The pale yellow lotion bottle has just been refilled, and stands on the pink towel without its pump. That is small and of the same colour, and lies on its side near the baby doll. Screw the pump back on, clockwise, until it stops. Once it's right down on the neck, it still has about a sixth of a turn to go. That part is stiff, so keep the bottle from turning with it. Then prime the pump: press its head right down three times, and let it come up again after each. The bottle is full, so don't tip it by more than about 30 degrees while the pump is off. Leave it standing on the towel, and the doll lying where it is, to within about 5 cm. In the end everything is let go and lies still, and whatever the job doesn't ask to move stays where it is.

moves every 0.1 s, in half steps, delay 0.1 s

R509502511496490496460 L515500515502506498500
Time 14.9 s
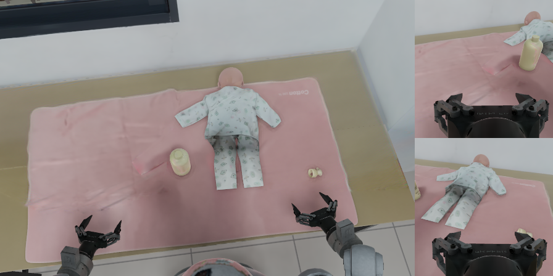C566 R576788323472559576593499536102e586747177 L409788307515558580598499482102e421739160

R518502524495480492460 L532502531504512498500
R531504537493472485470 L543504542506518497500e441506527
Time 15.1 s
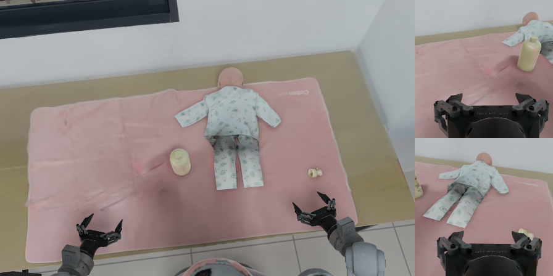C566 R577788325468561572590497543073e593747181 L412788310519557580598498478102e418740162

R535508539489468483489e636464580 L546506546508520497500e431504534
R539510541489468483500e635448588 L544510546506520497500
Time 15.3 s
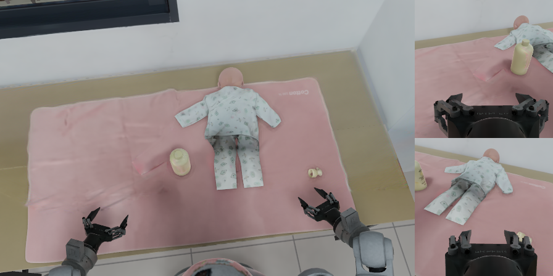C566 R579789328464564568586495550064e602745187 L416788314524555580596498472102e413741164

R537514539489466483500 L546510544506520497500
R537516539489466483500 L546510546508520497500
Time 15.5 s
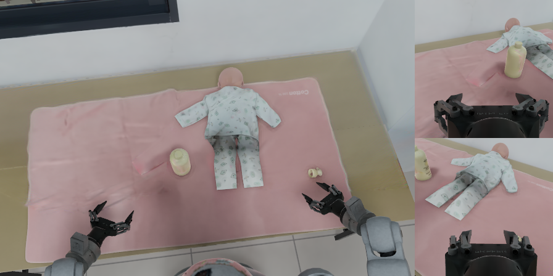C566 R583790333459570558577492564063e618739198 L422789320533552579593498463102e406744170

R537516539491468483500 L546514544506520497500
R539518539491468483500 L544514546506520497500e443512555
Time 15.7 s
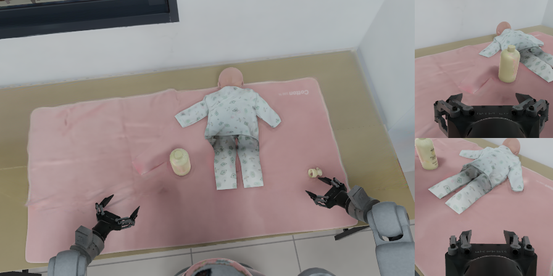C566 R585791335457573553570491571063e625735206 L426789323537550578591498458102e402745174

R537518539489468483500e571422606 L544514546508520497500e445510560
R539520539489468483500e563414612 L544516544506518497500
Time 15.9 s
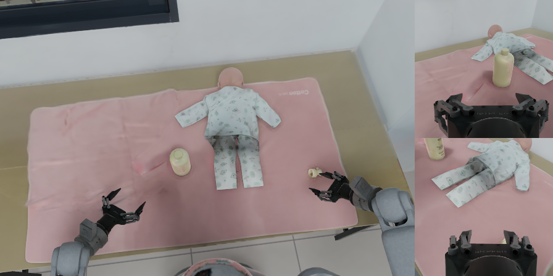C566 R589793340455578543558489581063e633727219 L432791329545546576586498450102e395748181

R537524535487466483500 L544516544506518497500
R537524537487468483500 L544514546508520497500
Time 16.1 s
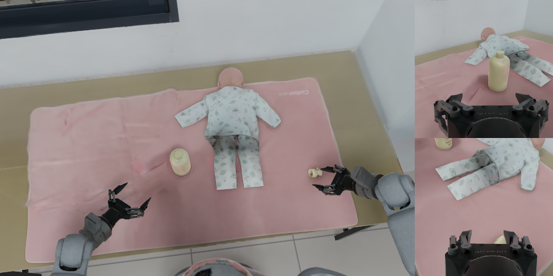C566 R591795343454581536549489586063e638720227 L436792333550544575584498445102e392749186

R537522539490468481500 L544516546506520497500
R537524533490468481500 L542516546504518496500
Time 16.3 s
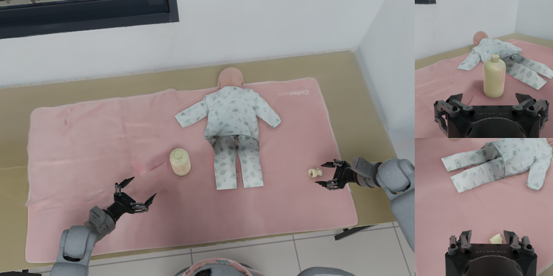C566 R594797346454585527538490592063e641708241 L441793338556541572579499439102e390752193

R536524527490470481500 L539514541504516498500
R529520513491482485500 L522510526504510500500
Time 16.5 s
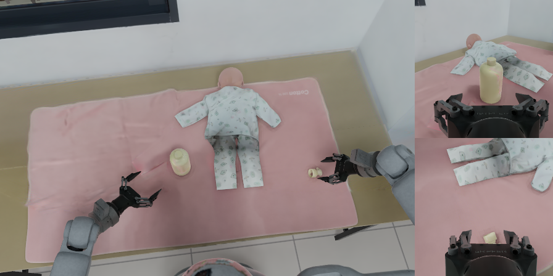C566 R597799351457589518523491597063e641692257 L447794343562539568574499433102e388755201

R521518510491482487500 L520508522502506498500
R515516511491478489500 L524508522502506498500
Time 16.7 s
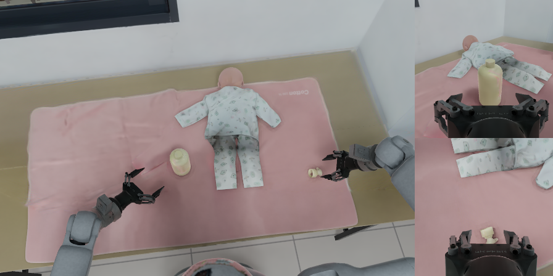C566 R599801351460591513517494598063e638685266 L448795345564538567573500431102e387757205

R513512517493480487500 L522506522
R509508507497490494500 L511504513
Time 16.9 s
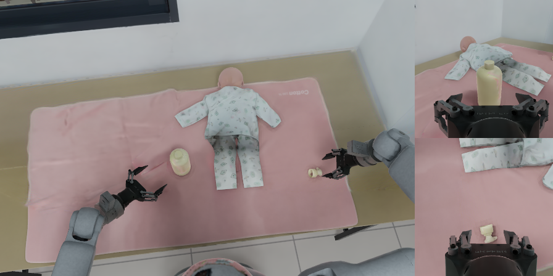C566 R600802353462592509511495599063e636683272 L450795347565537567572500430102e387758207

R506506504496490496500 L509504511
R507508507497486494500 L511506513
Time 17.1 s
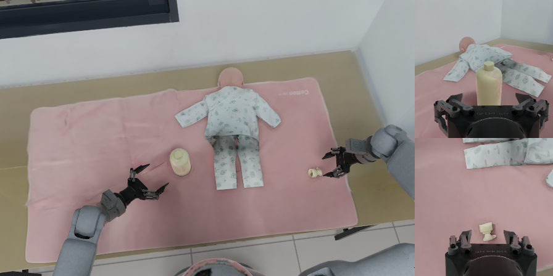C566 R601803353464593505506497600063e634681276 L452795349565537566571500430102e388759209

R505506510497486494500 L513504511
R505506506497490494500 L509504509
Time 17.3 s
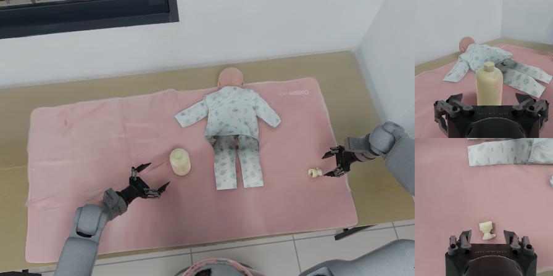C566 R601804354465594503502497600063e633680279 L453796350565537566571500430102e388760210

R504504504496494496500 L505502508
R502504504498492496500 L505504508
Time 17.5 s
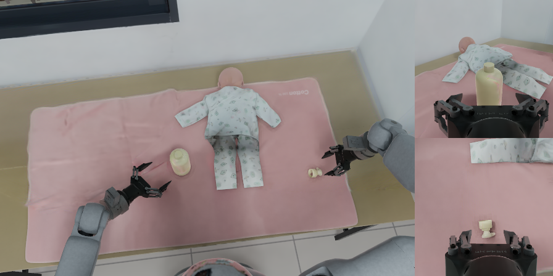C566 R601804354467594501499499600063e631680282 L454796351565537566571500430102e389761211

R503504506498492496500 L507504509
R503504506498492496500 L507504507
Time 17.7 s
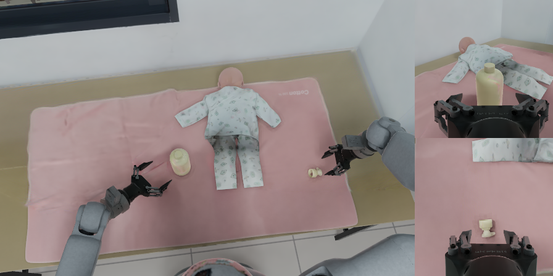C566 R601805354468595499496499600063e630679284 L455796351565537566571500430102e389761212

R503504506498494498500 L505502506
L502502504
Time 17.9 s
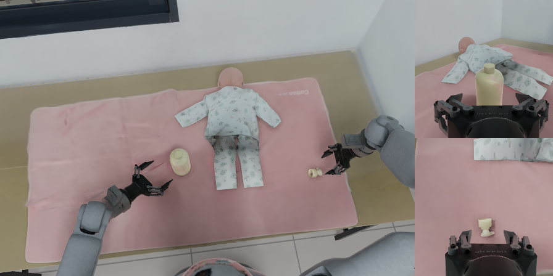C566 R602805355469595498493500600063e629679285 L455796352565537566571500430102e389762213

hold
hold
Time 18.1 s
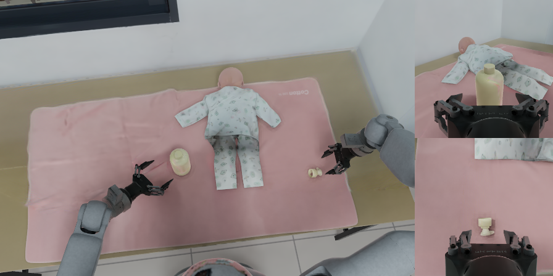C566 R602805355469595498493500600063e629679286 L455796352565537566571500430102e389762213

hold
R490520497500496500500 L521514518
R482542494500492500500 L539524535
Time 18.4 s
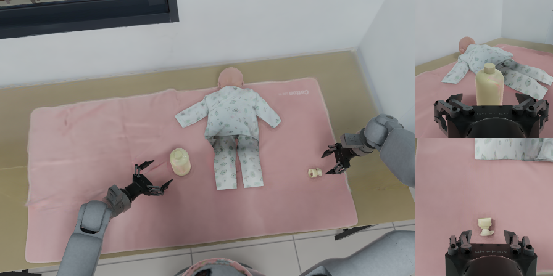C566 R601806355469595498492500600063e628680287 L456797354565537567572500430102e391763215

R481554490498494498500 L549528542
R484556495498496498500 L546528546
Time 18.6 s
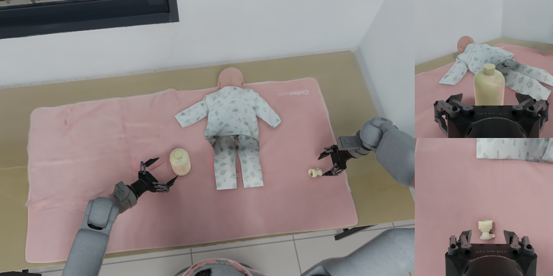C566 R599812355470595497490500599063e627682290 L462800358565537567572500430102e393766219

R486550495 L543526540
R488542495 L535522533
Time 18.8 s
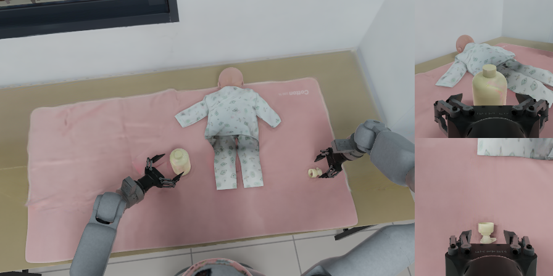C566 R598817354470595496489501599063e626683292 L466802363565537566572500430102e396769224

R488536497 L528520530
R492526499500498500489 L520514524500500500492
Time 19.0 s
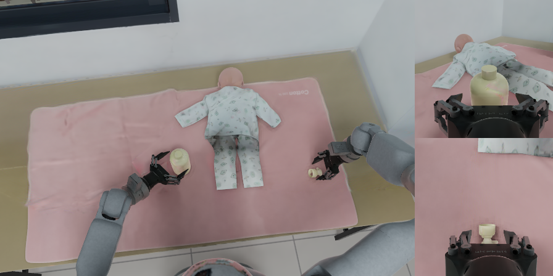C566 R596821354470595496489501599063e625685294 L470804366565537566571500430102e398771227

R494518499500498500489 L515512515500500500492
R498510502500500500460 L507506507500500500460
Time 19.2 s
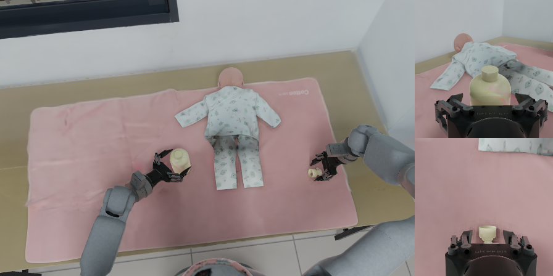C566 R596822354470595496488501599057e624686295 L471805367565537566572500430098e399772229

R500504500500500500460 L502502502500500500460
R502500502502500500460 L500498502500500500460
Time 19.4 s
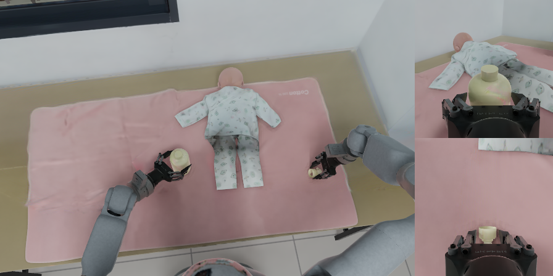C566 R596823354470595495488501599033e624686296 L472806367565537566571500430071e400772229

R500500502502500500467 L498500502500500500460
R500500500500500500467 L498500502500500500460
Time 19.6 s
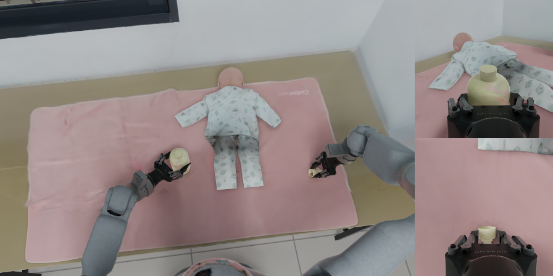C566 R596823354470595496488500599033e624686296 L472806367565537566571500430071e400772229

R500500498500500500467 L498498502500500500460
R500482500 L500498500
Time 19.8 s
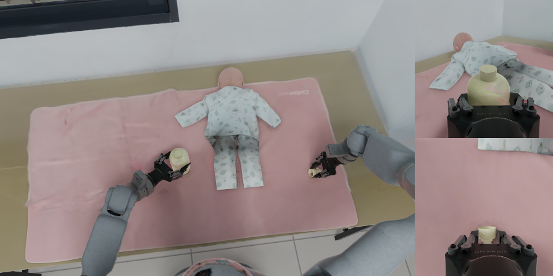C566 R596823354470595496488500599034e624686295 L471806368565537566571500430071e400772229

R500468500 L500500500
R500474502
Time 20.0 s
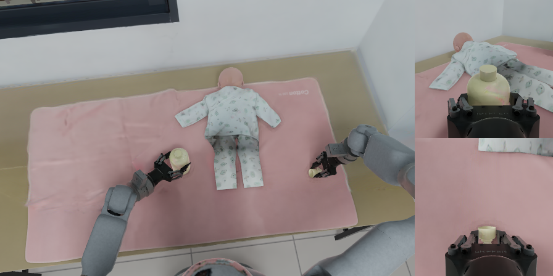C566 R596820354470595496488500599034e625685294 L471806368565537566571500430072e400772229

R500478500
R502480496
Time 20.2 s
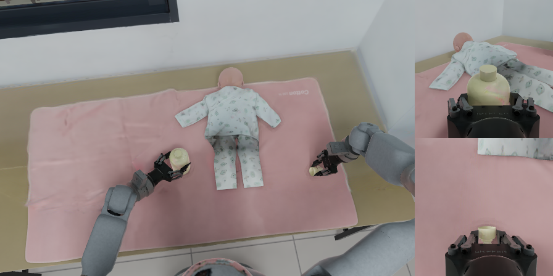C566 R595819354470595496488500599034e625684293 L471806368565537566571500430072e400772229

R500480500
R500484498
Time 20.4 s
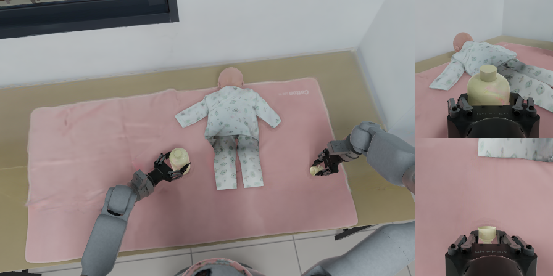C566 R596816354470595496488500599034e626683292 L471806368565537566571500430072e400772229

R500486500
R502488498
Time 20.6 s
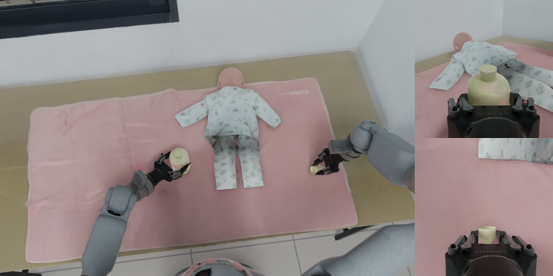C566 R595814354470595496488500599034e626682291 L471806368565537566571500430072e400772229

R500488498
R500490498
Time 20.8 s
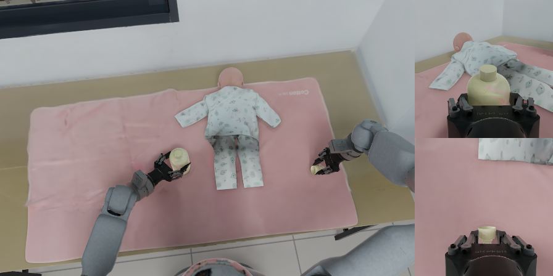C566 R596814354470595496488500599034e627682291 L471806368565537566571500430072e400772229

R500490500
R502494498
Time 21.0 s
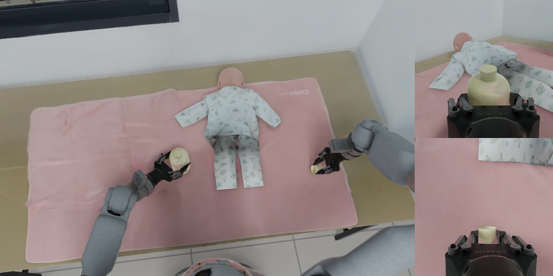C566 R595812354470595496488500599034e627681290 L471806368565537566571500430072e400772229

hold
hold
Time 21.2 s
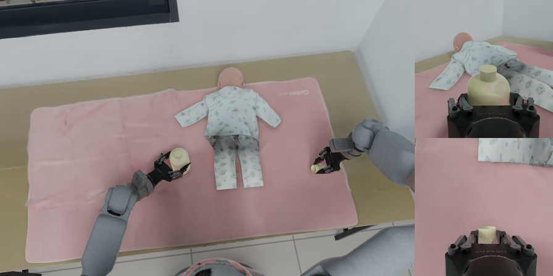C566 R595812354470595496488500599034e627681290 L471806368565537566571500430072e400772229

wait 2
R485496507508494497490 L502478498500502500490
R469490515517486493490 L506456495
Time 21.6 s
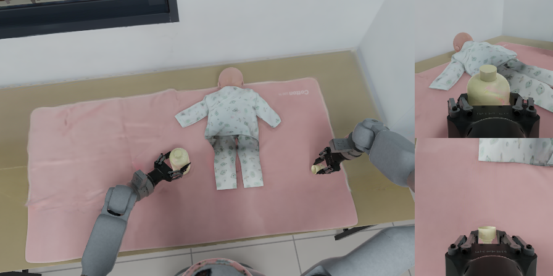C566 R596812354471596497487499599034e627681290 L471806367565538566571500430072e400772229

R450480518523480494490 L519434488502504498490
R444478517527478492490 L532428483504506498490
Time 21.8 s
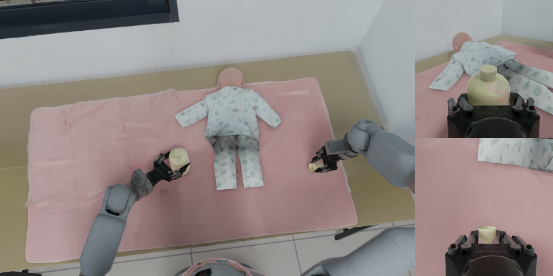C566 R591810357475597504479490597034e628679288 L472801366566539565571499429072e399771229

R441474509529476492490 L540438473504506498490
R440470503529476492490 L547444468504506498490
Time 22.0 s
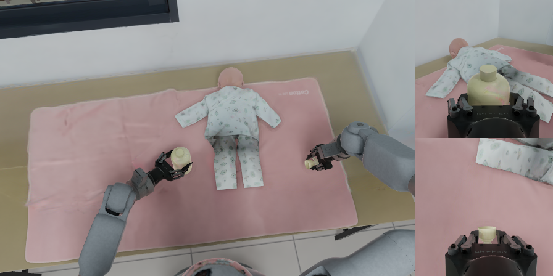C566 R586808359478597513470481593034e629677285 L476795363567538564569499428072e398771229

R442468499529476494490 L551454464502506498490
R442468497529476494490 L555458463502506498490
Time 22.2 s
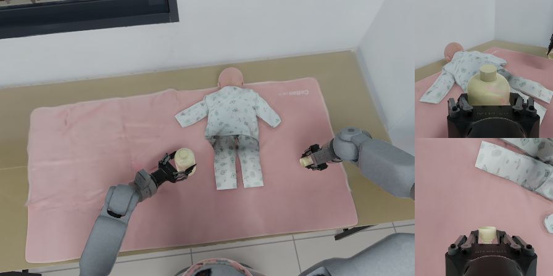C566 R583806360479596520464474589034e630676283 L479792361568538563568499427072e398771228

R445466491529476492490 L558464459502506498490e495496492
R443464489527476492490 L558466459502506498490e491494493
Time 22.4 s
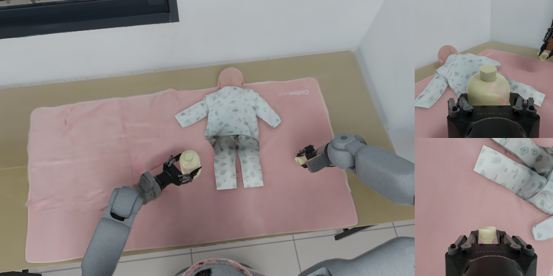C566 R578802360481594529455466583034e631676279 L484789357569538562567499426072e398771227

R443464485527476492490 L558474457502506500490
R447464485529476492490 L558476455502506498490
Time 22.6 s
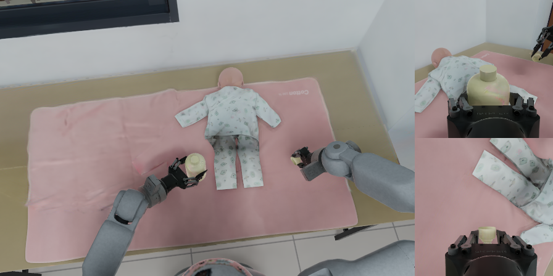C566 R573799359481591537447459574034e633676276 L489787353570538561566499425072e398771226

R448466479529476492490 L560478455502506498490
R450464478527478492490 L558480457502506498490
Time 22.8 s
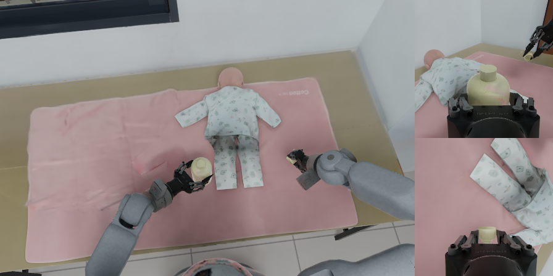C566 R568795358481587545439454564034e634676273 L495786349571538559564500424072e399771225

R450464476527478492490 L560480455502506498490e498498498
R450464476529476492490 L558484457502506498490e496498502
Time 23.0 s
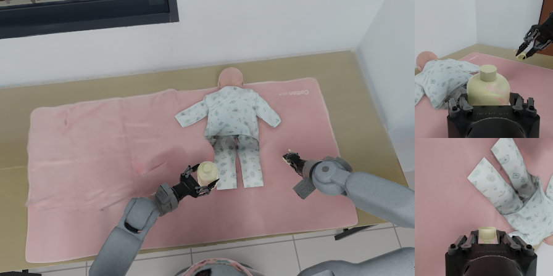C566 R564791357481583553432450554034e635676270 L500785344572538558563500422072e399772224

R450468472527476492490e513516469 L558486455502508498490
R452468470527476492490e510514473 L558488457502506498490
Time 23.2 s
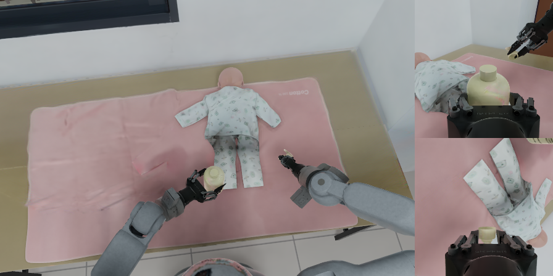C566 R558786355478576561424447538034e637678266 L507784339573538556561500421072e400772224

R455468468527476492490 L560492455
R457468468527478492490 L560494455502506498490
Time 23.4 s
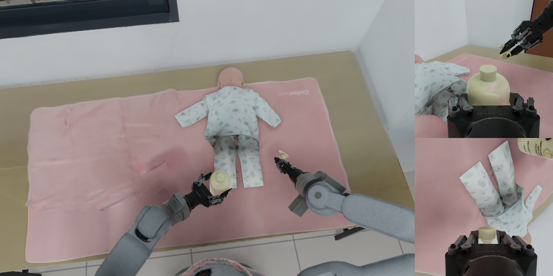C566 R554783352475570567420446525034e637678264 L513785335574538556560500420072e401773223

R457470466527478492490 L558498455e506504501
R457472464527476492490e505508486 L556500459e506504499
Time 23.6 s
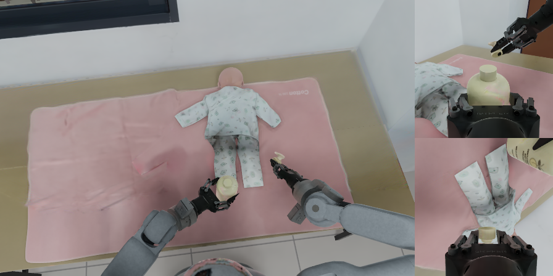C566 R550779350471562573417446513034e638678263 L518786330574539555559500419072e402773223

R459474460525476490490e508516483 L552502460
R461474463525478492490 L547504464
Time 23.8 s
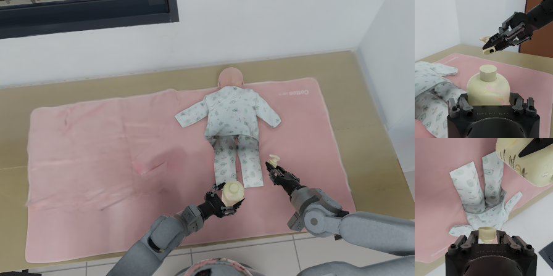C566 R546776346467556576414450499034e638678263 L523787326575538554559501419072e404774222

R461476461527478492490 L539510471
R464482457527478490490e507520493 L530512478
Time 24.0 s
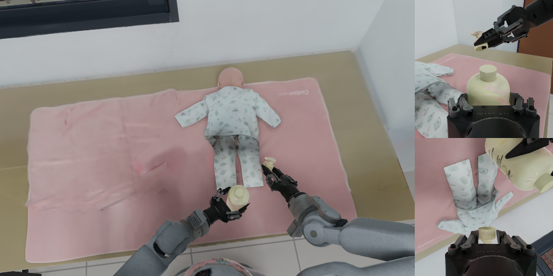C566 R541772343462547579413453486034e638679262 L527788323575538554558500419072e405775221

R464488453523478490490e512536479 L517512489
R466486457525480492490 L513510493e494498505
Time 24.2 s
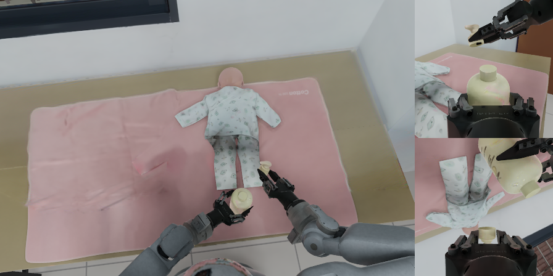C566 R538770340458543580413458477034e639681262 L528790322575538554558500419072e406775220

R466488457527478490490 L506502499e491496511
R468496453523478490490 L504496500
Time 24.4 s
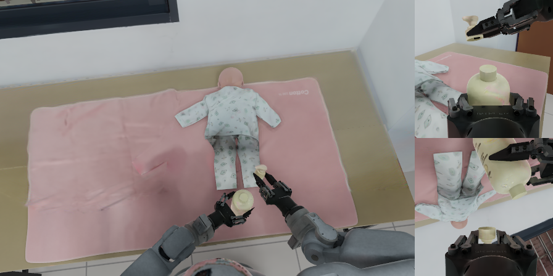C566 R534767336452535580414464464034e640684260 L529792321575538554558500419072e405774221

R472500455525480490490e511544467 L504490502
R475504460525482492490e512550459 L504490500
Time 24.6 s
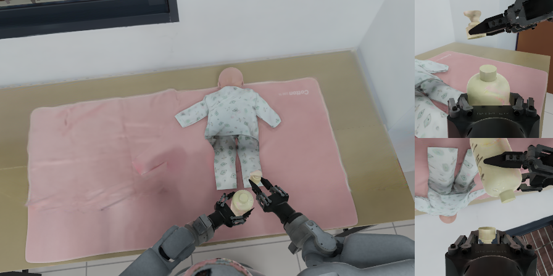C566 R530766331446529579416472453034e640687259 L529792321575538554558500419072e405774221

R490508477512492495490 L504490500
R494512481513490493490 L504490500
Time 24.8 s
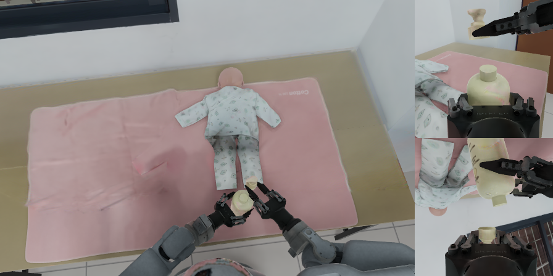C566 R528766327442524578419478446034e641692255 L529792322575538554558500419072e405774221

R488508477519484494490 L504492500e491496513
R492514479515488493490 L502492500e489496515
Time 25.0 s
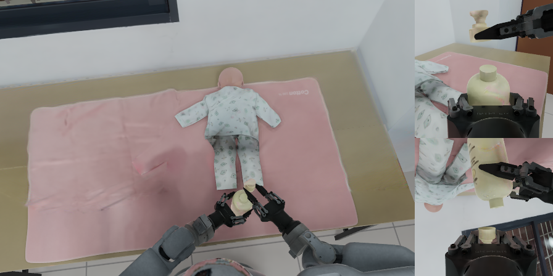C566 R526766325438519576422484440034e642694253 L529792322575538554558500419072e404774222

R493514485513490493490 L500496500
R495510488512490495490
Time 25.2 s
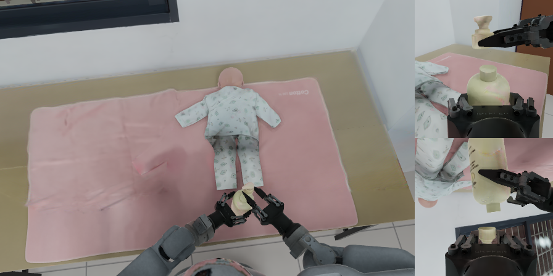C566 R524766323435516574424489436034e642696252 L529791322575537554558500419072e403774223

R499512490510492495490
R499510490508492495490
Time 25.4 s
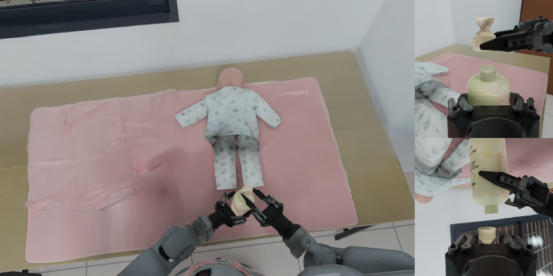C566 R524767322433514573426494433034e642698251 L529791322575537554558500419072e403774223

R501508494504496496490 Le487494517
R499510494504496498490 Le484494519
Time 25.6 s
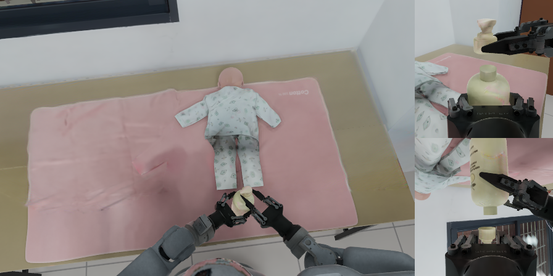C566 R524767321432513572427496431034e642699250 L530791321575537554558500419072e403773223

R497510492506494497490
R499510492506496497490
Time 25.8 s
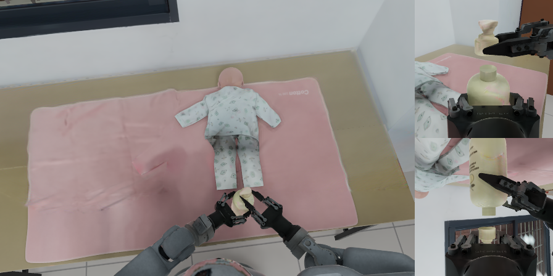C566 R523767320430512571429498430034e642700249 L529791322575537554558500419072e402773224

R501508494
R502508498
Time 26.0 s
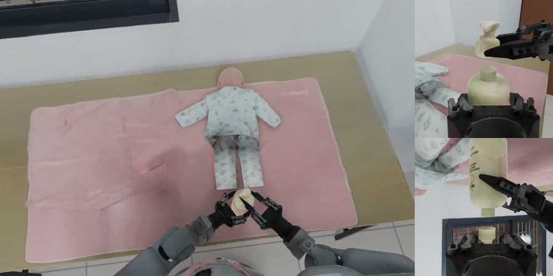C566 R523767320430511570429500429034e642700248 L529791322575537554558500419072e402773224

R502504500
R502504500
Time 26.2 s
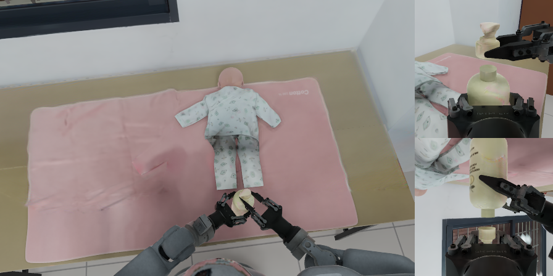C566 R523768320430511570429500429034e642701248 L530791321575537554558500419072e402773225

R502504500
R502504500
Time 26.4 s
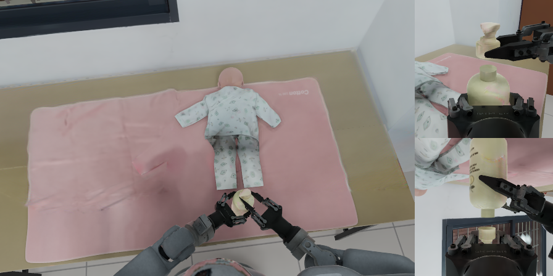C566 R523768320430511570429500429034e642701248 L529791322575537554558500419072e401773225

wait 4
R498510500498500502490
R496518500498500504490
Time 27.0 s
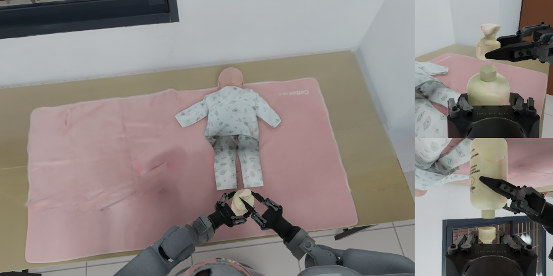C566 R522769319429512570430499429034e642702247 L529791322575537554558500419072e401773225

R500518502
R502518504
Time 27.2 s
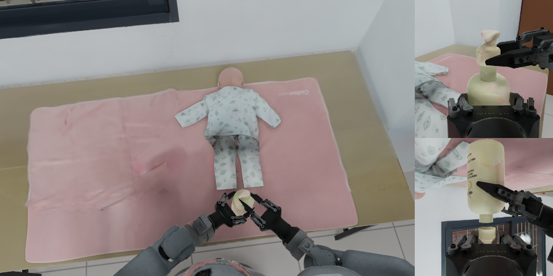C566 R522771319429511570430498429034e642704245 L529791322575537554558500419072e401773225

R502518502 Le489494515
R502516502 Le487494517
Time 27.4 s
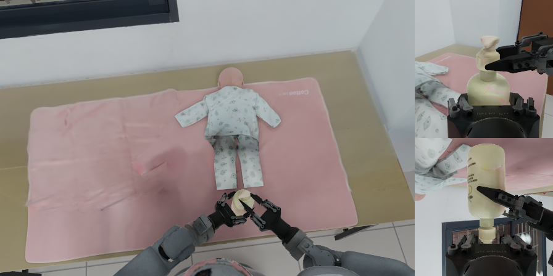C566 R522773320429511570430498429034e642707243 L529791322575537554558500419072e401773225

R500514502
R498512500e496526472
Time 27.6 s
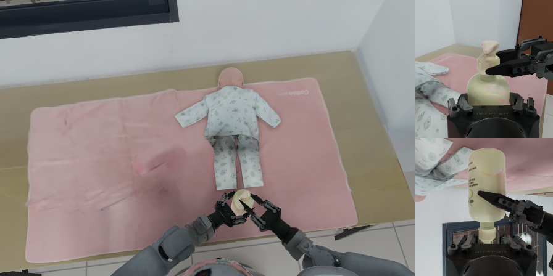C566 R523774320429511570429498429034e642709241 L529791322575537554558500419072e400772226

R500506500500502502515e496518478
R500500500500502502515
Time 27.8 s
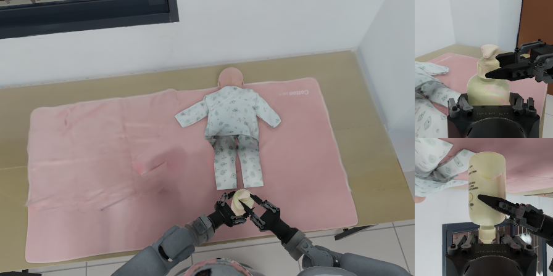C566 R523775320429511570429498429034e641711239 L529791322575537554558501419072e400772226

R500500500500500500513
R500500500500500500505
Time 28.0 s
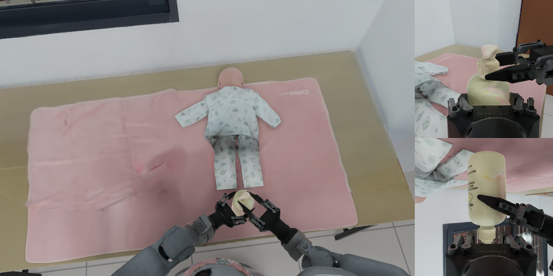C566 R523775320430511570429497429046e641711238 L530791321575537554558500419072e400772227

hold
hold
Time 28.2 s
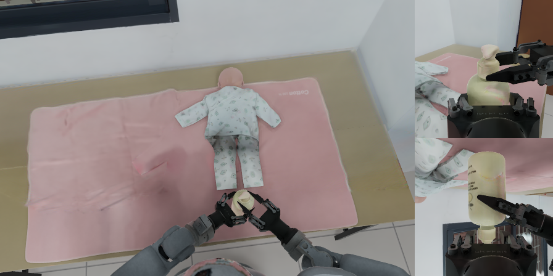C566 R523776320430511570429497429047e641711238 L529791322575537554558500419072e400772227

hold
R500500500495498494518 L500520500
R500502500487494487518 L500542500
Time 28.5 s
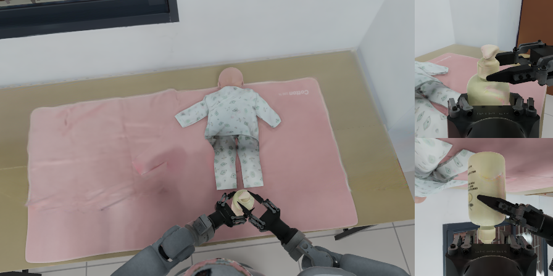C566 R523776320430514570429497430053e642708241 L530791322576536554558500419072e400772227

R494498497482490480513 L498562498
R492500495480488476500 L498560496e496498502
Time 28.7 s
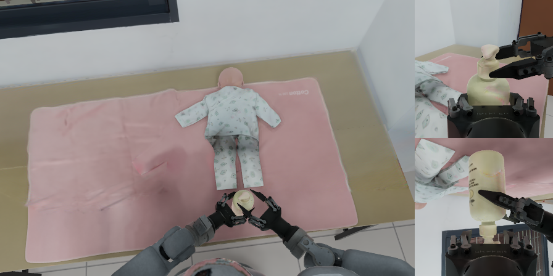C566 R524778320430524567430497428065e642700249 L530797322576536555558501419072e399772226

R491494493487490485500 L498540498e496498506
R492492497487490483500 L498532502
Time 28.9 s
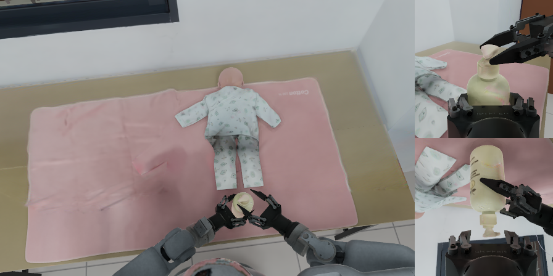C566 R523777320429532563433497426065e641691257 L530801321576537554558500419072e399772226

R496500498484490479500 L500528502
R490492497489490485500 L498526500
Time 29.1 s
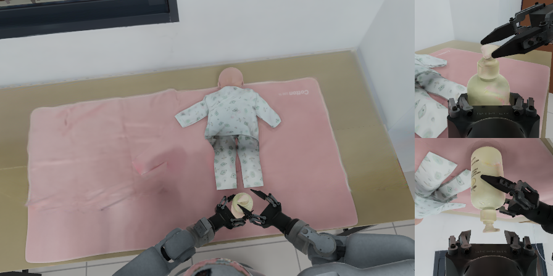C566 R524778320430540560434497425065e639685261 L530803322576537554558500419072e399772227

R492496497486490481500 L500522498
R496500498482488476500 L500520498
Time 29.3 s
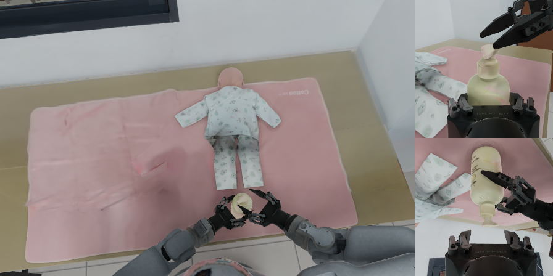C566 R524779319433550554436496423065e636675267 L529805322575537555558501419072e399772227

R492490497491490485500 L500516496
R494494499492490481500 L500508496
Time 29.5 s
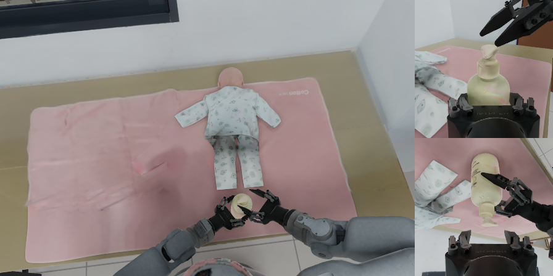C566 R524779319434556550438497421065e633670269 L529806322575537554558500419072e399772227

R496502496482488472500 L500508496
R492494499482486470500 L500508496
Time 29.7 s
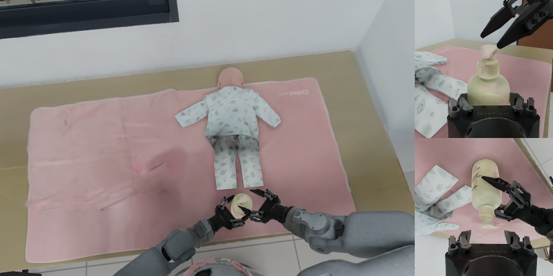C566 R524780319438564544440497420065e631665271 L529806322575537554558500419072e399772227

R492494501484486471500 L500508496
R492496501484486471500 L500508496
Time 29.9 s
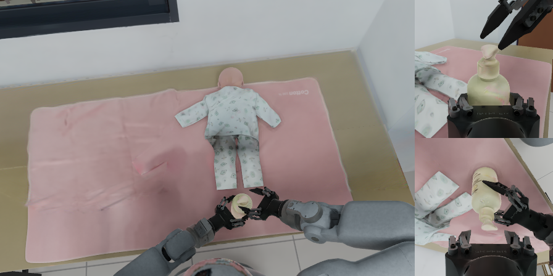C566 R524780318445576535444498417065e625657275 L530806322575537555558501419072e399772226

R496500502485486469500 L500508496
R498500504485486469500 L500508496
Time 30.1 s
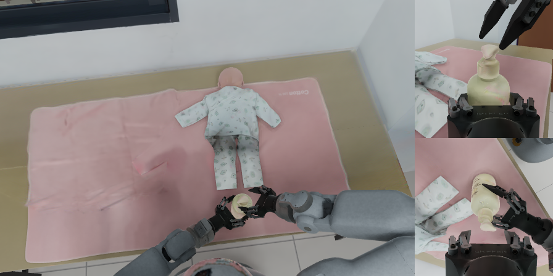C566 R524780318451582529446498416065e620652278 L530806322575536555558501419072e399772226

R498500504485486469500 L498506498
R497502506487486469500 L498506498
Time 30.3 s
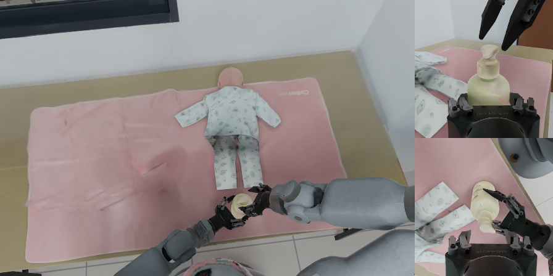C566 R525781318463591519451498413065e610645285 L530806322575536555558501419072e399772226

R497502506487486467500 L498506498
R498504504487486467500 L498506498
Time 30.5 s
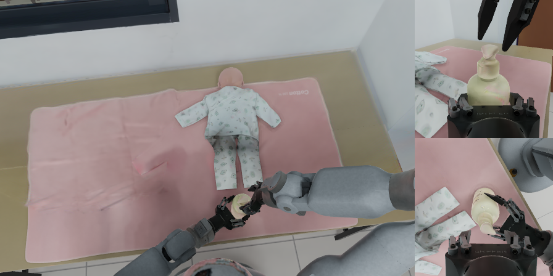C566 R525781317470594514454499411065e603642288 L530806322576536554558501419072e399772226

R496502506487486467500 L498506498
R498504504487488467500 L498506498
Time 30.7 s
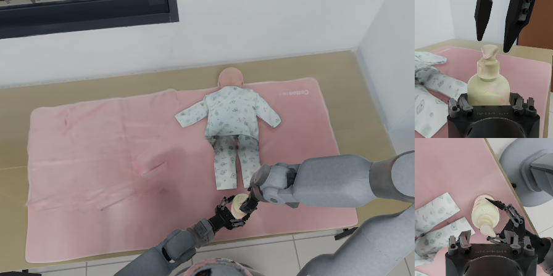C566 R526781317485599506458499409065e590637294 L530806322576536554558500419072e399772226

R497504506489488465500e367468529 L498504498
R496502506496454480500e416480515 L498504498
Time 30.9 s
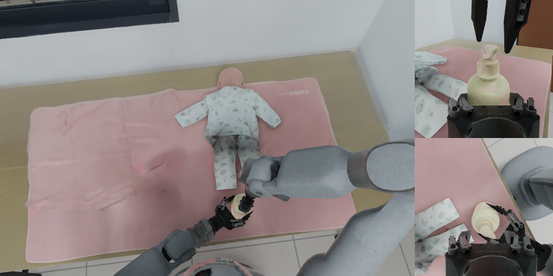C566 R526782317494600502461499408065e582635297 L530806322576536554558500419072e399772226

R497500508503420494500 L498504498
R500500498500416500500 L498504498
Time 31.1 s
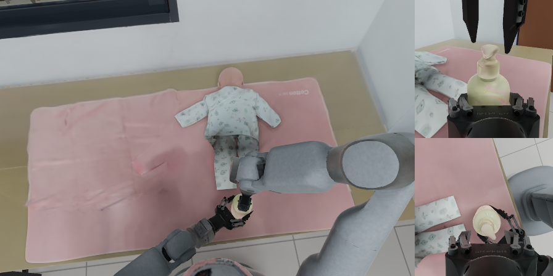C566 R526782319500600502492502400065e575633298 L530806322576536554558500419072e399772226

R499502492496416500500 L498504498
R501502494498416500500 L498504498
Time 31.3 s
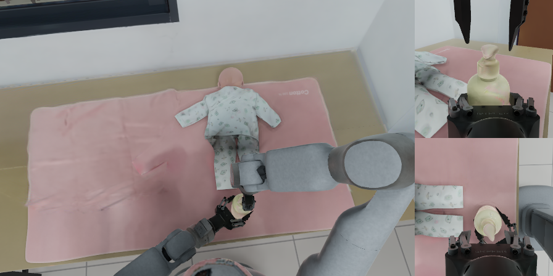C566 R525782319500600501517501401065e575633298 L530806322576536554558500419072e399772226

R502500498500416500500 L498504498
R502498496498416498500 L498504498
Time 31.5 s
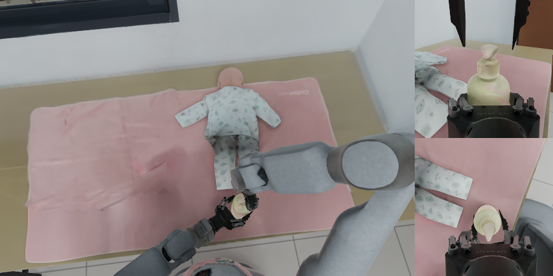C566 R525782319499600501554501416065e573632297 L530806322576536554558500419072e399772226

R504500496498416498500e514508503 L498504498
R502500500500434500500e529516509 L498504498
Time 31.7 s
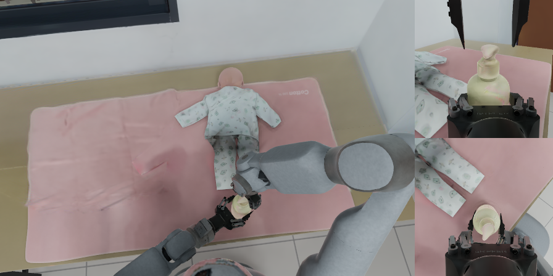C566 R526782319501600500579500439065e574632297 L530806322576536554558500419072e399772226

R496500496500454502500 L498504498
R498500496500476500500 L500504498
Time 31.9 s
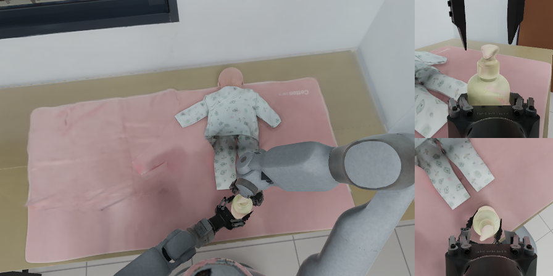C566 R525782319499600500589501454065e575633298 L530806322576536554558500419072e399772226

R501500494e508504503 L500504498
Re508506503 L498504498
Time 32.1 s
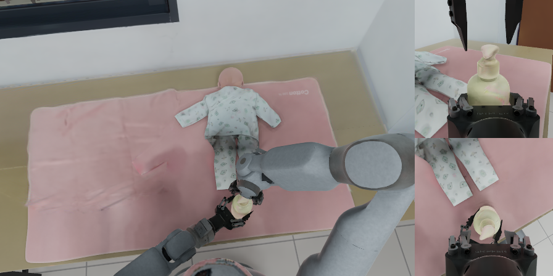C566 R525782319500600500590500456065e576633298 L530806322576536554558500419072e399772226

L498504498
L498504498
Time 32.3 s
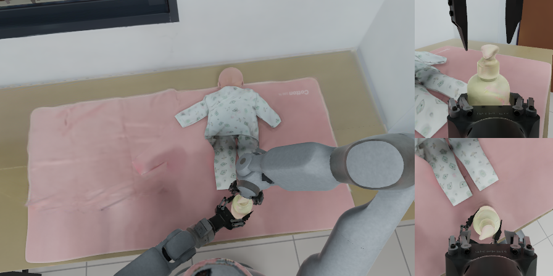C566 R525782319500600500590500456065e576634298 L530806322576536554558500419072e399772226

L500504498
L500504498
L498504498
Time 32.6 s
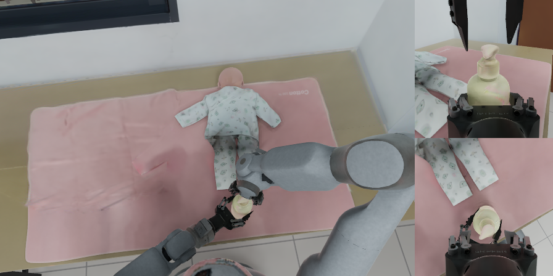C566 R525782319500600500590500456066e576634298 L530806322576536554558500419072e399772226

L498504498
L500504498
L498504498
L498504498
L500504498
R500516500 L500504498
R500534500 L498504498
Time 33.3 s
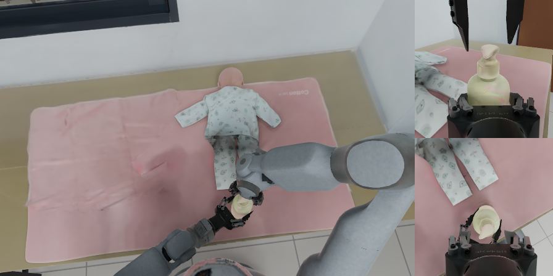C566 R525783319499600500590501456066e576635299 L530806322576536554558500419072e399772226

R502542500e503534536 L498504498
R502540502e507538537 L498504498
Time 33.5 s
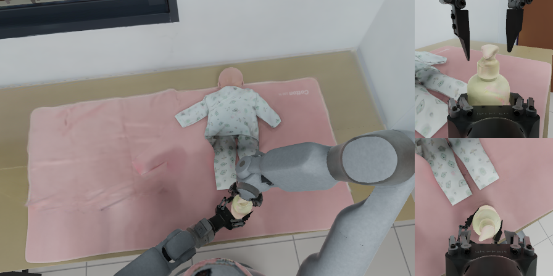C566 R525787319500600500590500456066e576638303 L530806322576536554558500419072e399772226

R498530500498502502484 L500504498
R498520502500502502484 L500504498
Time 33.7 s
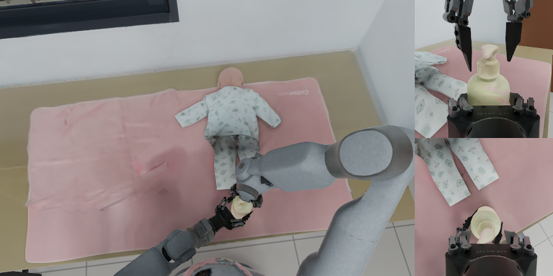C566 R525790318500600499590500456061e576640305 L530806322576536554558500419072e399772226

R499508506500502500460 L498504498
R500502504500500500460 L498504498
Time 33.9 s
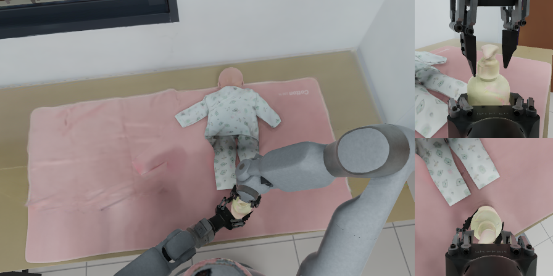C566 R525791318499600500590500455047e576641306 L530806322576536554558500419072e399772226

R500500504500500500460 L498504498
R500500502500500500468 L500504498
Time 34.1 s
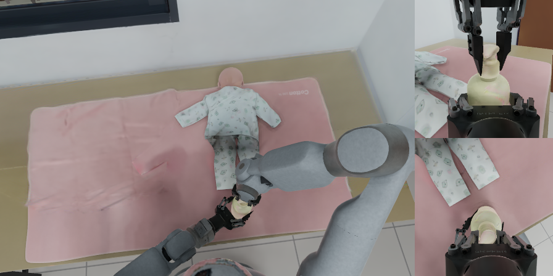C566 R525791319499600499590500455033e576642306 L530806322576536554558500419072e399772226

R500500502500500500468 L500504498
R500500502500500500468 L498504498
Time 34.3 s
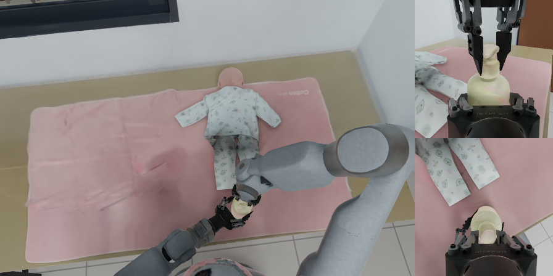C566 R525791319499600499590500455033e576642306 L530806322576536554558500419072e399772226

R500508502500508500490 L498504498
R500516502500516500490 L498504498
R500514502502536500490 L500504498
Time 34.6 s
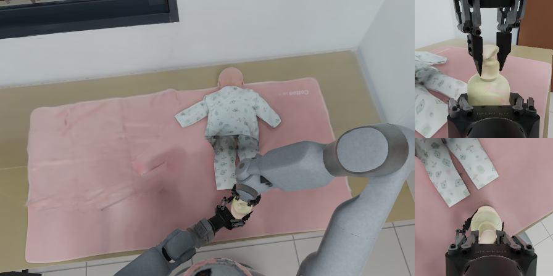C566 R525792319500600499588500452033e576642307 L530806322576537554558500419072e399772226

R500512500500554500490e533534517
R500508500500568500490e543538514
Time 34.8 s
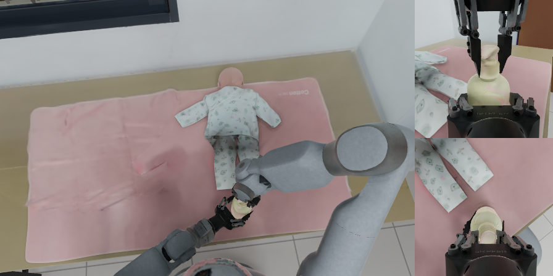C566 R525793319500600500575500434033e579645308 L530806322576537554558500419072e399772226

R498506500500578502490
R498506500500576502490
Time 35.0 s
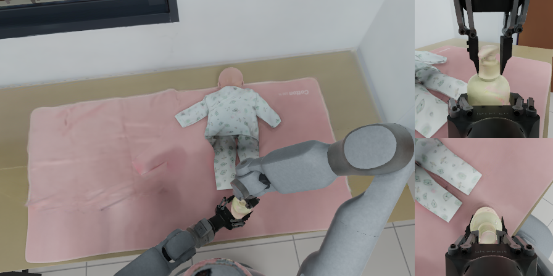C566 R525793319500600500552500415033e584649309 L530806322576537554558500419072e399772226

R498506500500572502490e511516507
R498506500500566500490e498504504
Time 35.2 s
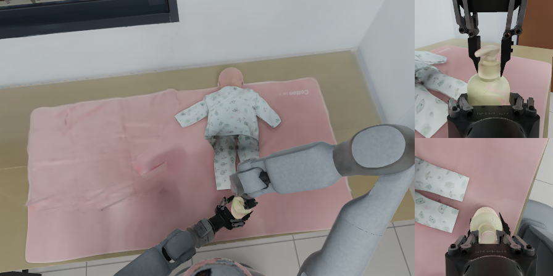C566 R526793318500600500532500405033e586651310 L530806322575537554558500419072e399772226

R500506502502560500490
R498506502502560500490
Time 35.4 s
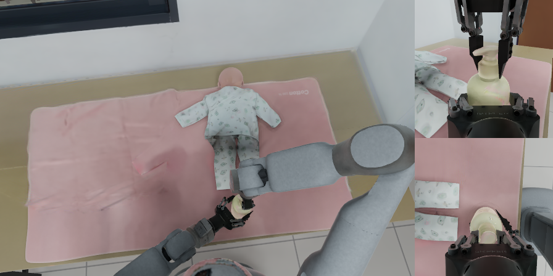C566 R526793318500600500502500400033e587652310 L530806322575537554558500419072e399772226

R498506500500560502490e484492503
R498506502500560502490e458468496
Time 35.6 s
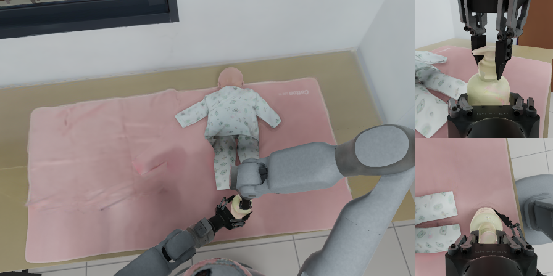C566 R526793318500600500484500401033e587653311 L530806322575537554558500419072e399772226

R500504502502560500490
R500502502500562500490
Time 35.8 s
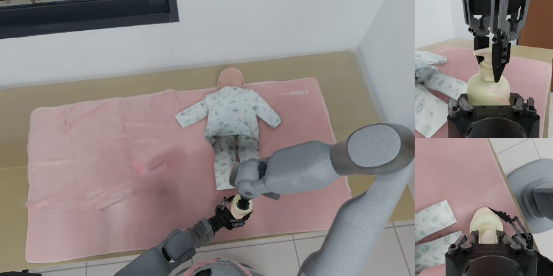C566 R526794318500600500456500410033e583650310 L530806322575537554558500419072e399772226

R500500502500566500490e466476495
R498500502502570500490e468478495
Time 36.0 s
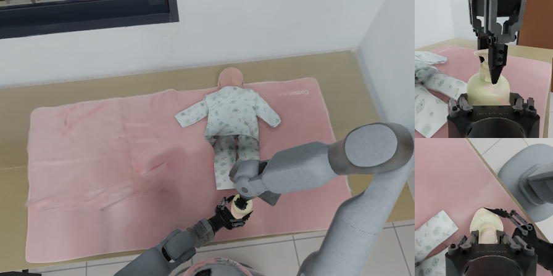C566 R526794317500600500440500420033e582649310 L530806322575537554558500419072e399772226

R500500504502572498490
R498500504500576500490
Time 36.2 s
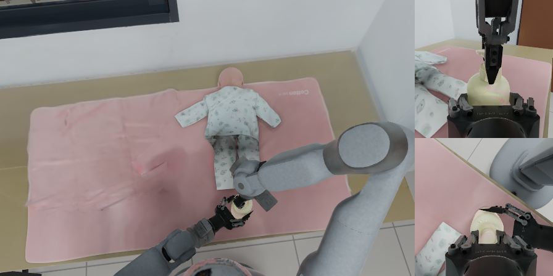C566 R526794317500600500420500439033e579647310 L530806322575537554558500419072e399772226

R498500504500580500490e516514503
R500500504502580500490e526520506
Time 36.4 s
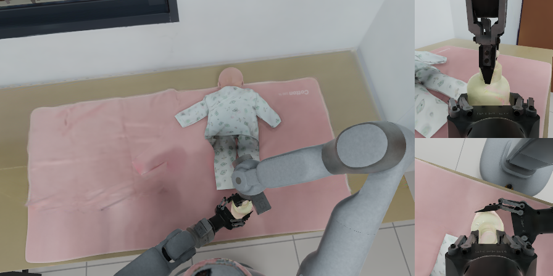C566 R525794317501600500404501473033e579647310 L530806322576537554558500419072e399772226

R498500504502582502490
R500500504500582500490
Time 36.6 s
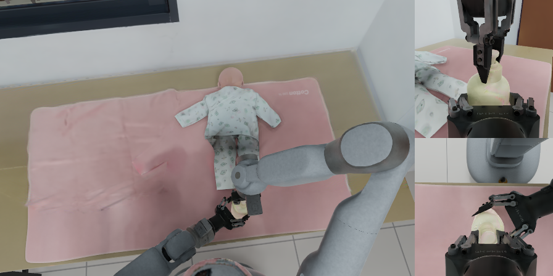C566 R525794317501600500400501496033e581649311 L530806322576537554558500419072e399772226

R500500504500580500490
R500500504502566500490
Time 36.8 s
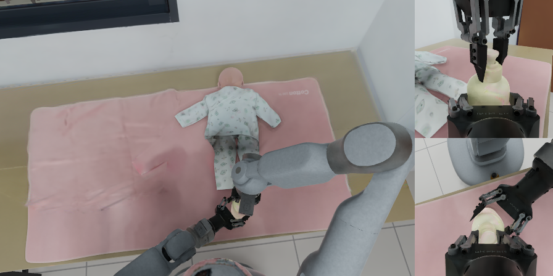C566 R525794317501600500406501534034e583651311 L530806322576536554558500419072e399772226

R500500504502554500490e532528505
R500500502500534502490e528524502
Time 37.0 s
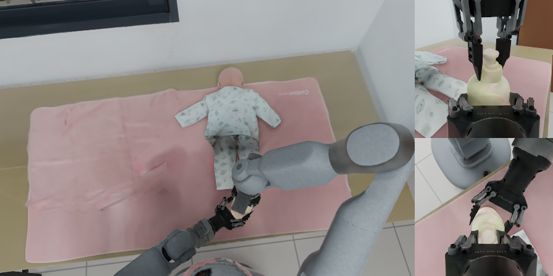C566 R525794317501600501415501552034e586653311 L530806322576536554558500419072e399772226

R498500500500520502490
R498500500500512500514
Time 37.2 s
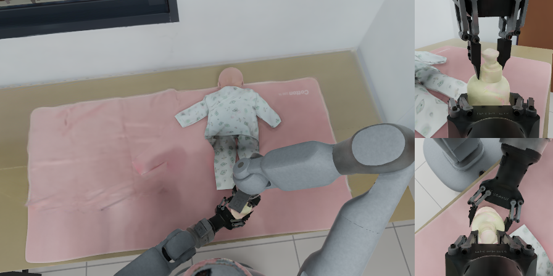C566 R525794317501600500419501558034e587655312 L530806322576537554558500419072e399772226

R498500500500504500513
R498500502500500502511
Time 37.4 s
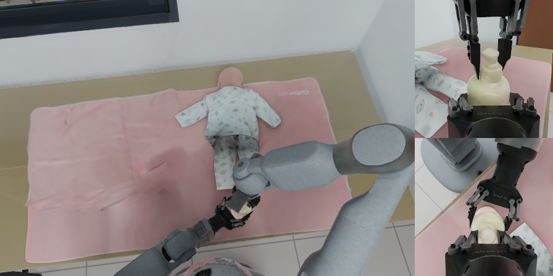C566 R525794317501600500420501560042e588655312 L530806322576537554558500419072e399772226

hold
hold
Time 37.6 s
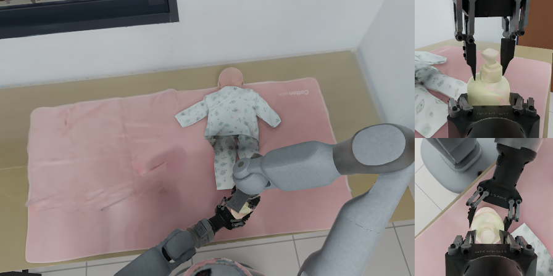C566 R524794317501600500420500559045e588655312 L530806322576537554558500419072e399772226

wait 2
R500472500500500500505
R500442500500500500505
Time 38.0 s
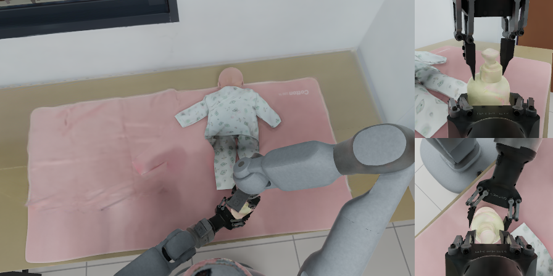C566 R525793317501600500420501560046e588654311 L530806322576537554558500419072e399772226

R498432502502500500496
R498438500
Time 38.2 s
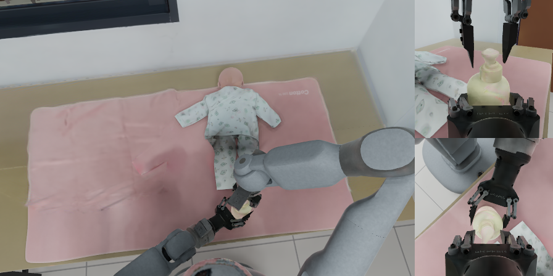C566 R525785318501600500420501560048e591650307 L530806322576537554558500419072e399772226

R498466498500498500460
R498490500500498500460
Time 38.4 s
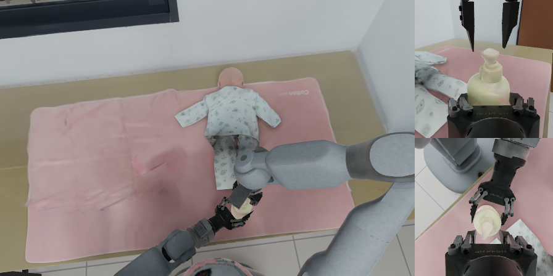C566 R525782318501600500420501560039e591648305 L530806322576537554558500419072e399772226

R500498498500500500468
R500498498500500500487
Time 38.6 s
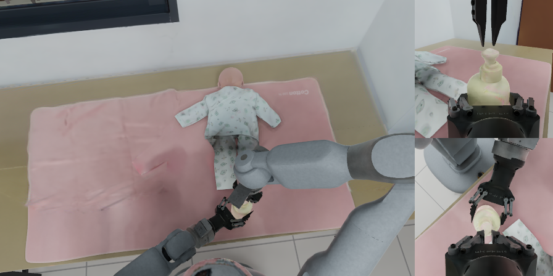C566 R524781318501600500420500560000e592648304 L530806322576537554558500419072e399772226

hold
hold
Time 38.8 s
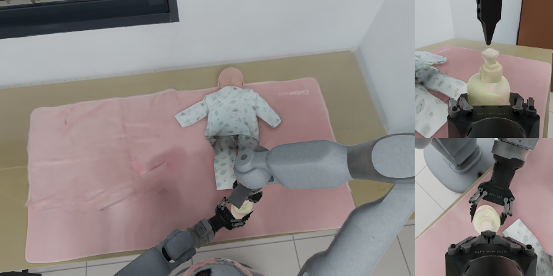C566 R525781318501600500420500560000e592648304 L530806322576537554558500419072e399772226

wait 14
R500510498
R502518496
R503524494
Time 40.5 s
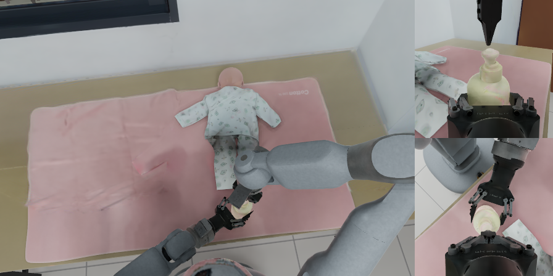C566 R524782317500600501420500560000e592648305 L530806322576537554558500419072e399772226

R502526496
R502522498
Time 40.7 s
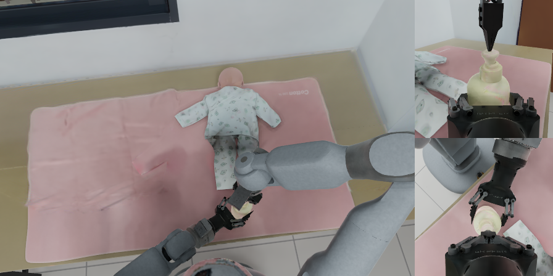C566 R524784317500600501420500560000e591649306 L530806322576537554558500419072e399772226

R502520498
R502516498
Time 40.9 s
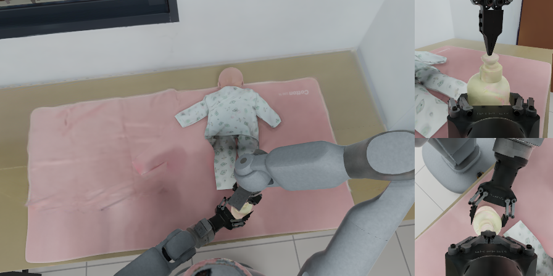C566 R524785317500600501420500560000e591650307 L530806322576537554558500419072e399772226

R502514498
R502498498
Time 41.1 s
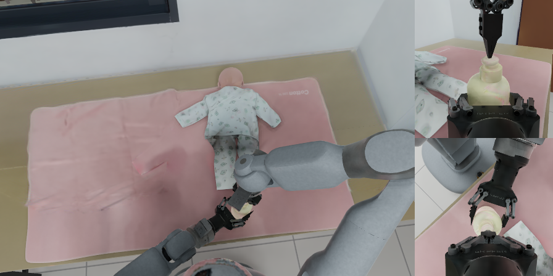C566 R524786317500600501420500560000e591650307 L530806322576537554558500419072e399772226

R502482498
R502474498
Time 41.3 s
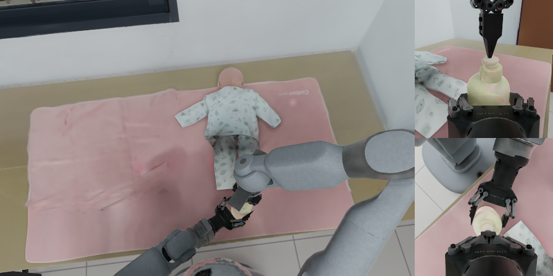C566 R525785317501600500420500560000e591649306 L530806322576537554558500419072e399772226

R500476500
R500494500
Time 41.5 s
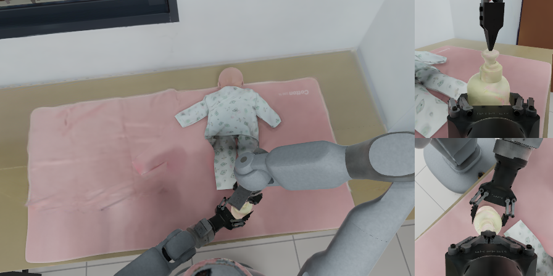C566 R525782317501600500420501560000e591648305 L530806322576537554558500419072e399772226

R500508502
R500518500
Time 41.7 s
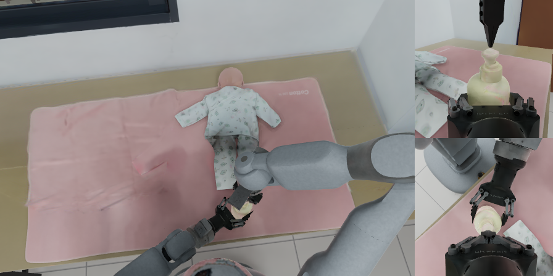C566 R525782317501600500420500560000e592648305 L530806322576537554558500419072e399772226

R500524500
R500522500
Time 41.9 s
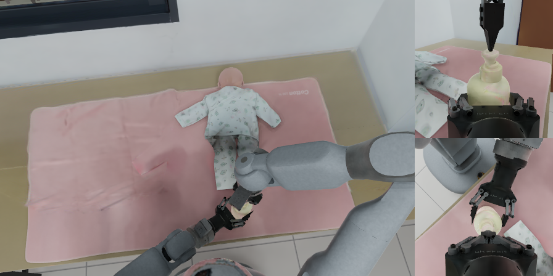C566 R525784317501600500420500560000e591649306 L530806322576537554558500419072e399772226

R502520500
R502516500
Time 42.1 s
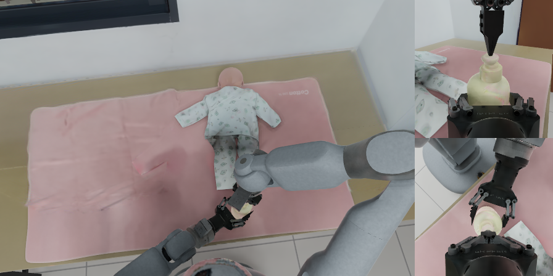C566 R525786317500600500420500560000e591650307 L530806322576537554558500419072e399772226

R502514500
R502496500
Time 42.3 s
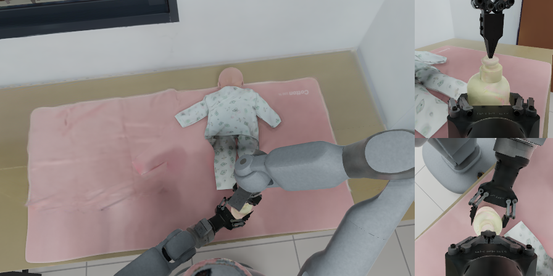C566 R525786317500600500420500560000e591650307 L530806322576537554558500419072e399772226

R502482500
R502474500
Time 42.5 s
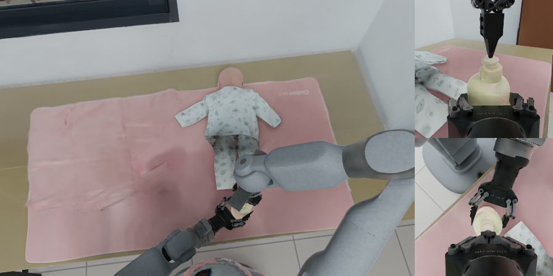C566 R525785317501600500420501560000e591649306 L530806322576537554558500419072e399772226

R500476502
R500494500
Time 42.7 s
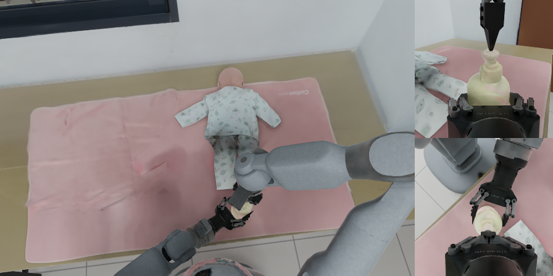C566 R525783317501600500420501560000e591648305 L530806322576537554558500419072e399772226

R498508502
R500520500
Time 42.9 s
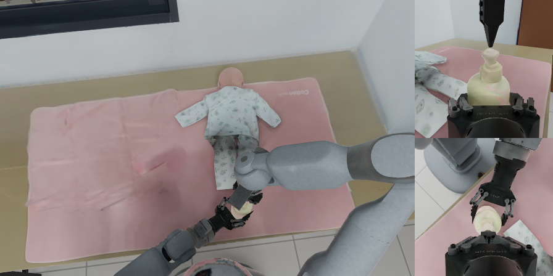C566 R525782317500600500420500560000e592648305 L530806322576537554558500419072e399772226

R502524500
R502520500
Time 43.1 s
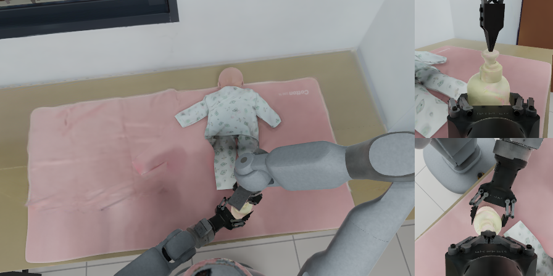C566 R524784317500600500420500560000e591649306 L530806322576537554558500419072e399772226

R502520500
R502516502
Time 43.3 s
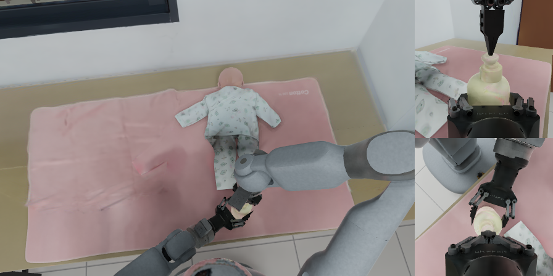C566 R524785317500600500420500560000e591650307 L530806322576537554558500419072e399772226

R502514502
R502496500
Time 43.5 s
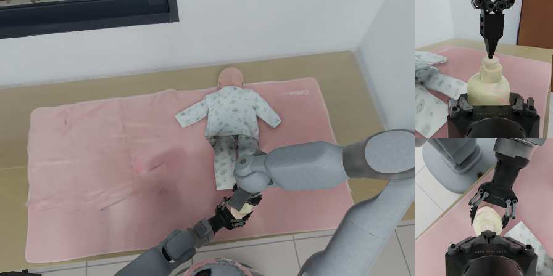C566 R524786317500600500420500560000e591650307 L530806322575537554558500419072e399772226

R502478500
R502462502
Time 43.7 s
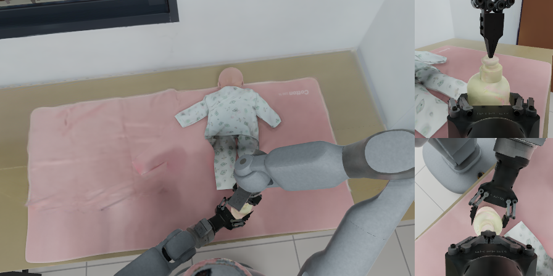C566 R525784317501600500420501560000e591649306 L530806322576537554558500419072e399772226

R500458502
R498476502
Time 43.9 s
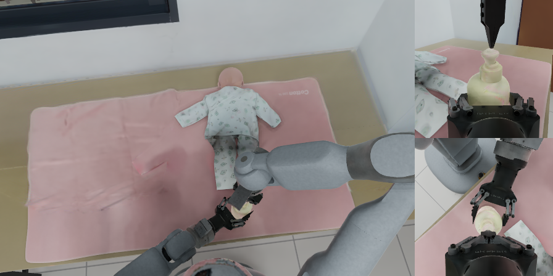C566 R525780317501600500420501560000e592647304 L530806322576537554558500419072e399772226

R498492502
hold
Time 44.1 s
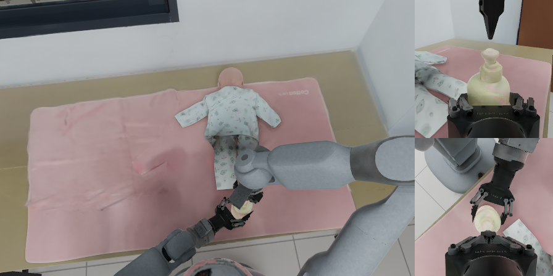C566 R525779317501600500420500560000e592647303 L530806322576537554558500419072e399772226

hold
hold
R503482490500500500531 L498502500498500500531
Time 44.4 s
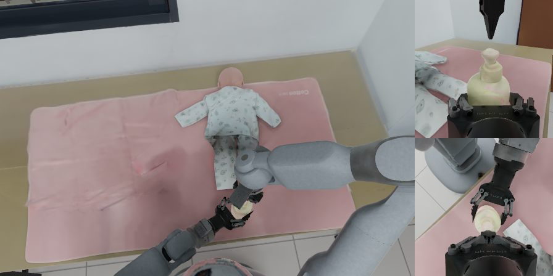C566 R525779317501600500420500560000e593646303 L530806322576537554558500419072e399772226

R508464483500500500531 L498502500498500500531
R508456483500500502540 L487486493500500500527
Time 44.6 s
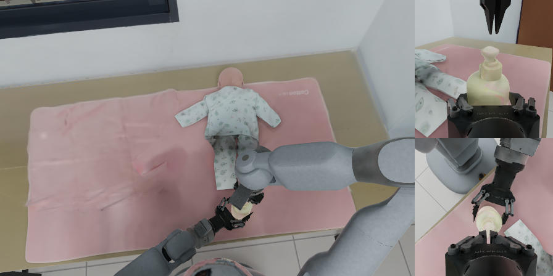C566 R526776315501600500420501560024e594645300 L529809321575539553558499419092e399771226

R508456483500500502538 L477460490504500498510
R505462484502500500540 L462452481
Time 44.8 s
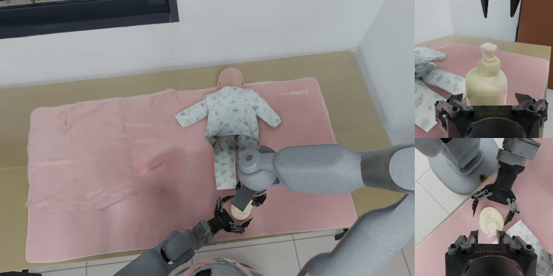C566 R527771313500600499420501560048e597643296 L527807319575539553558500418101e396769224

R503468486502498500540 L460450478
R503478490500498500529 L473454488
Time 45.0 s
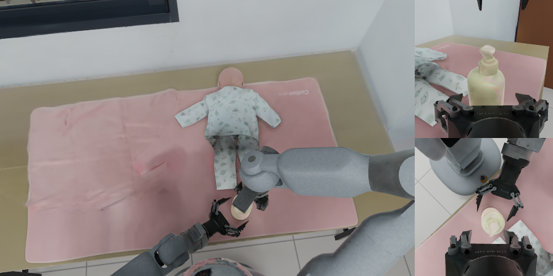C566 R527768311501600500420500560075e599642294 L522804315575539553558500418101e392766222

R502486496500500500526 L479458492
R502490498500500500516 L478464494
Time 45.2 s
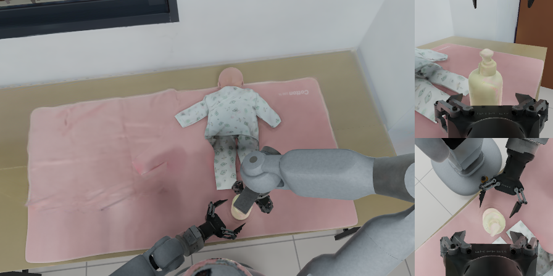C566 R527766311501600500420501560093e599641292 L520801314575539553558500418101e389763221

R500492496500500500509 L480468494
R500492496 L486468497
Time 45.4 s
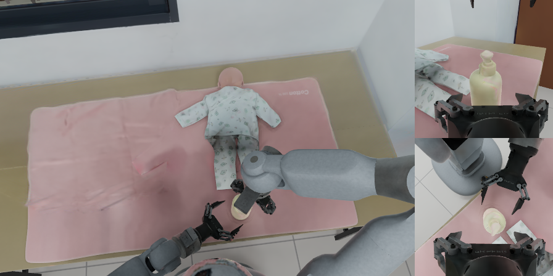C566 R527765310501600500420501560101e600641292 L518800312575539553558500418101e387761219

R502494498 L488472499
L492474503
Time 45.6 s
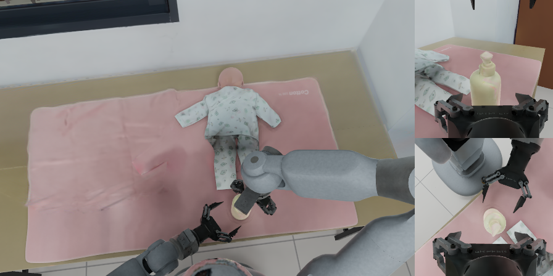C566 R527765310501600500420501560101e600641291 L517798311575539553558500418101e385760219

L492478503
R500498500 L492478503
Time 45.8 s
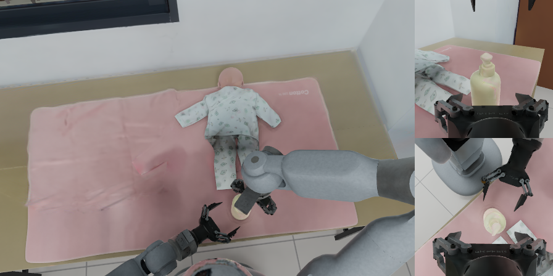C566 R527765310501600500420501560101e600641291 L516797311575539553558500418101e384759218

L494478503
R500498500 L494478503
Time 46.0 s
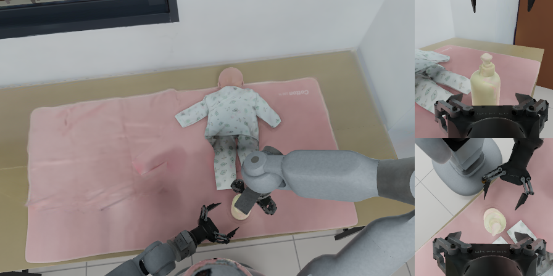C566 R528764310501600500420501560101e600640291 L515797310575539553558500418101e383758218

L494480503
L497482506
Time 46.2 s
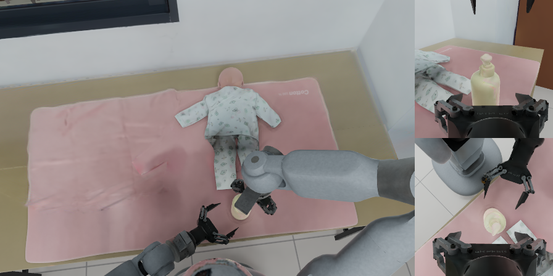C566 R528764310501600500420501560101e600640291 L514796310575539553558500418101e383757217

L499482508
L499484508
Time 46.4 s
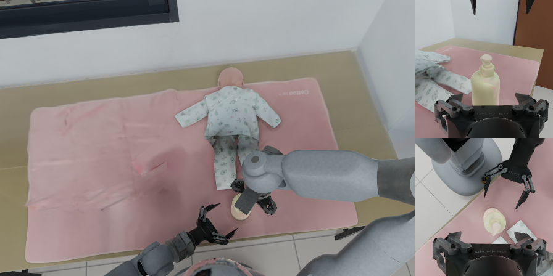C566 R528764310501600500420501560101e600640291 L514796309575539553558500418101e383757217

L499486510
L501486510
L501486510
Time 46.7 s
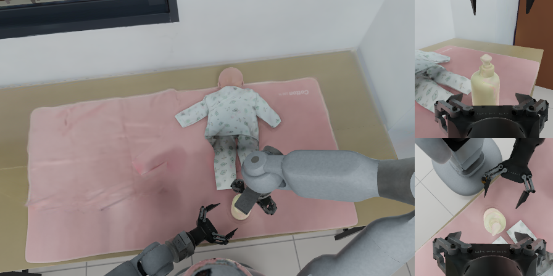C566 R528764310501600500420501560101e600640291 L514796310575539553558500418101e383756217

L501488506
L500492504
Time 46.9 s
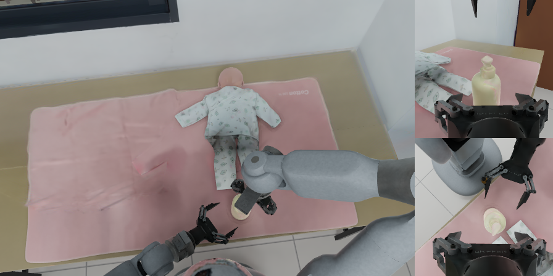C566 R528764310501600500420501560101e600640291 L514795310575538554558500419101e383757217

L500496502
hold
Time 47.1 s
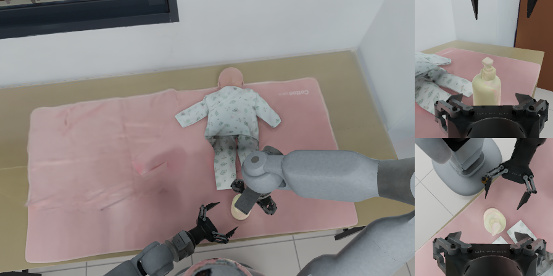C566 R528764310501600500420501560101e600640291 L514794310575538554558500419101e383757217

hold
hold
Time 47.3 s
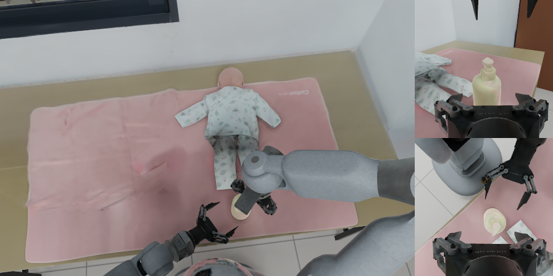C566 R528764310501600500420501560101e600640291 L514794310575538554558500419101e383757217

hold
hold
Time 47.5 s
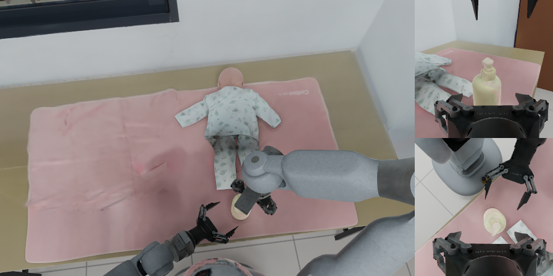C566 R528764310501600500420501560101e600640291 L514794310575538554558500419101e383757217

hold
hold
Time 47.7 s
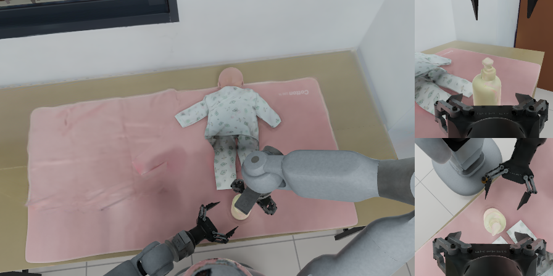C566 R528764310501600500420501560101e600640291 L514794310575537554558500419101e383757217

hold
hold
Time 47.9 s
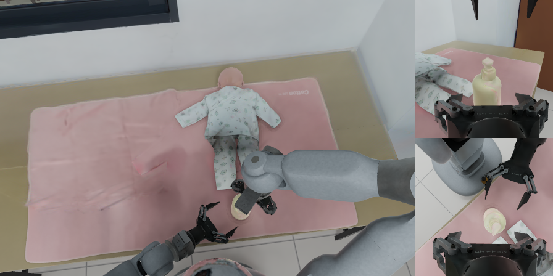C566 R528764310501600500420501560101e600640291 L514794310575537554558500419101e383757217

hold
hold
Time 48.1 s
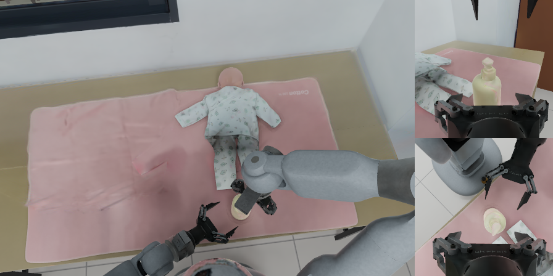C566 R528764310501600500420501560101e600640291 L514794310575537554558500419101e383757217

hold
hold
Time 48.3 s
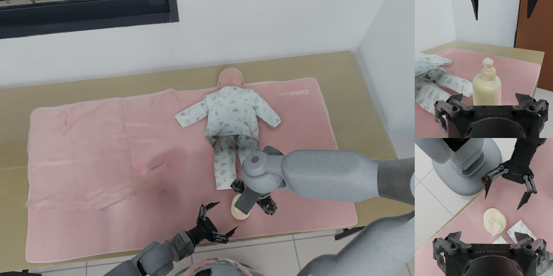C566 R528764310501600500420501560101e600640291 L514794310575537554558500419101e383757217

done
